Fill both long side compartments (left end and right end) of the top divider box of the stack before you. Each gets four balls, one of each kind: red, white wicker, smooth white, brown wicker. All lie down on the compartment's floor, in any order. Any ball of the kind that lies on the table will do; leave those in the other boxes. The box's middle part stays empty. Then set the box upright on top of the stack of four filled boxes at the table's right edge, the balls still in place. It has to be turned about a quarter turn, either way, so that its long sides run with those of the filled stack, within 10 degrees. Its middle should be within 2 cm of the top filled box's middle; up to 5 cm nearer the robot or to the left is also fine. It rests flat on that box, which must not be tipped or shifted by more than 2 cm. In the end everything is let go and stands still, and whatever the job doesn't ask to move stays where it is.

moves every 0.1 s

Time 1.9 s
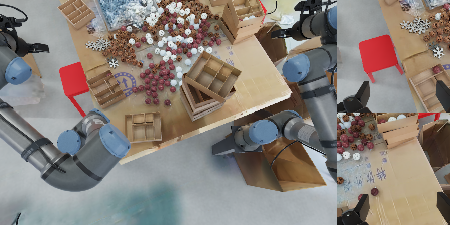C575 R622678387498587549600499506087 L354679371496588547600501508088

L507503501500502500460
L515506503499503500460
L527511505499507500460
L533514506498509500476
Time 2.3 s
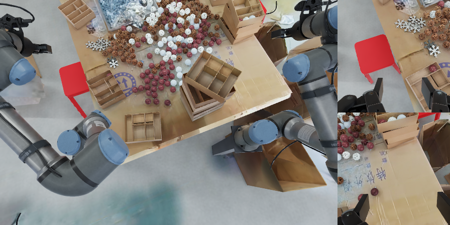C575 R622678387498587549600499506087 L361681372498589546600501503051

L549522509497515500492
L560526511496520500500
L570531512495526501500
L571531512494529501500
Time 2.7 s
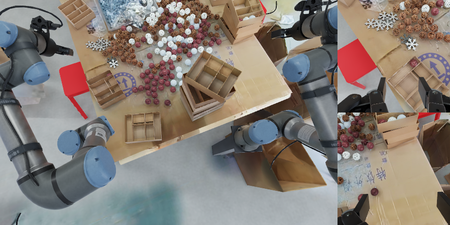C575 R622678387498587549600499506087 L382690377510591541597501476047

L574532513494532502500
L573532513494534503500
L573531513495536504500
L572531513494537505500
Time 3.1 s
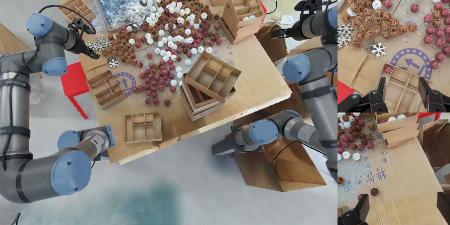C575 R622678387498587549600499506087 L409702382521594527578500437047

L572531513495539506500
L572531513495540506500
L572530512497540506500
L572530513497540507500
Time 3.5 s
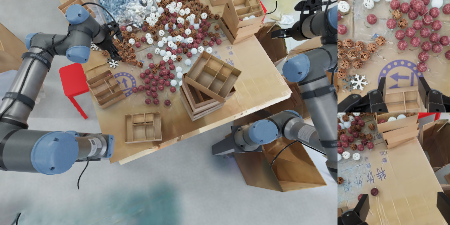C575 R622678387498587549600499506087 L436713388523597509537500407047

L572531513499540508500
L572532513499540508500
L572532512500539507500
L572531513500539507500
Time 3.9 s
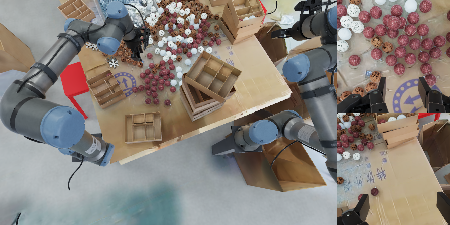C575 R622678387498587549600499506087 L462725393515599498487500401047

L572531513501537507500
L572532514502536507500
L571533513503533506500
L571533513503532505500
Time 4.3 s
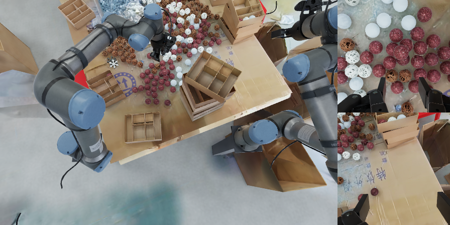C575 R622678387498587549600499506087 L489736399506600496445500417047

L568538513503528504500
L566543513503526504500
L553550510503520503500
L542554507503516502500
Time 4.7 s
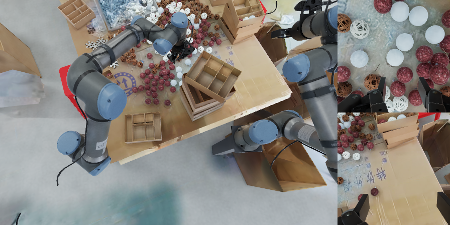C575 R622678387498587549600499506087 L509749404501600499423500436047

L521544504501508501500
L511532502500503500500
L502514501
L501508500
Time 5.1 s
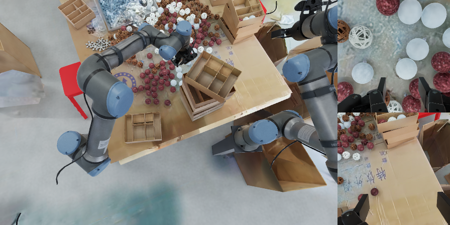C575 R622678387498587549600499506087 L515762405500600500419500441047

L499502500
L499502500
L499502500
L499502500
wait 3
L498506498
L497510496
L495521494
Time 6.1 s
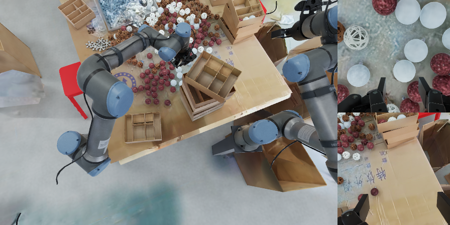C575 R622678387498587549600499506087 L514765404500600500419500441047

L495528494
L497529496
L499525498
L500518500
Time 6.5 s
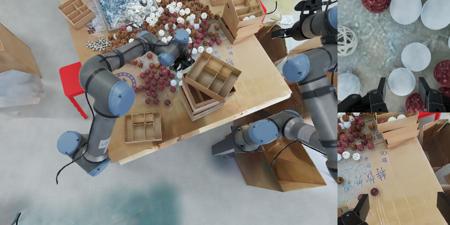C575 R622678387498587549600499506087 L513774403500600500419500441047

L500516500
L500509500
L500504500
hold
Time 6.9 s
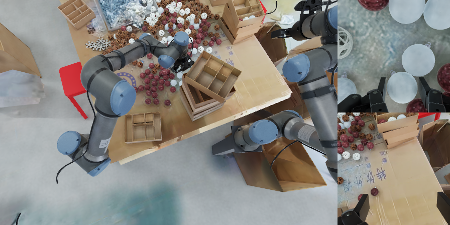C575 R622678387498587549600499506087 L513778403500600500419500441047

hold
hold
L500500500501501501481
L500500500501501501481
L500499500500500500481
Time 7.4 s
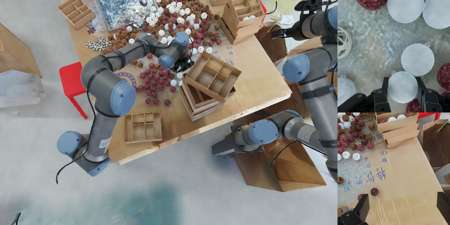C575 R622678387498587549600499506087 L513778403499600500419500442038

L501499500500500500490
L501492500500500500490
L501485500500500500490
L501473499
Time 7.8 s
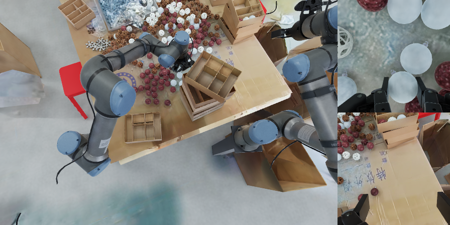C575 R622678387498587549600499506087 L513775403499600499419499442038

L501463500
L501447501501499500490
L501437501501497500490
L502426500501495499490
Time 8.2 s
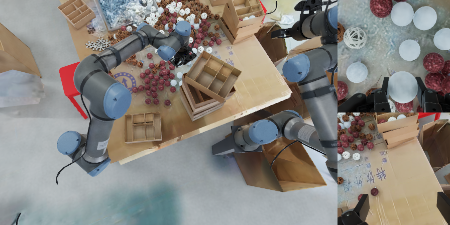C575 R622678387498587549600499506087 L513760403499600499420499440038

L502423498501493499490
L505421493501491499490
L507422489501490499490
L511425481501490499490
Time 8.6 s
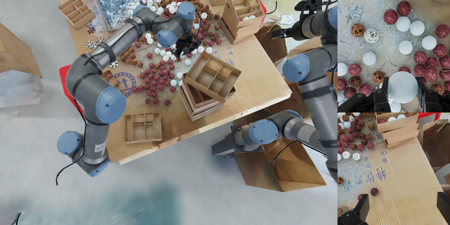C575 R622678387498587549600499506087 L515729400500600500428500431038

L513427476501490499490
L518431468500490499490
L520433465500490499490
L522437459501491499490
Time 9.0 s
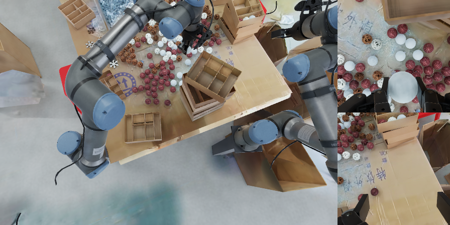C575 R622678387498587549600499506087 L521704389501600500437501422038

L523440457501491500490
L522447459501494500490
L521450464500495500490
L514466474
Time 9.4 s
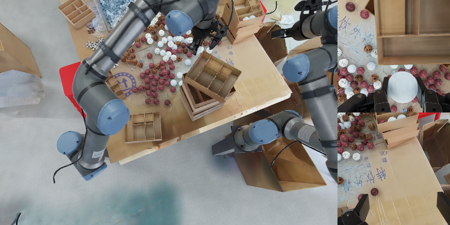C575 R622678387498587549600499506087 L529685375501600501444502418038

L510478482
L504491492
L503496496
hold
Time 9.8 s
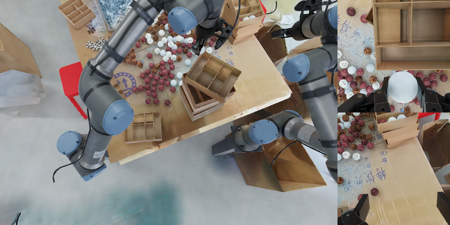C575 R622678387498587549600499506087 L531681372501600501444501417038

hold
hold
L505505498
L510509496
L515518494
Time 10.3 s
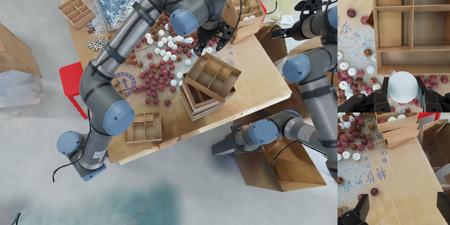C575 R622678387498587549600499506087 L534683371501600501444502417038

L517523493499500500490
L512529495
L506531497498500500490
L500532499
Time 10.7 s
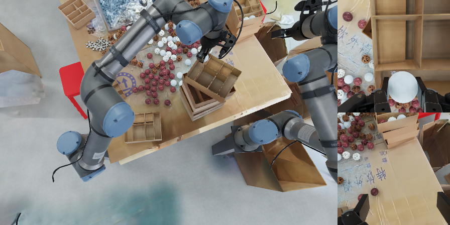C575 R622678387498587549600499506087 L538694370501600499444500417038

L500529499
L499523500
L499515500
L499505500
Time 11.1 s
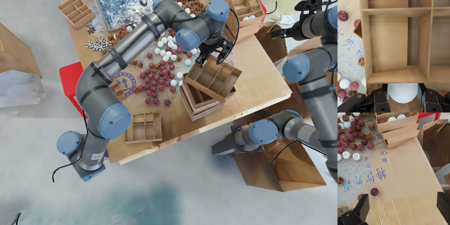C575 R622678387498587549600499506087 L538702370501600499444500417038

hold
hold
L499498500
L499498500
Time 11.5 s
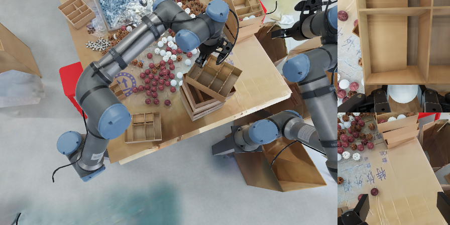C575 R622678387498587549600499506087 L538703370501600499444500417038

hold
hold
hold
hold
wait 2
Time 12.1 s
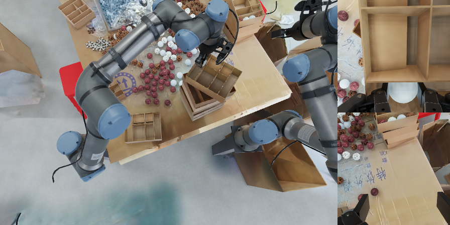C575 R622678387498587549600499506087 L537702370501600499444500417038

L500500500500500500514
L500500500500500500505
L500492500500500500505
L500484500
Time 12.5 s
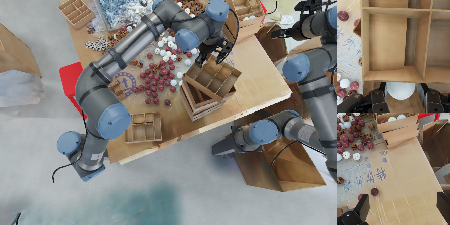C575 R622678387498587549600499506087 L537700370501600499444500417043

L501472500501500499500
L501468501
L501450501502500496500
L500438500503500495500
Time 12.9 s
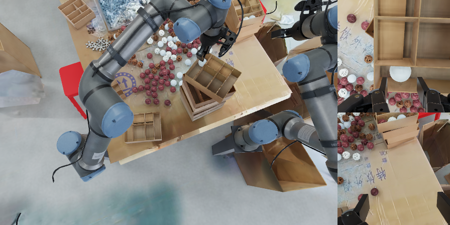C575 R622678387498587549600499506087 L537685370505600501444504417043

L476457492501501498500
L452485484498502504500
L436522478497504506500
L441536480499504504500
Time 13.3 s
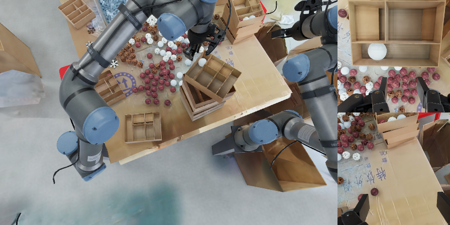C575 R622678387498587549600499506087 L521682364502600500441501419043

L444552481500504502500
L447553483500504501500
L448555483500504500500
L449556483500504500500
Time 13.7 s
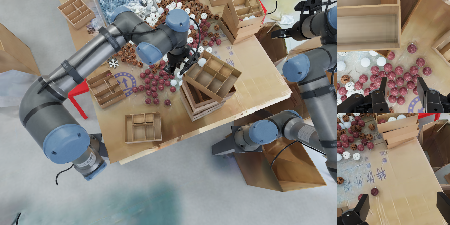C575 R622678387498587549600499506087 L502702356500600499437500422043

L451558483500504500500
L452560484500504500500
L458564486501504500500
L463567488501504500500
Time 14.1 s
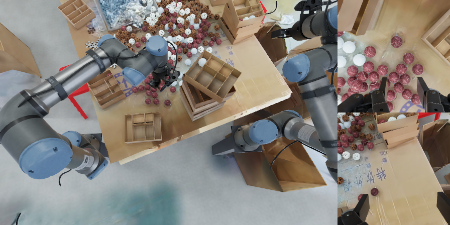C575 R622678387498587549600499506087 L485725350501600500433500425043

L472571490500504501500
L477574493500503501500
L487571496
L492569498500502500500
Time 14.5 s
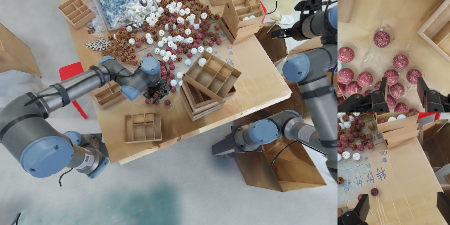C575 R622678387498587549600499506087 L478751347500600500431500428043

L497550499
L498535499
L500514500
L500507500
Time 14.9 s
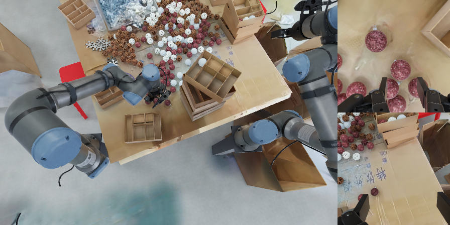C575 R622678387498587549600499506087 L477762347500600500430500429043

hold
hold
L500510499500500501505
L501519499500500500505
L501530499500500500505
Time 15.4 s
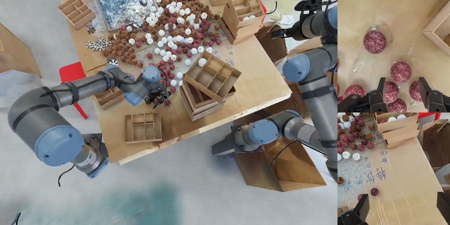C575 R622678387498587549600499506087 L478766347500600500430500429048

L500534499
L499530499
L499524499
L500513500
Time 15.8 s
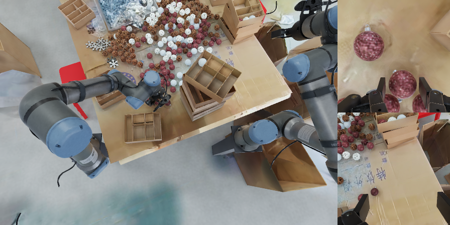C575 R622678387498587549600499506087 L478776347500600500430500429048

L500506500
hold
hold
L500500500500500500480
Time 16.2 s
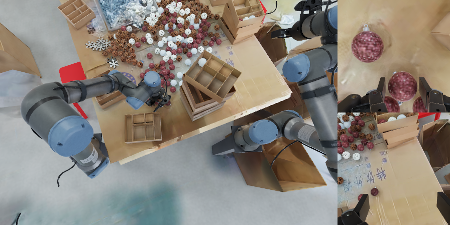C575 R622678387498587549600499506087 L478777347500600500430500429048

L500500500500500500480
L500500500500500500480
L500500500500500500490
L500493500500500500490
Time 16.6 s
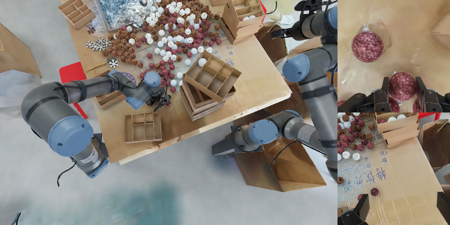C575 R622678387498587549600499506087 L477777347500600500430500429038

L500486500500500500490
L500474500
L501468500
L501453501500499500490
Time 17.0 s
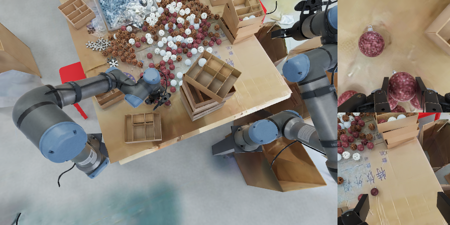C575 R622678387498587549600499506087 L477767347500600500430500429038

L501442501
L501430501501498500490
L502428500501497500490
L508426502501496500490
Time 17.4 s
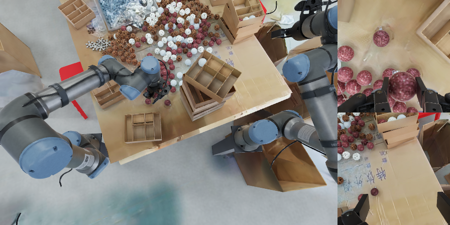C575 R622678387498587549600499506087 L478743347500600500432500426038

L513427503500496500490
L523430507500495500490
L529433508500495500490
L539439510500495500490
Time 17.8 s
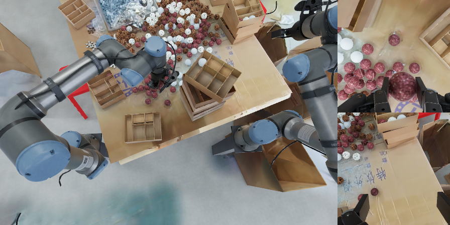C575 R622678387498587549600499506087 L486717350500600500437500422038

L544444511500495500490
L550449514500495500490
L553452515500496500490
L555454515500496500490
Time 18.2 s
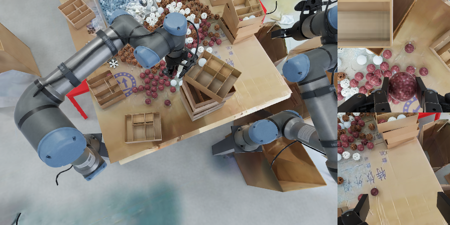C575 R622678387498587549600499506087 L504698356500600500442500419038

L555455515500497500490
L550459514
L546463513500498500490
L532475508
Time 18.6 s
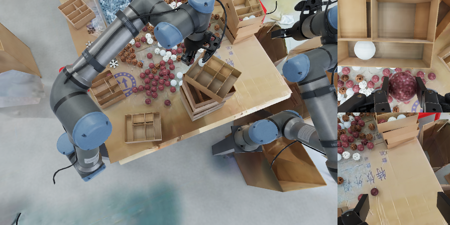C575 R622678387498587549600499506087 L522683362500600500444500417038

L522484505
L509495501
L505498501
hold
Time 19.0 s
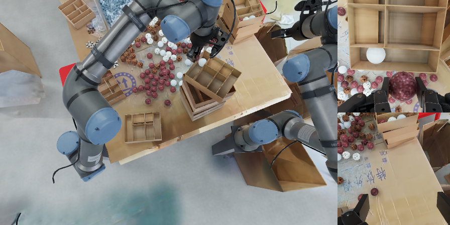C575 R622678387498587549600499506087 L526680363500600500445500417038

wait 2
L505506497500501500490
L509511494
L512522491500503500490
L512528491500504501490
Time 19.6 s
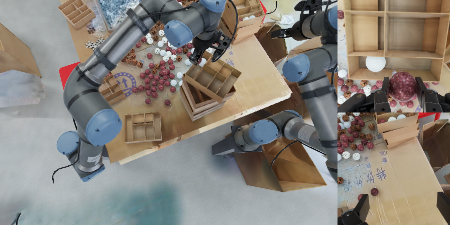C575 R622678387498587549600499506087 L529685361500600500443500418038

L508533494500504500490
L503531497500503500490
L499531500
L499526500
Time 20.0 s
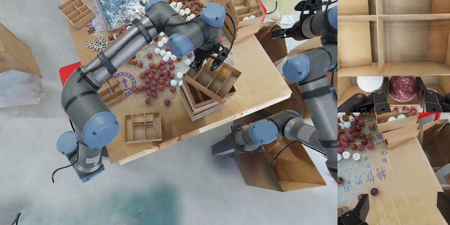C575 R622678387498587549600499506087 L531697360499600500440499420038

L502518504
L505512507
L508504510
L509503511
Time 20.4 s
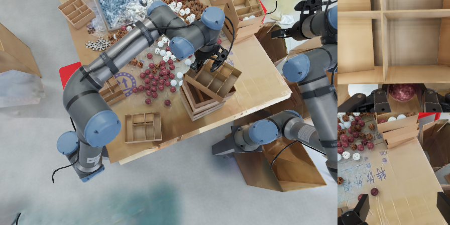C575 R622678387498587549600499506087 L532701362500600500440500420038

L506500507
L502501504
hold
hold
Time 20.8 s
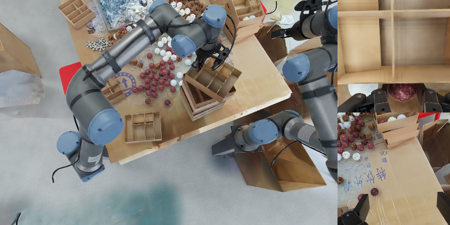C575 R622678387498587549600499506087 L533701364500600500440500420038

hold
hold
L500500500500500500514
L500500500500500500505
L500492500500500500505
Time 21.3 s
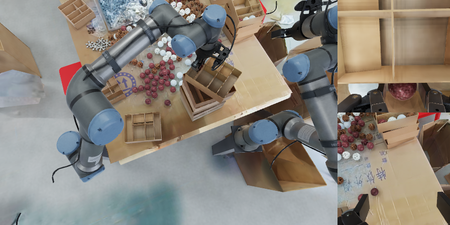C575 R622678387498587549600499506087 L533701364500600500440500420045

L500484500
L500472500
L500466500
L501459516501499497500
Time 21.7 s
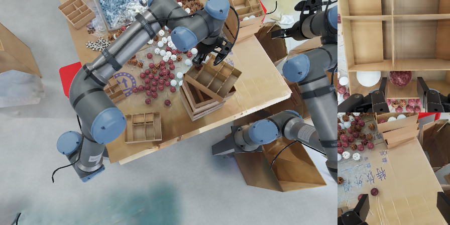C575 R622678387498587549600499506087 L533691364500600500440500420043

L503458532502498494500
L504476556502496493500
L506496568502494493500
L505521574501492493500
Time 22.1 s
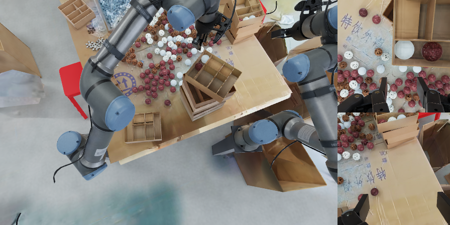C575 R622678387498587549600499506087 L534684384508600503445507417043

L506531570500492493500
L504550555497491497500
L503562543494490501500
L501573523492490503500
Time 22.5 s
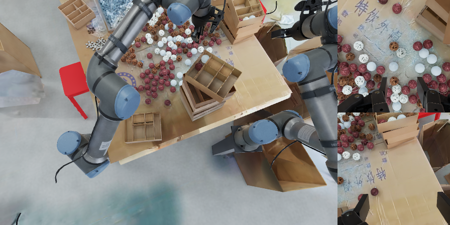C575 R622678387498587549600499506087 L535702404511599500456505411043

L501577513491490504500
L501578503491490504500
L502578502491490504500
L502579499493491502500
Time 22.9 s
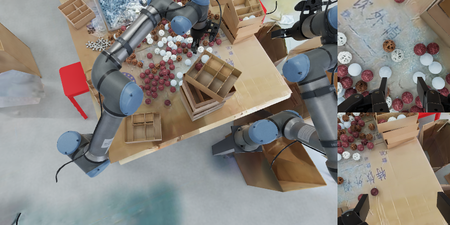C575 R622678387498587549600499506087 L535731406508599490467493406043

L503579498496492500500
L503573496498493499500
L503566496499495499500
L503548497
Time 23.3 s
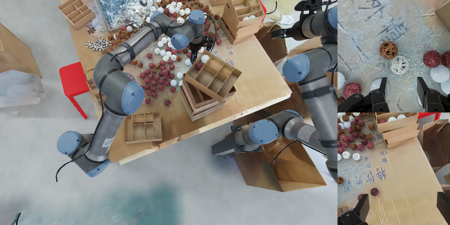C575 R622678387498587549600499506087 L536757405509599488475491404043

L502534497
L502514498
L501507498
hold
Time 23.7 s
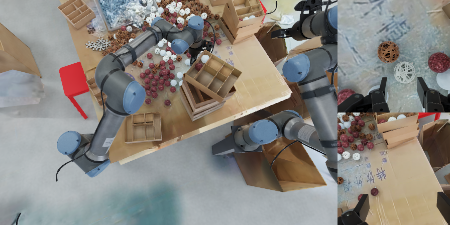C575 R622678387498587549600499506087 L537763405509599488475491404043

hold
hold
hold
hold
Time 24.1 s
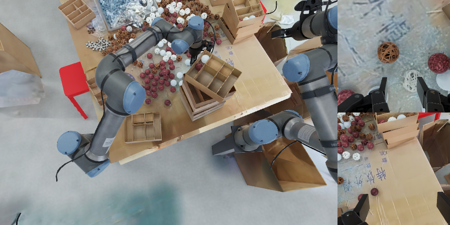C575 R622678387498587549600499506087 L537763404509599488475491404043

hold
L494501496
L489503492
L484514487
L484522486
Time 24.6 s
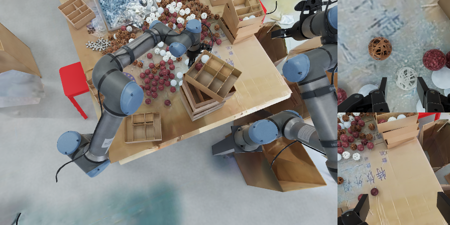C575 R622678387498587549600499506087 L534765402509599488475490404043

L490527489
L497524494
L502519499
L501520497
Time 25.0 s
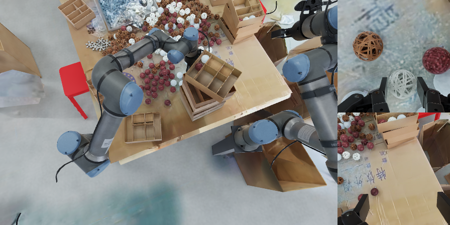C575 R622678387498587549600499506087 L532775399509599488475491404043

L500511498
L500505499
L499501500
L500500500
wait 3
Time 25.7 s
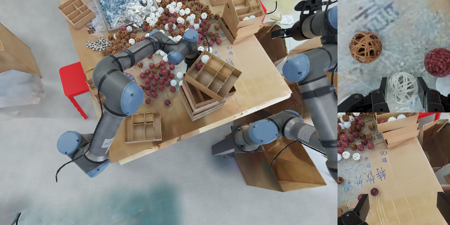C575 R622678387498587549600499506087 L532777398509599488475491404043

L500500500499500500485
L500500500499500500485
L500500500500500500485
L499500501
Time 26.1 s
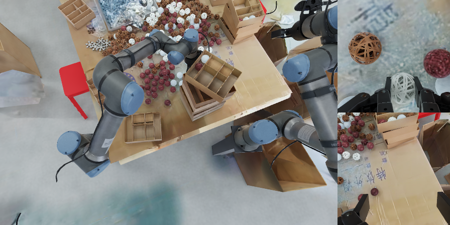C575 R622678387498587549600499506087 L532777398509599487475490404031

L498493502
L497485502
L497472504
L497463505
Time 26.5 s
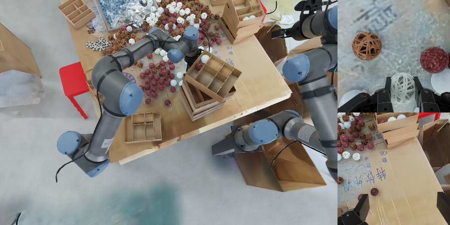C575 R622678387498587549600499506087 L532772398509599487475490404031

L497448506501501500490
L496437506501503500490
L495426507502505501490
L495423506503507501490
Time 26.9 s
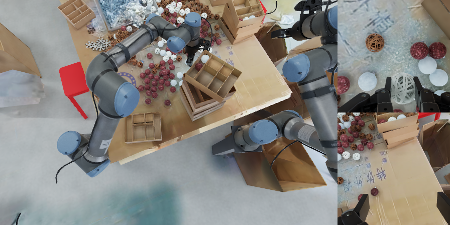C575 R622678387498587549600499506087 L530749400508599488471491405031

L495421503504508502490
L495421499504509501490
L494422492504510502490
L494423489504510501490
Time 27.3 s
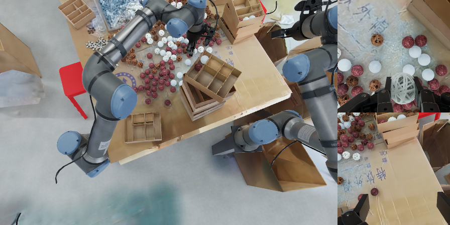C575 R622678387498587549600499506087 L529722399504600492460494408031

L494424482504510502490
L494425479504510501490
L493429469504510501490
L492434462504510501490
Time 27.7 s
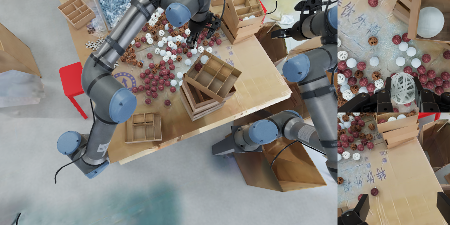C575 R622678387498587549600499506087 L527696390501600496449497414031

L489447448504509501490
L487457439504509501490
L486473436503506500490
L487482440502504500490
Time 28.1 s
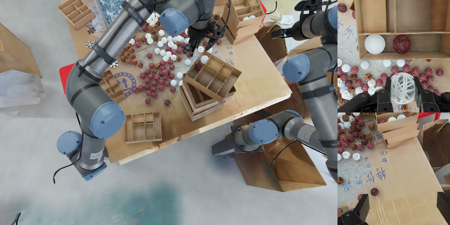C575 R622678387498587549600499506087 L523682368500600499441499419031

L490492456
L493495470
L497498488
L498498495
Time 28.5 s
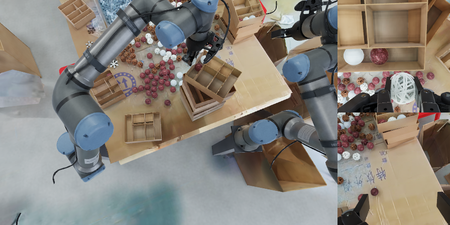C575 R622678387498587549600499506087 L522681358500600500440500420031

L499498500
L499498500
L499498500
L499498500
L499498500
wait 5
L504505496
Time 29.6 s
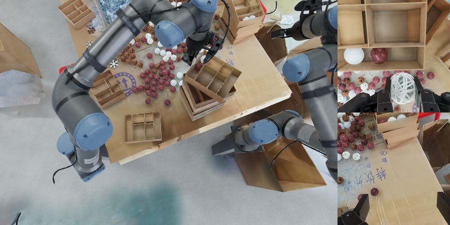C575 R622678387498587549600499506087 L522680358500600500440500420031

L508510493
L512519488
L513524487
L509531490
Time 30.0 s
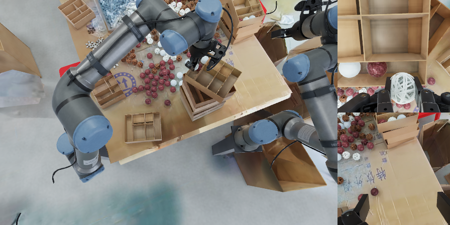C575 R622678387498587549600499506087 L526687354500600500440500420031

L504532496500499500490
L500532499
L500530500
L502523502
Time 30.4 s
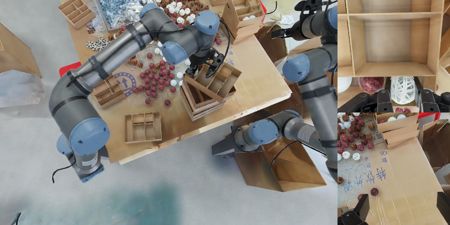C575 R622678387498587549600499506087 L526698354500600500441500419031

L504517504
L507508508
L508507510
L506503508
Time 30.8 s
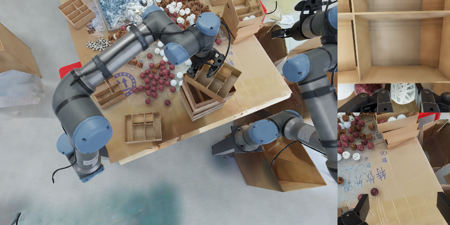C575 R622678387498587549600499506087 L528701356500600500441500419031

L502502504
L500502501
L500502501
L501502501
L501502501
L501502501
L500502500
L500502500
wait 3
L500501500500500500514
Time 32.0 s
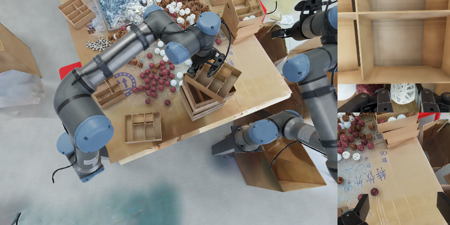C575 R622678387498587549600499506087 L528701357500600500441500419031

L500501501500500500508
L500493501500500500508
L500484500
L501471500
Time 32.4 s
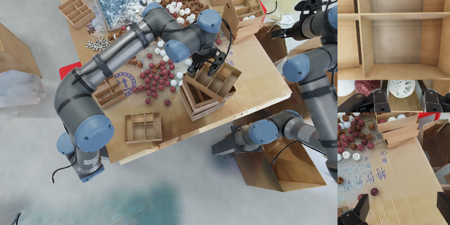C575 R622678387498587549600499506087 L528698357500600500441500419039

L501465500
L501449503
L501437504
L509452531500500497500
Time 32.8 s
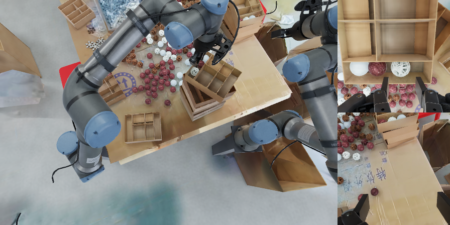C575 R622678387498587549600499506087 L529679358500600500441500419039

L516477556501500494500
L520509573502499492500
L519522570502499492500
L517541564501499494500
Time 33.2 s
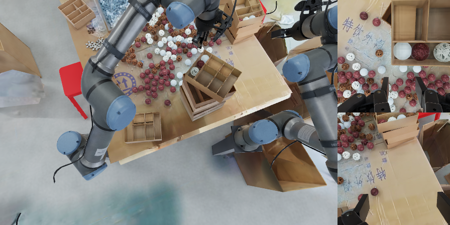C575 R622678387498587549600499506087 L535681383509600503442508419039

L516550559500500496500
L514560549499500499500
L513565543497499500500
L511571532496499501500
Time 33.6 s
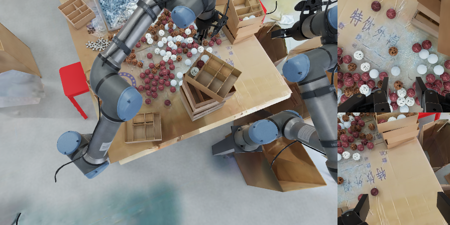C575 R622678387498587549600499506087 L539702401511599501443508418039

L511574525496499501500
L510577514497500499500
L509579509498499498500
L507579502499499497500
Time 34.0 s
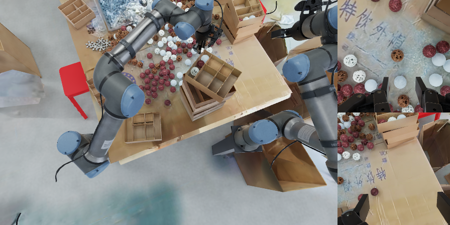C575 R622678387498587549600499506087 L543732406512599498443505418039

L508574500500499497500
L507571498
L507566499
L505550498
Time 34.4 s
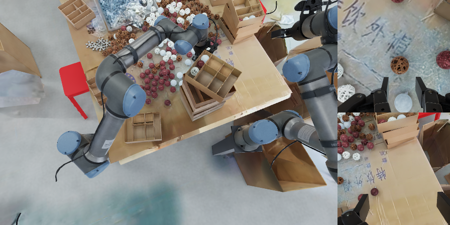C575 R622678387498587549600499506087 L545757406515599498444507417039

L504534499
L502514499
L501507499
hold
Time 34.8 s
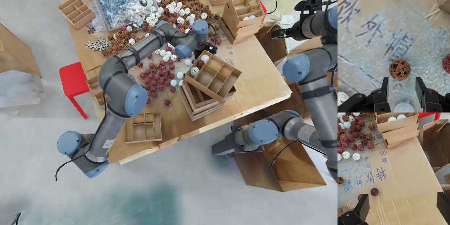C575 R622678387498587549600499506087 L546763406514599498444506417039

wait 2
L503509500500500499505
L504518500500500499505
L506529499500500499505
L506534499
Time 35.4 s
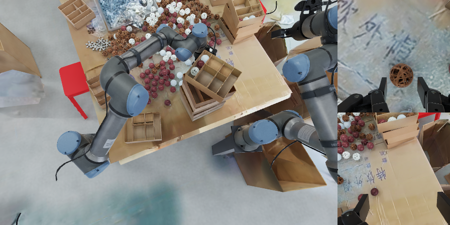C575 R622678387498587549600499506087 L547769406516599498444507417044

L505531499
L503525499
L501513499
L501506500
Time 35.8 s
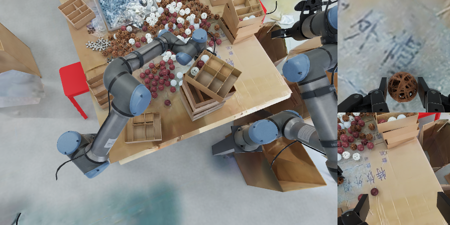C575 R622678387498587549600499506087 L548777406516599498444507417044

hold
hold
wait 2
L500500500499500500483
L500500500499500500483
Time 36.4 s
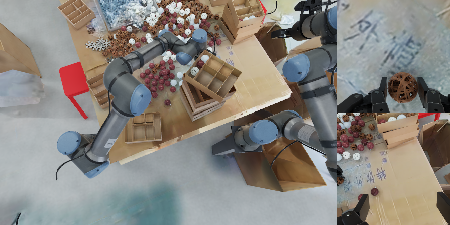C575 R622678387498587549600499506087 L548777406516599497444507417038

L500500500500500500484
L499500501500500500495
L498493501500500500495
L497486500500500500495
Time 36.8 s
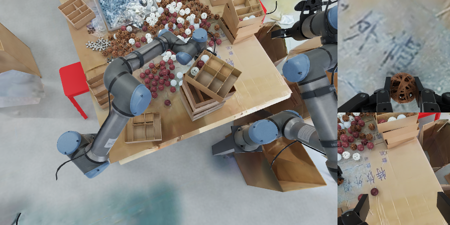C575 R622678387498587549600499506087 L548776406516599497444506417033

L496473501
L496464502
L494449503
L494438503501500501490
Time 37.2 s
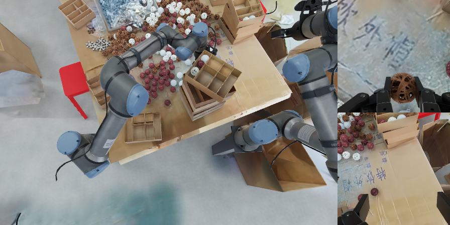C575 R622678387498587549600499506087 L547763406515599497444506417033

L493427503
L493425502501500502490
L492422499501501503490
L492422499501501503490
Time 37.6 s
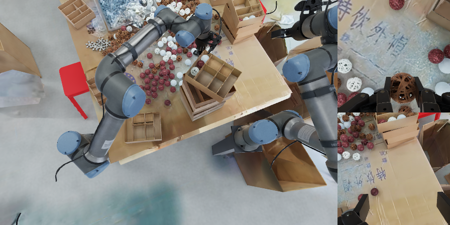C575 R622678387498587549600499506087 L544737406512599497443505418033

L492423494502501502490
L492423492502501501490
L491424488504501500490
L491424486505501498490
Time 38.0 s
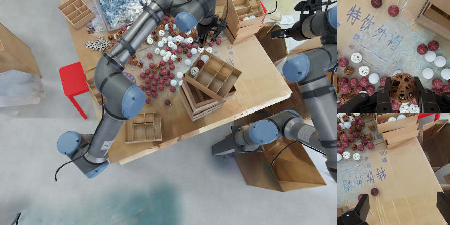C575 R622678387498587549600499506087 L541709403511599500442506419033

L488431477505500498490
L486429471505500498490
L479442458502500502490
L474453449499501505490
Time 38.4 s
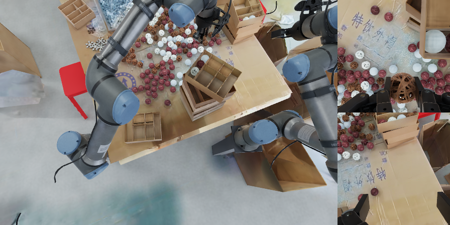C575 R622678387498587549600499506087 L536687391510599504442509419033

L469470438497501508490
L468480434497501508490
L470491437498500507490
L472494443499500504490
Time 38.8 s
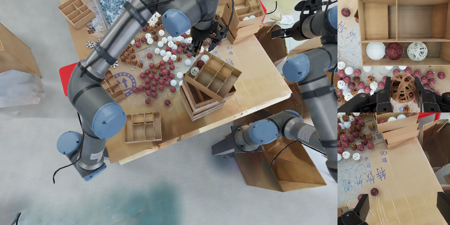C575 R622678387498587549600499506087 L526681367501600500441501419033

L480497460
L486497473
L494498489
L497498495
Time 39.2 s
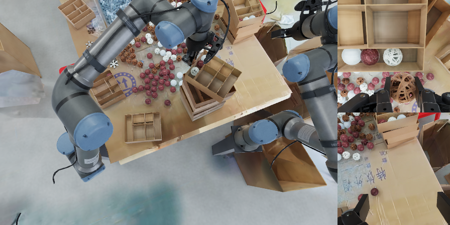C575 R622678387498587549600499506087 L522681358500600500441500419033

L499498500
L499498500
hold
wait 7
L503505496
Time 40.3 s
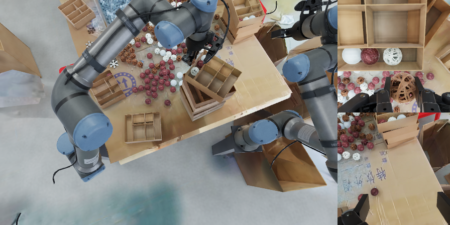C575 R622678387498587549600499506087 L522680358500600500441500419033

L506510491
L509518486
L510523484
L507529489
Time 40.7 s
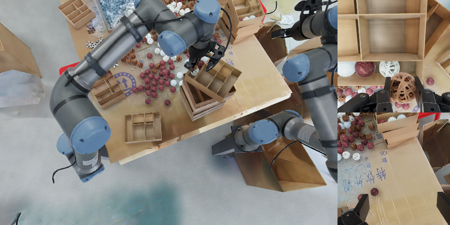C575 R622678387498587549600499506087 L525687353500600500441500419033

L503531494
L500526499
L500519499
L501508500
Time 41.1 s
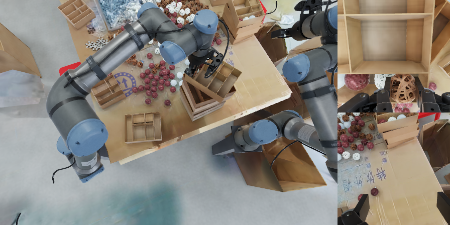C575 R622678387498587549600499506087 L525696353500600500441500419033

L500503500
hold
hold
hold
hold
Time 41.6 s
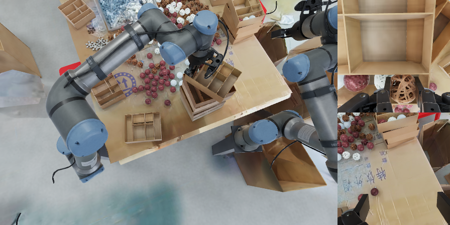C575 R622678387498587549600499506087 L525696353500600500441500419033

R506496501 L500500500500501501514
R513491503 L500500500500501501506
R523483505 L501493500500501500506
R529479506 L501488500
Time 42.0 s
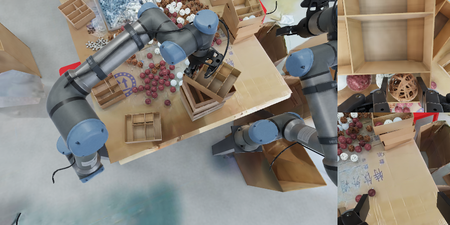C575 R628674388498587549600499506087 L525694353500600500440500420039

R527481506 L501476500
R522485505 L501470500
R511492503 L495473520499498500500
R505496501 L489483540499497500500
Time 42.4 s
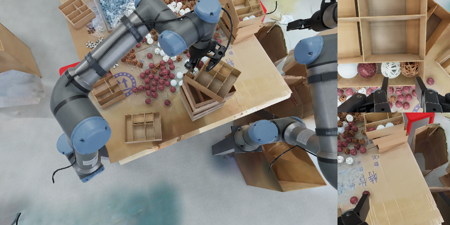C575 R635669390498587549600499506087 L524684356500600500441500419038

L484506558500492500500
L483524561500488501500
L482538563500483501500
L482541562499481501500
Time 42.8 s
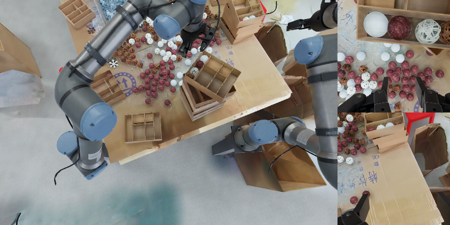C575 R635669390498587549600499506087 L516692378500600500455500411038

L484548556500479500500
L486555551500478500500
L492565536500477500500
L496570525499477500500
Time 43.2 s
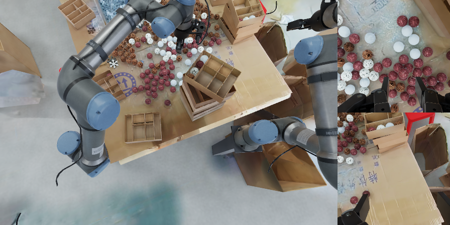C575 R635669390498587549600499506087 L512712395500600500481500402038

L500575509499478500500
L502576502500479500500
L505576494500481501500
L507576492500482501500
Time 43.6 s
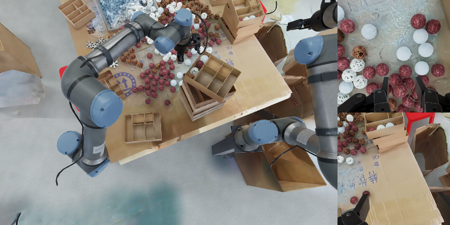C575 R635669390498587549600499506087 L512739395500600500508500400038

L507570491499487500500
L506564491500490500500
L505545493499496500500
L503532495
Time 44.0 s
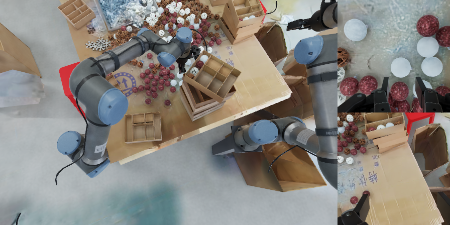C575 R635669390498587549600499506087 L514759393500600500519500402038

L501515498
L500508499
L501502499
L501502499
L501502499
L501502500
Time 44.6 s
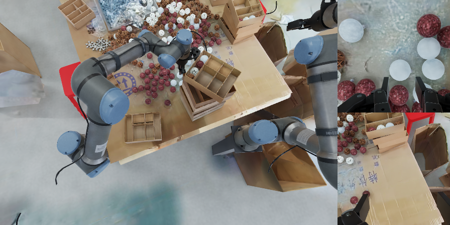C575 R635669390498587549600499506087 L515762393500600500518500402038

hold
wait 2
L500510500500500500508
L500519501500500500508
L500530500500500500508
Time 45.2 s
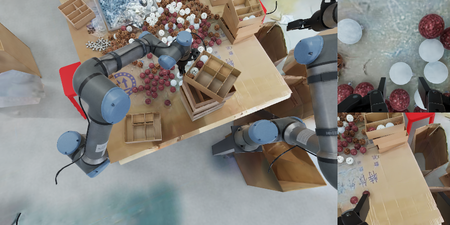C575 R635669390498587549600499506087 L515766393500600500518500402046

L500534500
L499530500
L499524500
L499513500
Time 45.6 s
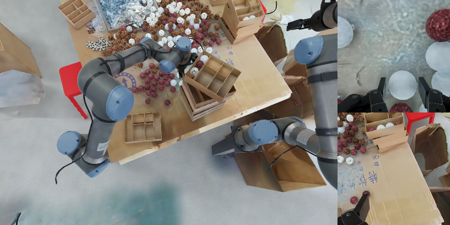C575 R635669390498587549600499506087 L515776393500600500518500402047

L499507500
hold
hold
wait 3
L500500500500500500481
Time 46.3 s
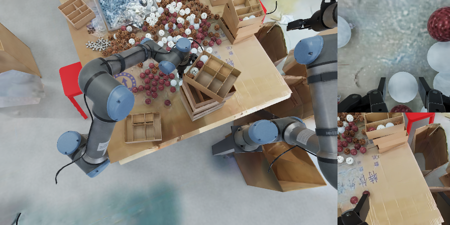C575 R635669390498587549600499506087 L515777393500600500518500402046

L500499500500500500481
L500499500500500500481
L500499500500500500490
L500491500500500500490
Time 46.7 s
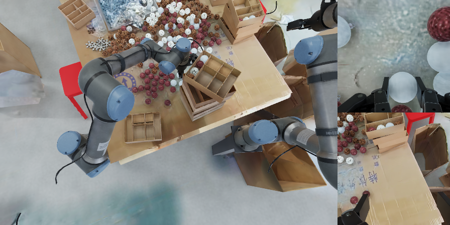C575 R635669390498587549600499506087 L515777393500600499518499402038

L500484500500500500490
L500469502
L499460504
L496443508502502500490
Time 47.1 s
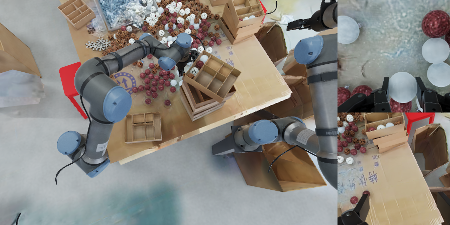C575 R635669390498587549600499506087 L514767393499600499518499402038

L494432510503505500490
L493421512504508500490
L494419511504510499490
L495417509504512499490
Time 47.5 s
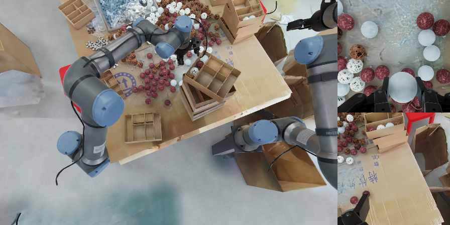C575 R635669390498587549600499506087 L512740397500600503508503400038

L497417507505514499490
L499417503506515499490
L501417500506516499490
L506417494506516499490
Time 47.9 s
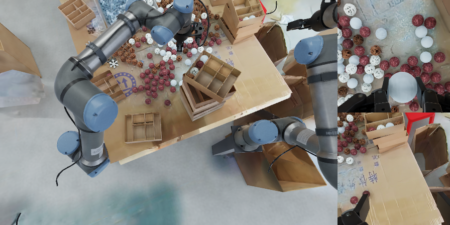C575 R635669390498587549600499506087 L511710398502600509489509401038

L509418491506516499490
L520427478506517498490
L529434468506517498490
L542454453505517497490
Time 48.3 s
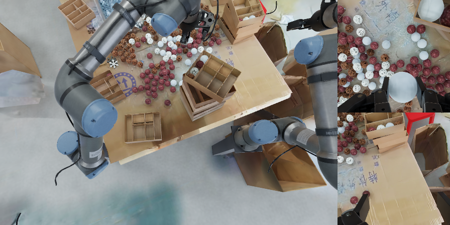C575 R635669390498587549600499506087 L520685390506599516469517407038

L548468447505516497490
L552488441504515497490
L554493441505514497490
L554498441504513498490
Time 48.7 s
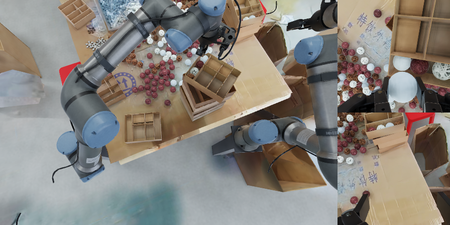C575 R635669390498587549600499506087 L539679369513597520452523415038

L554499440504512498490
L550499444502509498490
L546500447502507498490
L534499463501504499490
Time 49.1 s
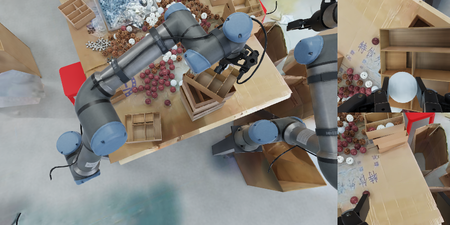C575 R635669390498587549600499506087 L558679350518596521444527422038

L523500474
L509499490
L504500495
hold
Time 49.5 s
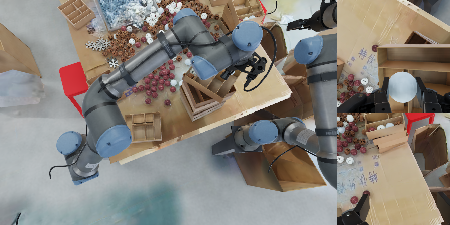C575 R635669390498587549600499506087 L562679346518596521443527423038

hold
L505503500
L511508501
L519515502500499500490
L523519503
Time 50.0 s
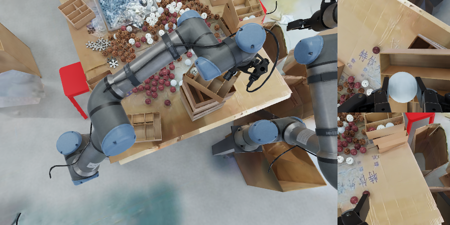C575 R635669390498587549600499506087 L566683347518596521443527422038

L519525502500498500490
L513528501
L505531500
L502528500
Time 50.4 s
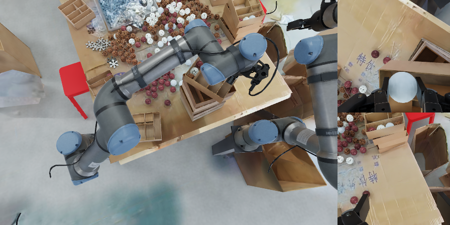C575 R635669390498587549600499506087 L571694348517596521444527421038

L499522499
L499515499
L499505499
hold
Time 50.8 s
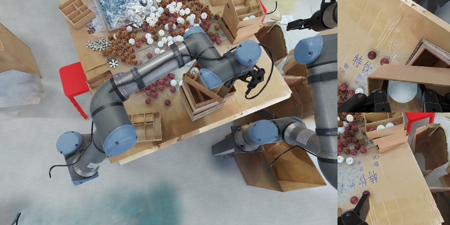C575 R635669390498587549600499506087 L571701348517596521444527421038

L500496499
L500496499
L500496499
L500497499
L500497499
L499497499
L499498500
hold
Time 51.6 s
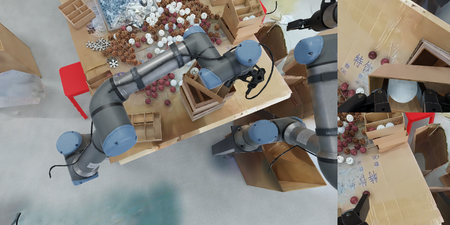C575 R635669390498587549600499506087 L571699347517596521444527422038

hold
hold
L500500500500500500514
L500499500500500500505
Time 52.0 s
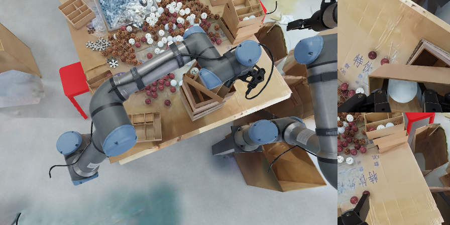C575 R635669390498587549600499506087 L571700347517596521444527422042

L500492500500500500505
L500484500
L501473500
L501468500
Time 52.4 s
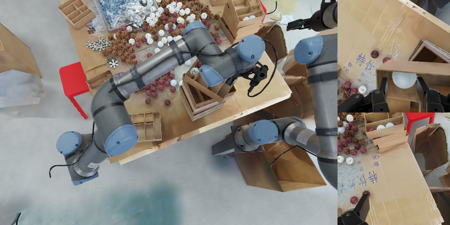C575 R635669390498587549600499506087 L571692347518596521444528422042

L482465502
L462466503499499500500
L438480505497499499500
L429491506496498497500
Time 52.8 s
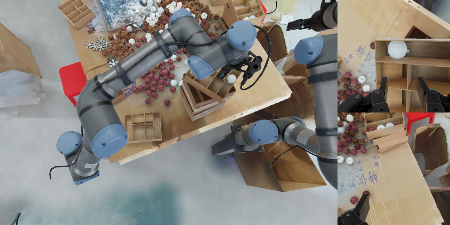C575 R635669390498587549600499506087 L556682348518596520445526420042

L421503506494498497500
L422502506494498497500
L422504505494498497500
L423507505494498496500
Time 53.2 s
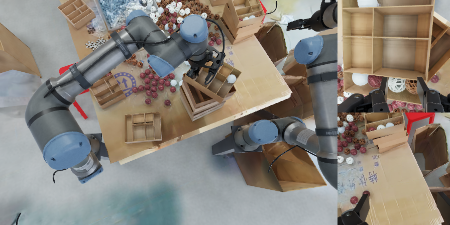C575 R635669390498587549600499506087 L527684349522597513448522417042

L424513505493498495500
L425518506493498495500
L428527505493497496500
L431533505493497496500
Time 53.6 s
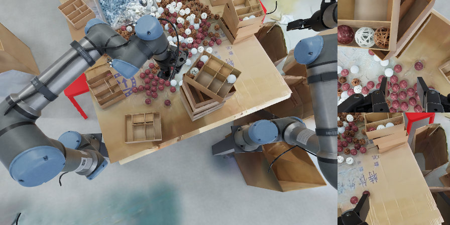C575 R635669390498587549600499506087 L499691350527596505452518414042

L439544504492497495500
L444551504492498495500
L461563501493498495500
L475571500494498496500
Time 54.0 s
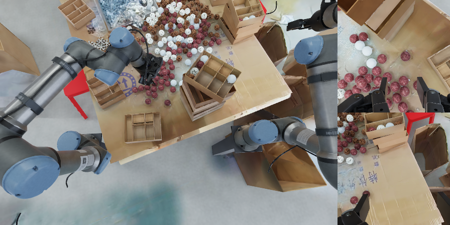C575 R635669390498587549600499506087 L481711350533594497456513411042

L494577497494497496500
L504577496494497496500
L514577494494498496500
L518577494495498496500
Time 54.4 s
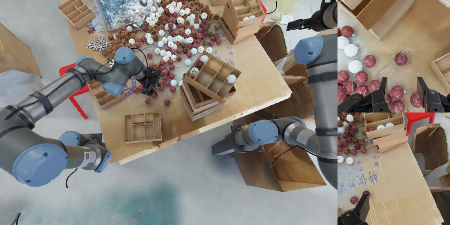C575 R635669390498587549600499506087 L483739349538592492459509409042

L519572493496499497500
L518567493496499498500
L513548495
L508533497
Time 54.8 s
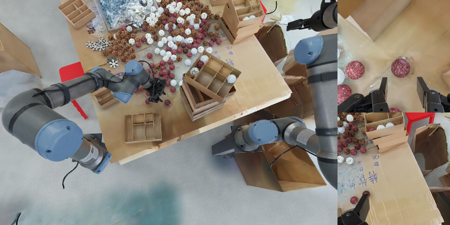C575 R635669390498587549600499506087 L489761347541591489460507408042

L503514498
L501507499
hold
hold
L505509498500500500506
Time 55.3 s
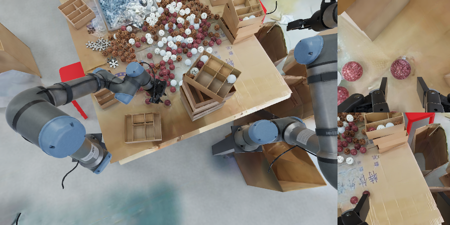C575 R635669390498587549600499506087 L489763347541591489460507408043

L509517496500500500506
L514527495500500500506
L514531495
L512529495
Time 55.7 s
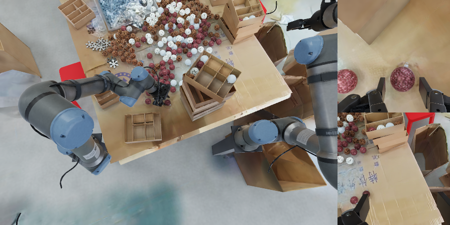C575 R635669390498587549600499506087 L494772346541591489461507408048

L509523496
L505512497
L502506499
hold
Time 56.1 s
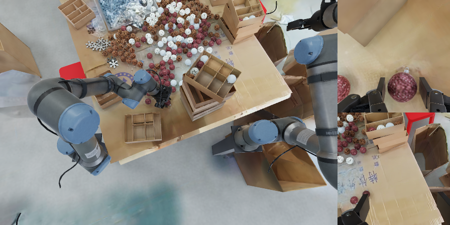C575 R635669390498587549600499506087 L496776345541591489460507408048

hold
hold
L500500500500500500479
L500500500500500500479
L500500500500500500480
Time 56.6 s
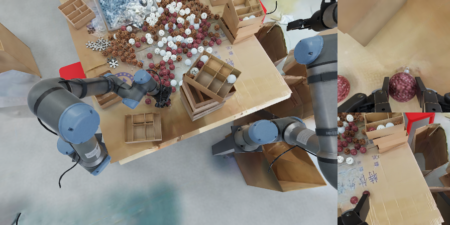C575 R635669390498587549600499506087 L496777345541591489460507408037

L500499500500500500491
L497492501500500500491
L494485502500500500491
L490472504
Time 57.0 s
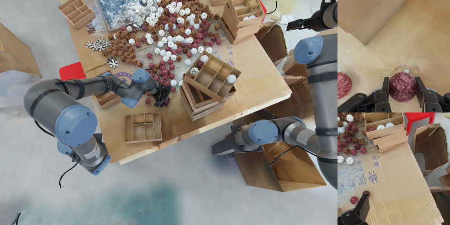C575 R635669390498587549600499506087 L494773345541591489460507408037

L489464504
L489445505501501501490
L491433504502501502490
L496422504503502504490
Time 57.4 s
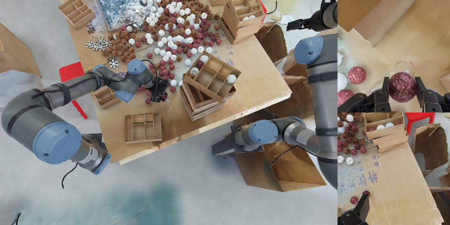C575 R635669390498587549600499506087 L490754346539592490459507409037

L500421502504502504490
L507419500505503505490
L510420498506503505490
L516421497506503506490
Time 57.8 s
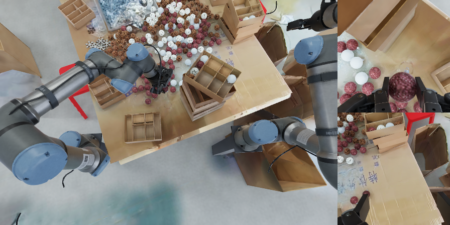C575 R635669390498587549600499506087 L493724347532594494456509411037

L518422497506503506490
L523423496507504506490
L525425496507504506490
L537432493507504506490
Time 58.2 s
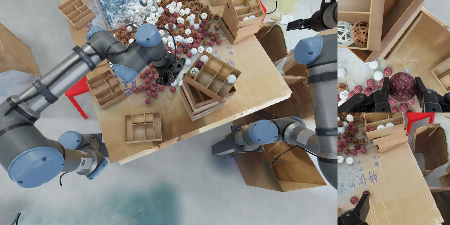C575 R635669390498587549600499506087 L502696346524597501451513414037

L547439492506503507490
L562456489506503506490
L569468488506503506490
L575485486506503505490
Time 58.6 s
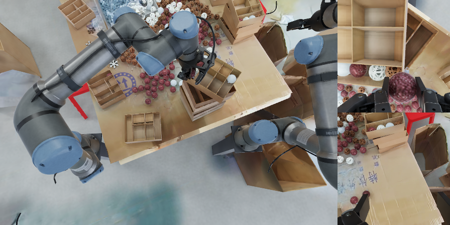C575 R635669390498587549600499506087 L524680343517598508446516417037

L577493486505503505490
L573501487504502503490
L569502488503501502490
L549502491
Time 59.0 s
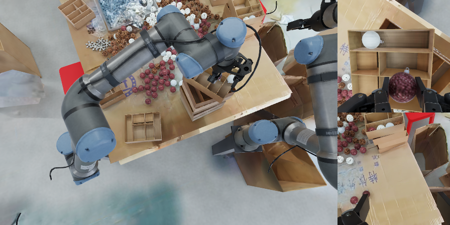C575 R635669390498587549600499506087 L550679339513598512444518419037

L534502493
L514501497
L506501498
hold
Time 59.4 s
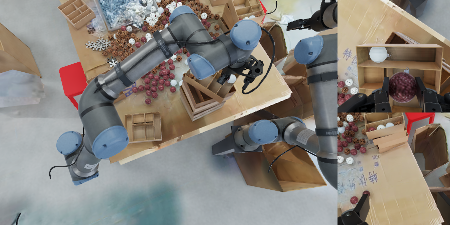C575 R635669390498587549600499506087 L556679338513598512444518419037

hold
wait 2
L505504499
L510508499
L518516498
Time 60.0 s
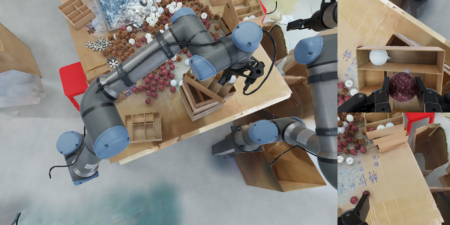C575 R635669390498587549600499506087 L558681338513598512444518419037

L522522498
L518528497
L511531498
L504533499
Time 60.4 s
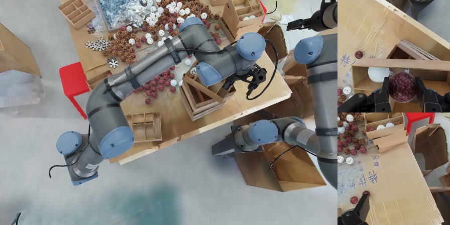C575 R635669390498587549600499506087 L564691338513598512444518419037

L501530500
L501524501
L502518502
L505509506
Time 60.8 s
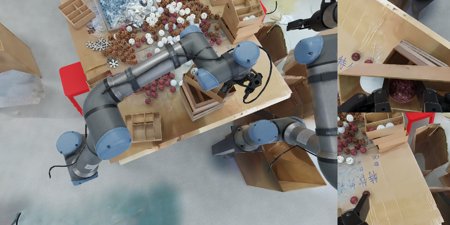C575 R635669390498587549600499506087 L565699338513598513444518419037

L506506509
L505503508
L502502503
hold
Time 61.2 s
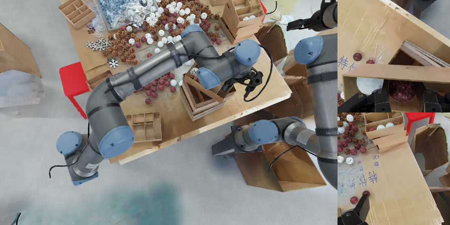C575 R635669390498587549600499506087 L566700340513598513444518419037

hold
hold
hold
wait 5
L500500501500501500514
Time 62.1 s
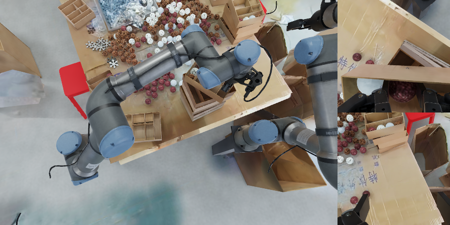C575 R635669390498587549600499506087 L566700340513598512444518419037

L500500501500501500505
L500493500500500500505
L500485500
L501473500
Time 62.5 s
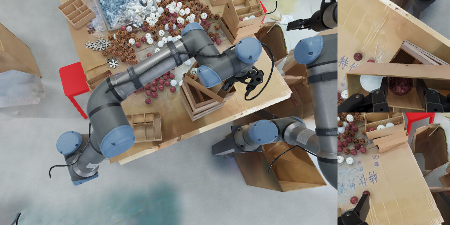C575 R635669390498587549600499506087 L566697340513598512443517419042

L501467500
L494461512500500499500
L486460525501500497500
L474474546500500500500
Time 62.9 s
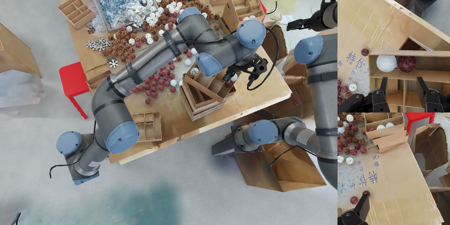C575 R635669390498587549600499506087 L563684346514598512444518419042

L467488557498500503500
L462498565497500504500
L463503565498500503500
L463505565499500502500
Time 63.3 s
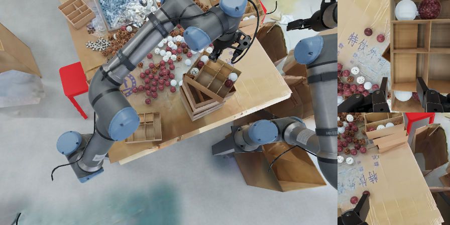C575 R635669390498587549600499506087 L549684369510599510443514419042

L463504564499500502500
L463512562498499502500
L464519561498499502500
L468534557497500502500
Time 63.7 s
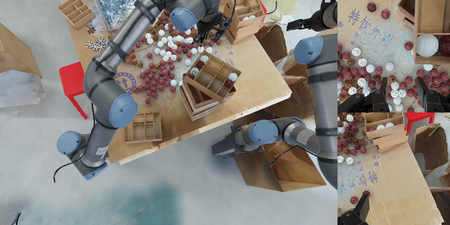C575 R635669390498587549600499506087 L535689392507599507443510418042

L470540552498500502500
L475553544498500503500
L477559538498499503500
L481561532498500502500
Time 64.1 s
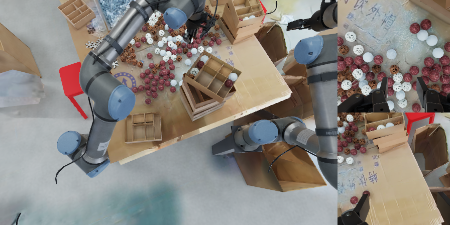C575 R635669390498587549600499506087 L525709407504600504443506418042

L482566530498500502500
L484568528498500502500
L484569527498499502500
L485570525498499502500
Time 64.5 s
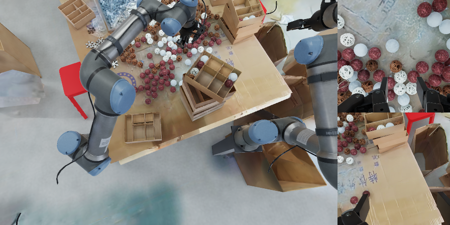C575 R635669390498587549600499506087 L519733417502600501444502417042

L487571522
L490567517499500502500
L492562512
L496544506
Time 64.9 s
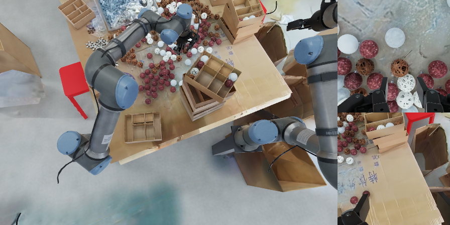C575 R635669390498587549600499506087 L515757423500600500444500417042

L498530503
L500512501
L499506500
hold
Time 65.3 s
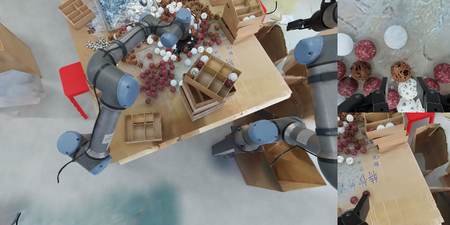C575 R635669390498587549600499506087 L515763423500600500444500417042

hold
hold
hold
L500508501500500500505
L499517501500500500505
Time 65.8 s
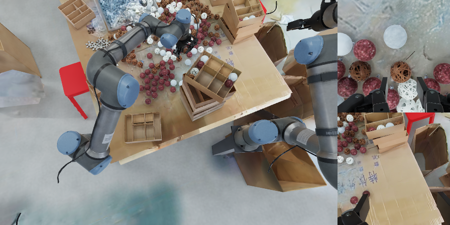C575 R635669390498587549600499506087 L515764424500600500444500417044

L499528501500500500505
L499534500
L500531499
L500526499
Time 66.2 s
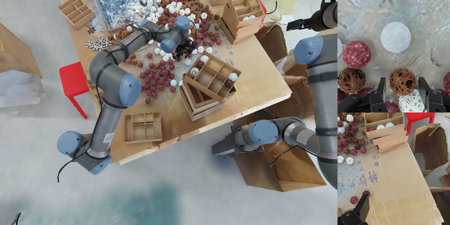C575 R635669390498587549600499506087 L514774424500600500444500417047

L500514499
L500507500
hold
hold
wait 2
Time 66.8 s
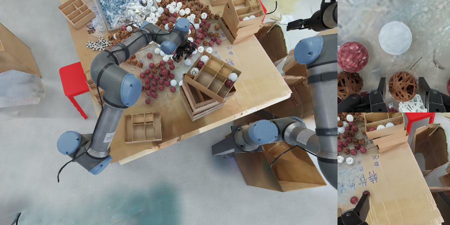C575 R635669390498587549600499506087 L514777424500600500444500417047

hold
hold
hold
L500500500500500500481
L500500500500500500481
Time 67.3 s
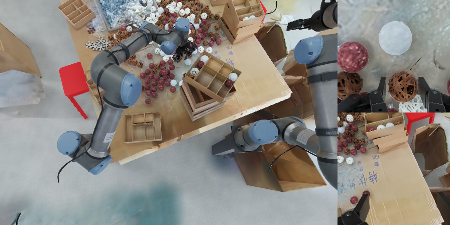C575 R635669390498587549600499506087 L514777424500600500444500417039

L500500500500500500481
hold
L500492500
L500484500
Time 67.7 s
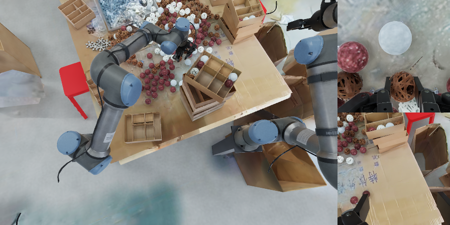C575 R635669390498587549600499506087 L514776424500600500444499417032

L500470500
L501460500
L502444498
L503432495
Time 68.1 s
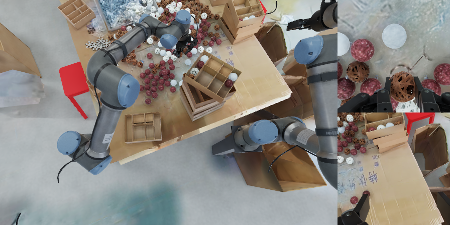C575 R635669390498587549600499506087 L514761423500600499444499417032

L507422487501500499490
L509421480502501499490
L513423472
L514425468502501498490
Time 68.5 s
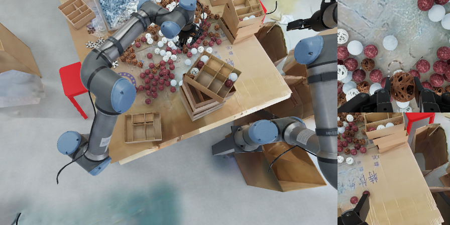C575 R635669390498587549600499506087 L518734416500600501443501418032

L517429463
L517430460502500497490
L519431458
L518431458502500498490
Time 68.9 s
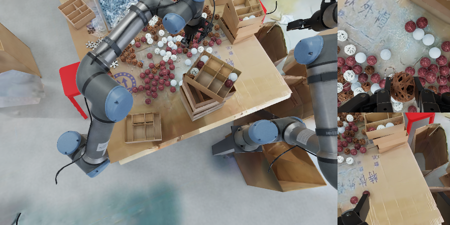C575 R635669390498587549600499506087 L525709402503600503443504418032

L520434455502501498490
L520437452502501498490
L523445445
L525452440502500498490
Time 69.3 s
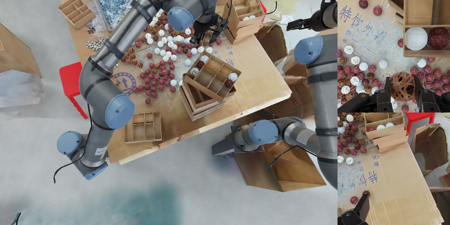C575 R635669390498587549600499506087 L533687384505600505443507418032

L528469434
L529476430502501498490
L530484427
L530492426
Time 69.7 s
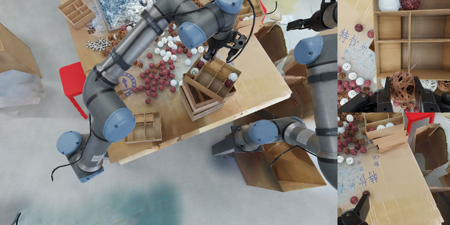C575 R635669390498587549600499506087 L545680359506600506442509419032

L529497431
L527498436501500499490
L520500454
L513500469
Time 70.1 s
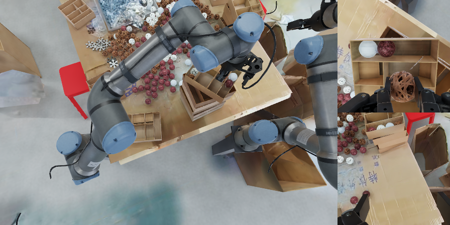C575 R635669390498587549600499506087 L554679339507599507442510419032

L505500487
L502500494
hold
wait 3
L504506495
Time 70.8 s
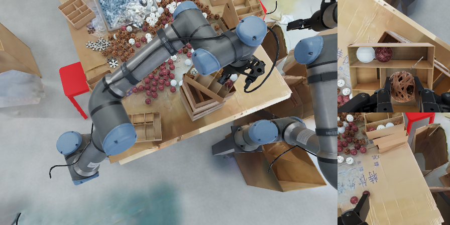C575 R635669390498587549600499506087 L555679336507599507442510419032

L509511492
L513521488
L514526488
L509533491
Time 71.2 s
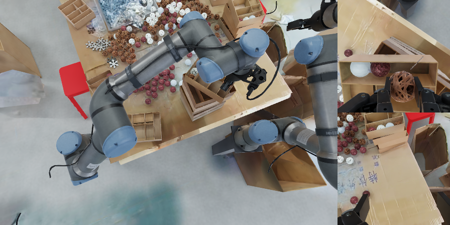C575 R635669390498587549600499506087 L560688333507600507442510419032

L504531496
L499529499
L499526499
L501518502
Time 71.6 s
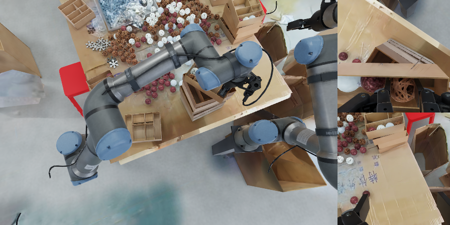C575 R635669390498587549600499506087 L561699332507599507442510419032

L504511505
L503503505
L501502503
hold
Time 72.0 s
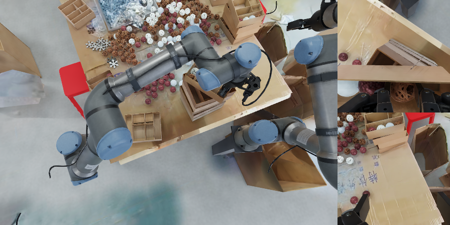C575 R635669390498587549600499506087 L561701334507599507442510419032

hold
hold
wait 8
L500500500500500500514
L500500500500500500508
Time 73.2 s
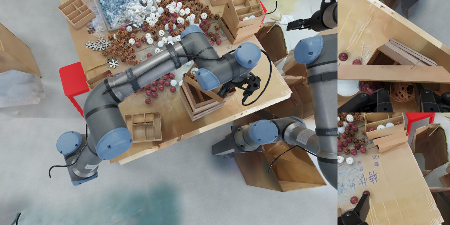C575 R635669390498587549600499506087 L561701334507599507442510419036

L500492500500500500508
L500484500
L501472500
L501468500
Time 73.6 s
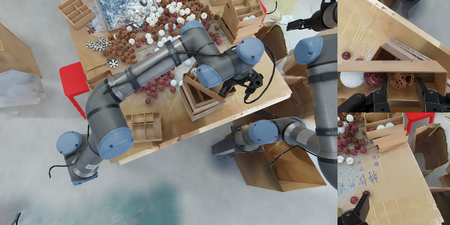C575 R635669390498587549600499506087 L561693334508599508442511419039

L491462514
L481462527
L466478547499499501500
L459493556
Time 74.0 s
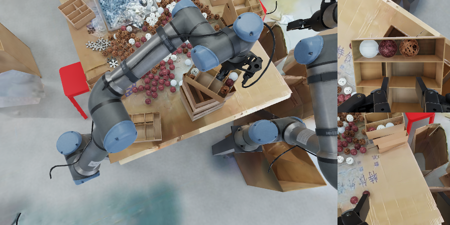C575 R635669390498587549600499506087 L553682345507600507443510419039

L453504564499498501500
L453502563
L453506563499498501500
L453508562
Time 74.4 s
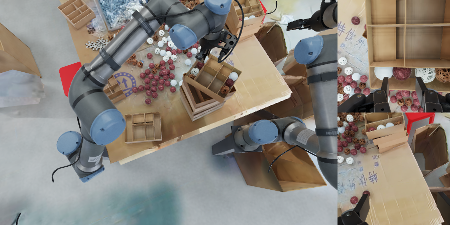C575 R635669390498587549600499506087 L534684368506600506444508417039

L455514561498498502500
L455519560
L457529558499498502500
L458535556499498501500
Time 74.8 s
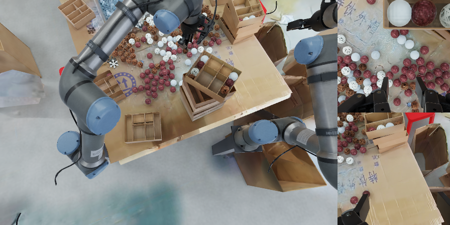C575 R635669390498587549600499506087 L519690387504600505445506416039

L461543552
L462547550498498501500
L465551547
L466553547498498502500
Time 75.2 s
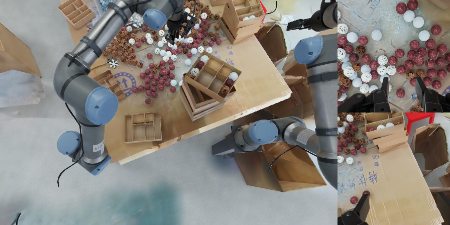C575 R635669390498587549600499506087 L503708407503600503448504415039

L466557546
L465557546498498502500
L466557546
L466558545499498501500
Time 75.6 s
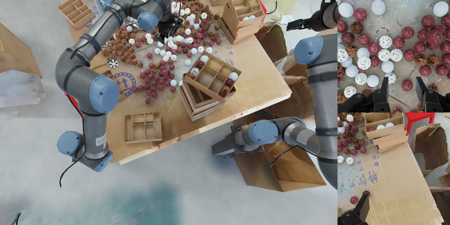C575 R635669390498587549600499506087 L490728423501600501449502414039

L469561542499499501500
L470564539498498501500
L477565530
L482565523
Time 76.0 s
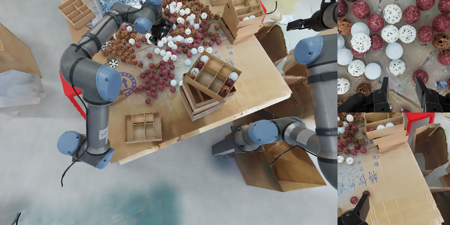C575 R635669390498587549600499506087 L479751436501600500451500413039

L491550511
L496535506
L500516500
L500509500
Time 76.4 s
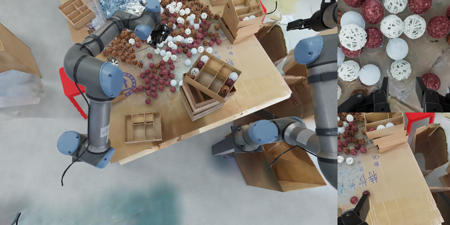C575 R635669390498587549600499506087 L478761439500600500451500413039

L500504499
L500503500
L500503500
hold
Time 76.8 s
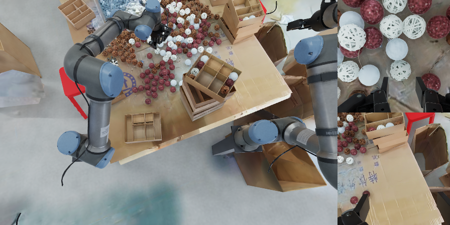C575 R635669390498587549600499506087 L478762438500600500451500413039

hold
hold
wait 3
L500509500500500501506
L501518499500500501506
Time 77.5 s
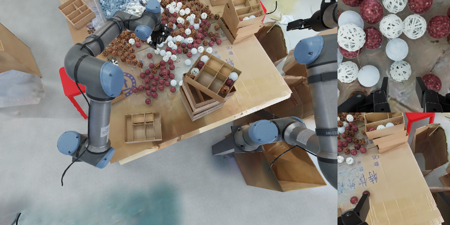C575 R635669390498587549600499506087 L478764439500600500451500413042

L501529499500500500506
L501534498
L500531499
L499525500
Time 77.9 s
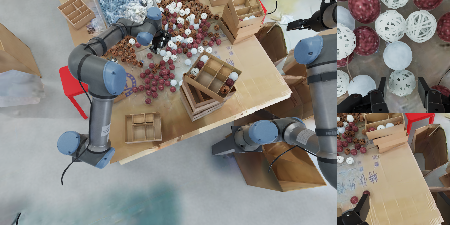C575 R635669390498587549600499506087 L478775438500600500451500413045

L500513499
L500506499
hold
hold
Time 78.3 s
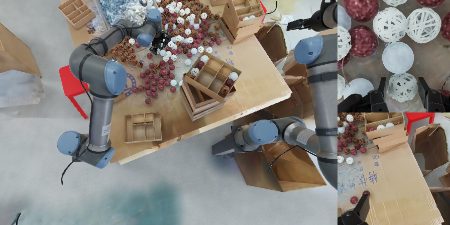C575 R635669390498587549600499506087 L478777438500600500451500413045

L500500499500500500482
L500500499500500500482
L500500500500500500483
L500499500500500500495
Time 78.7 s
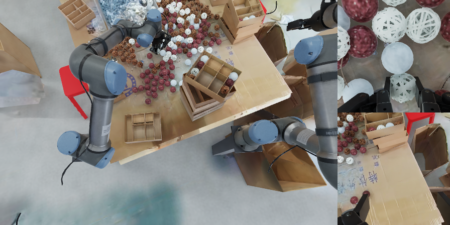C575 R635669390498587549600499506087 L478777438500600500451500413033

L500491500500500500495
L500483500500500500495
L501469501
L501461501
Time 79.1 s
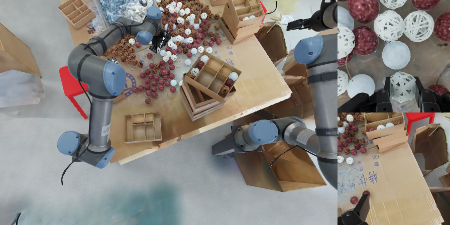C575 R635669390498587549600499506087 L478771438500600499451499413033

L510450488
L519443475
L529438461501501499490
L531440458
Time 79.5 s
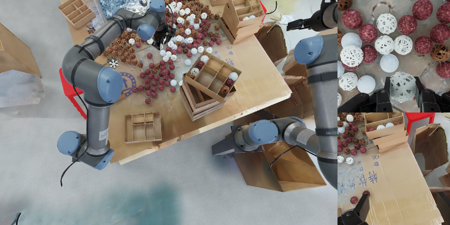C575 R635669390498587549600499506087 L485752429500600499451500413033

L534441454502502498490
L534443453
L534442453502502498490
L534443453
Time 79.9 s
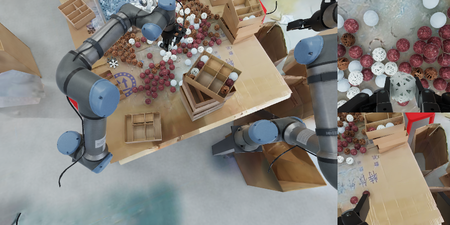C575 R635669390498587549600499506087 L498732412502600501449502414033

L534442453501502498490
L534442453501502498490
L533442453501503497490
L534442453501502497490
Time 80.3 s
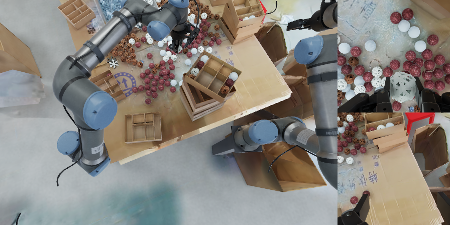C575 R635669390498587549600499506087 L511711395504600501447504415033

L534443452501502498490
L534443452501502498490
L535447450502502498490
L537453448
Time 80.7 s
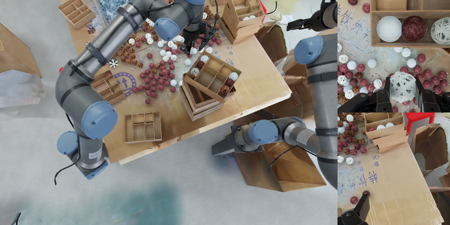C575 R635669390498587549600499506087 L524691378507600503445506417033

L540463443501502498490
L542468441
L543479438
L545484437500501499490
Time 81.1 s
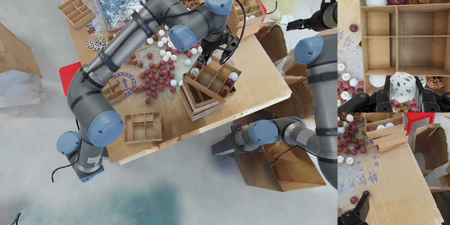C575 R635669390498587549600499506087 L540680357509600503444508418033

L542493440
L540496444501501499490
L528500460
L519500473
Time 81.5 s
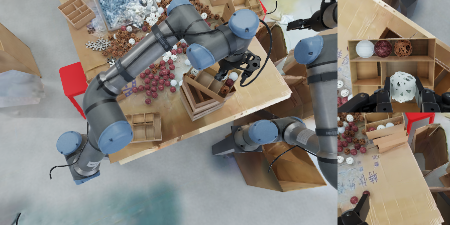C575 R635669390498587549600499506087 L554679339510599504443509418033

L508500489
L504500495
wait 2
L502505493499500501490
L504510487497500501490
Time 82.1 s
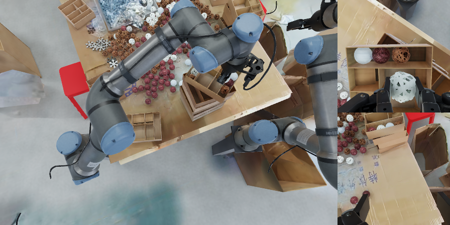C575 R635669390498587549600499506087 L556680336509600503443508418033

L507518478494500503490
L509523476493499504490
L507529481495499503490
L503533490
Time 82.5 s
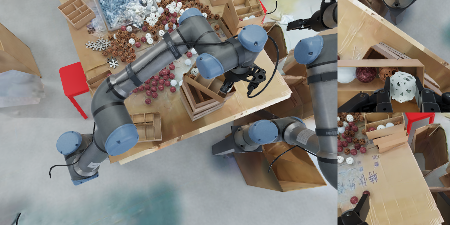C575 R635669390498587549600499506087 L559690329506600496443500418033

L500528497
L500518498
L500508499
L499502499
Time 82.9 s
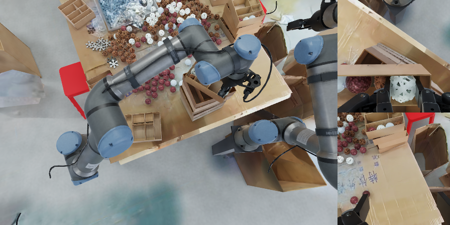C575 R635669390498587549600499506087 L559697329506600496443500418033

L499497499
L499497499
L500498499
L500498499
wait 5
R500500500500500500460 L500499500500500500514
R500500500500500500460 L500499500500500500506
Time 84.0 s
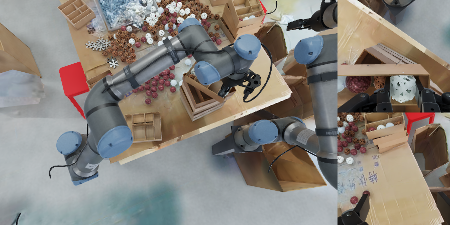C575 R635669390498587549600499506079 L559696328506600496443500418037

R500500500500500500460 L500491500500500500506
R500500500500500500460 L500485500
R500500500500500500475 L500473500
R500500500500500500482 L500469500
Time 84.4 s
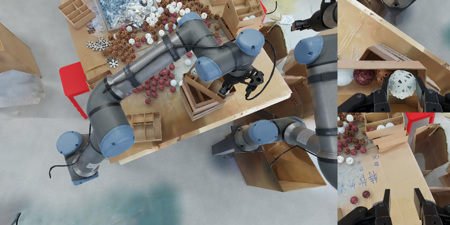C575 R635669390498587549600499506032 L558689328506600496443501418038

R493501497 L481464502
R487501494499502500500 L462466503
R469503485496505500500 L437477505
R457503478494507500500 L429486505
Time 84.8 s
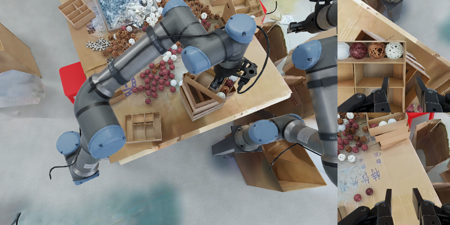C575 R628670387500589546600499502029 L543678328506600496443500418038

R442503471492510501500 L421496505
R437503469491513501500 L422495505
R433503467489516502500 L422496505
R433503467488517502500 L422496505
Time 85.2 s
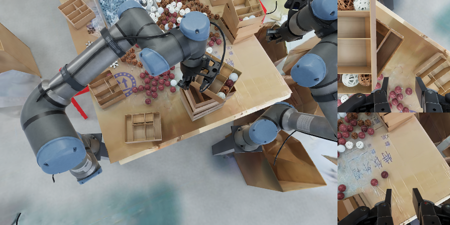C575 R605671374506594534599499486029 L514676329506600496443500418038

R433504467487518504500 L422496505
R432505467486518504500 L422497505
R432505467487518505500 L422497505
R432504467487517505500 L422497505
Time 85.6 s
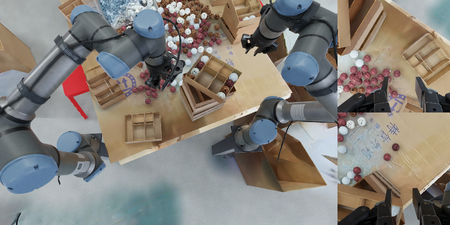C575 R580673361507598516593499463029 L485675330506600496443500418038

R432504467489516506500 L422497505
R432504467490515506500 L422497504
R437504470492513505500 L427497504
R442503472494510504500 L432497504
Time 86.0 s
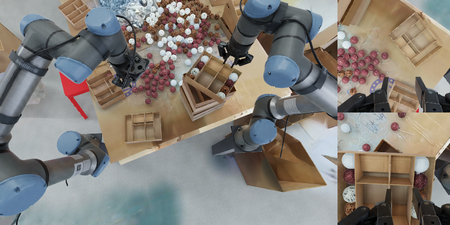C575 R557674349502600503585500447029 L458673330506600496443501418038

R460502481496506503500 L452499503
R473501487498504502500 L468500502
R489500495 L487501501
R494500497 L494501501
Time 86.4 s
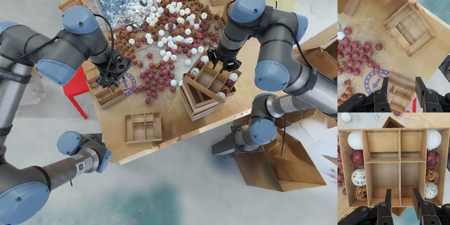C575 R548675344501600500582500443029 L447673330506600497443501418038

hold
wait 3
R501506502500500500490
R503512504500500500490
R508526508500500500490
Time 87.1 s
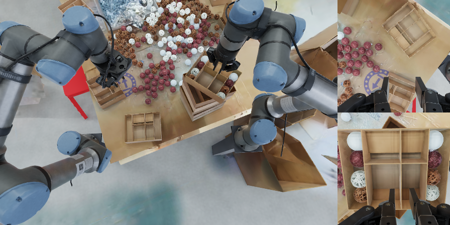C575 R548678345500600500582500443020 L447673331506600496443500418038

R511535510
R510541508
R506539505
R502532502
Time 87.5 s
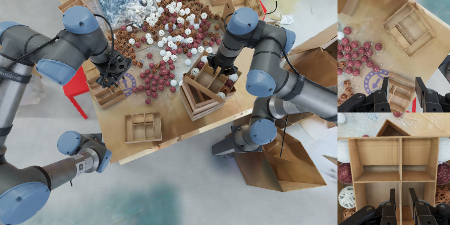C575 R551692347500600500582500443019 L447673331506600496443500418038

R501525502
R501519501
R501517500
R501510500
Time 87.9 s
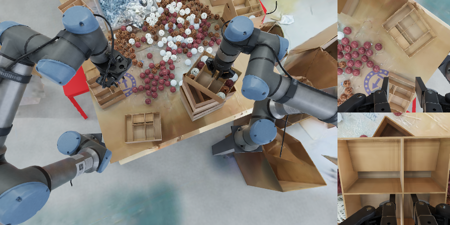C575 R551699348500600500582500443019 L447673331506600496443500418038

R500504500
hold
hold
R500500500500501500480
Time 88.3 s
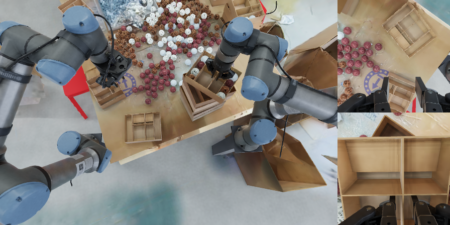C575 R551699348500600500582500443019 L447673331506600496443500418038

R500500500500501500480
R500499500500501500480
R500499500500500500495
R500495500
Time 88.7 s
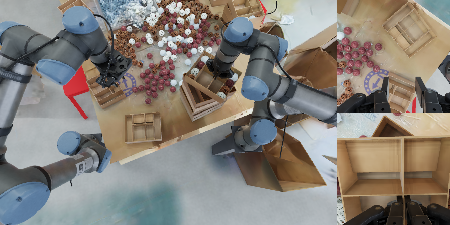C575 R551699348500600500582500442003 L447673331506600496443500418038

R500491500
R501482501
R501476502
R509475518500501500497
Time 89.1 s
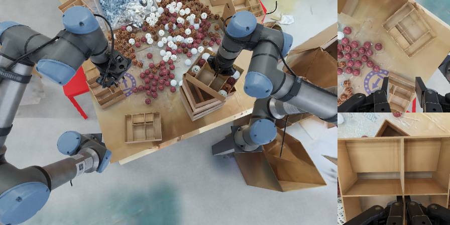C575 R551693349500600500582500442003 L447673331506600496443500418038

R517478534500503500497
R527487552500506500497
R530493558500508500497
R532499562500509500497
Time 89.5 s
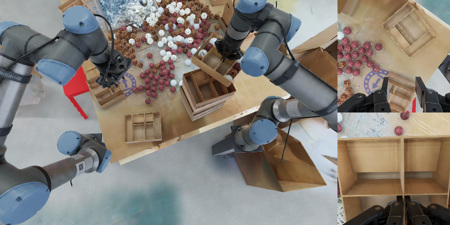C575 R560688367500600500577500436003 L447673331506600496443500418038

R531499562500510500497
R532500562500512500497
R532500563500513500497
R532501563500513500497
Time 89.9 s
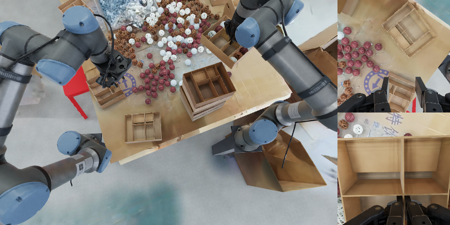C575 R571688390500600500566500425003 L447673331506600496443500418038

R532502563500513500497
R532504562500514500497
R532505562500514500497
R532507562500514500497
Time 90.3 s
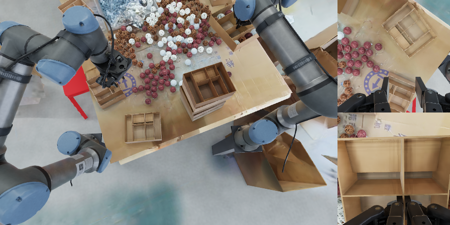C575 R582690413500600500552500415003 L447673331506600496443500418038

R532508563500514500497
R532510562500514500497
R532511562500514500497
R532513562500513500497
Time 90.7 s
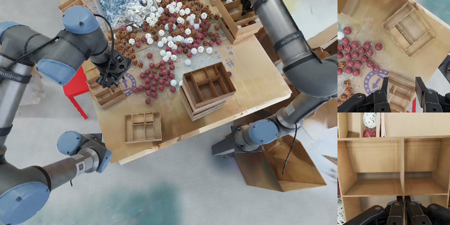C575 R592694437500600500537500407003 L447673331506600496443500418038

R531514562500512500497
R531516561500511500497
R532517560500511500497
R531517559500509500497
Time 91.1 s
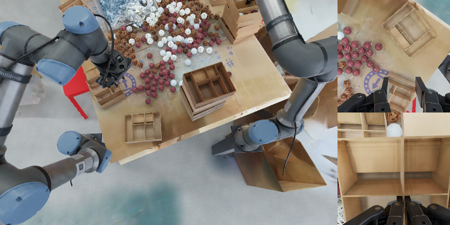C575 R603699460500600500523500403003 L447673331506600496443500418038

R530517557500508500497
R525514548499504500497
R522512540
R514508526
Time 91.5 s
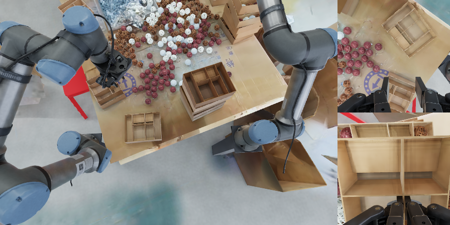C575 R611704477500600499518499402003 L447673331506600496443500418038

R510507517
R504503507
R503502503
hold
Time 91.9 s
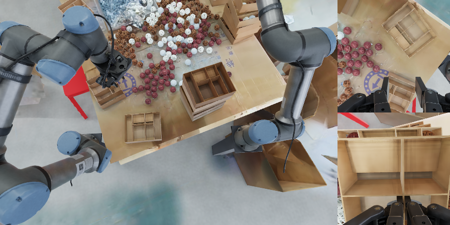C575 R612705480500600499518499402003 L447673331506600496443500418038

hold
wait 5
R502503500
R504506500
R509513500
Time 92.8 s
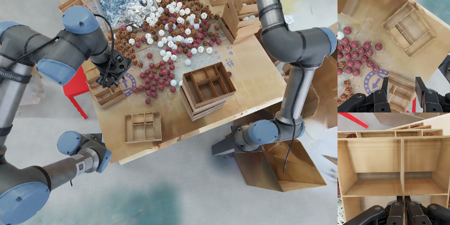C575 R614707480500600499518499402003 L447673331506600496443500418038

R512516500
R512519500
R510519500
R505516500
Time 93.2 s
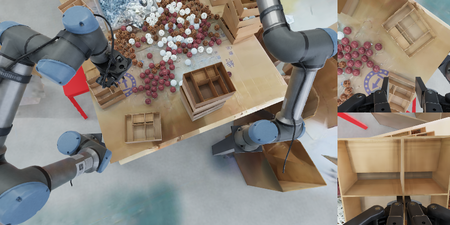C575 R618715480500600499518499402003 L447673331506600496443500418038

R503512500
R500507500
R500506499
R500503499
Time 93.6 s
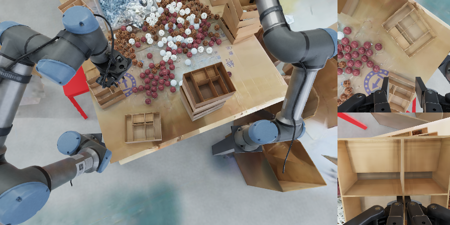C575 R618718480500600499518499402003 L447673331506600496443500418038

hold
hold
hold
hold
R500498500501500500517
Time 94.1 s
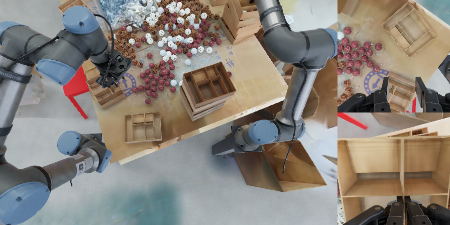C575 R618718480500600499518499402003 L447673331506600496443500418038

R500499500501500500517
R500499500501500500517
R500500500500500500506
R500492500
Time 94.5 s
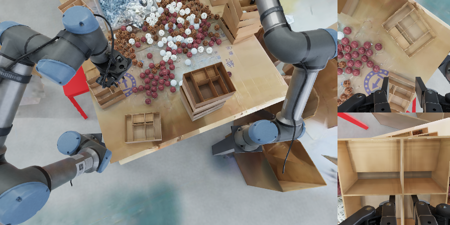C575 R618718480500600500518500402020 L447673331506600496443500418038

R500484500
R499470501
R499463501
R492451500503500500500
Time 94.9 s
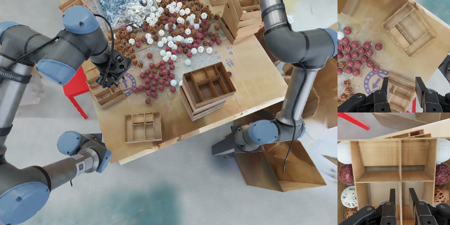C575 R618706480500600501518501402019 L447673331506600496443500418038

R486446499505500500500
R485456498504500500500
R489468499
R494488500
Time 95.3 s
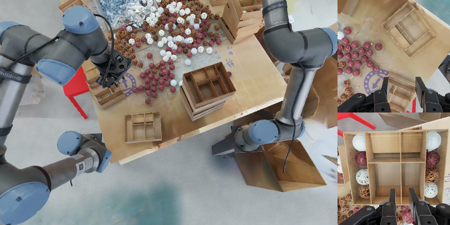C575 R614691479500600505518505402019 L447673331506600496443500418038

R496497501
R499503501
R499502501
R499502501
R499502500
R499503500
R499502500
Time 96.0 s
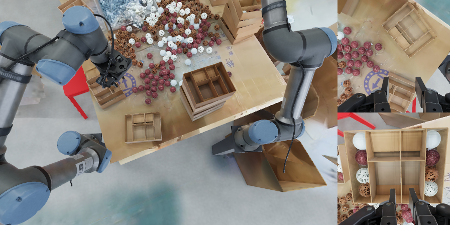C575 R613691479500600504518504402019 L447673331506600496443500418038

R499500501
hold
hold
hold
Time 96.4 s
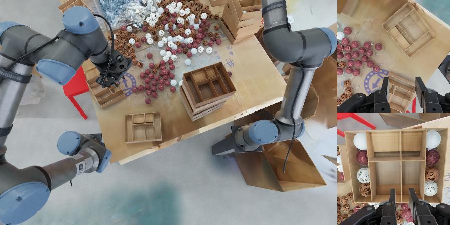C575 R613690479500600505518505402019 L447673331506600496443500418038

hold
hold
hold
hold
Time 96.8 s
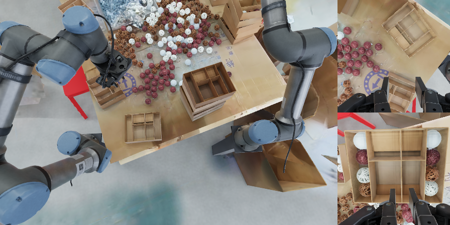C575 R613690480500600505518505402019 L447673331506600496443500418038

hold
hold
hold
hold
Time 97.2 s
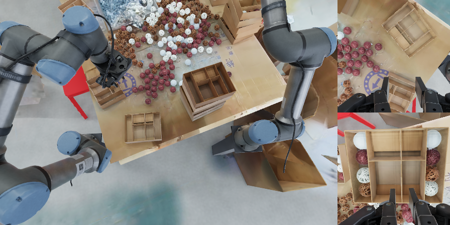C575 R613691480500600505518505402019 L447673331506600496443500418038

hold
hold
hold
hold
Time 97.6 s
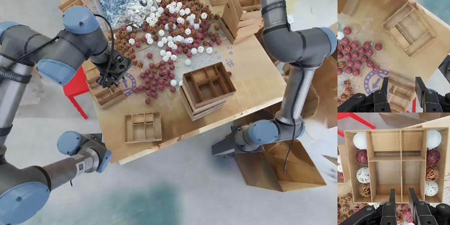C575 R613691480500600505518505402019 L447673331506600496443500418038

done
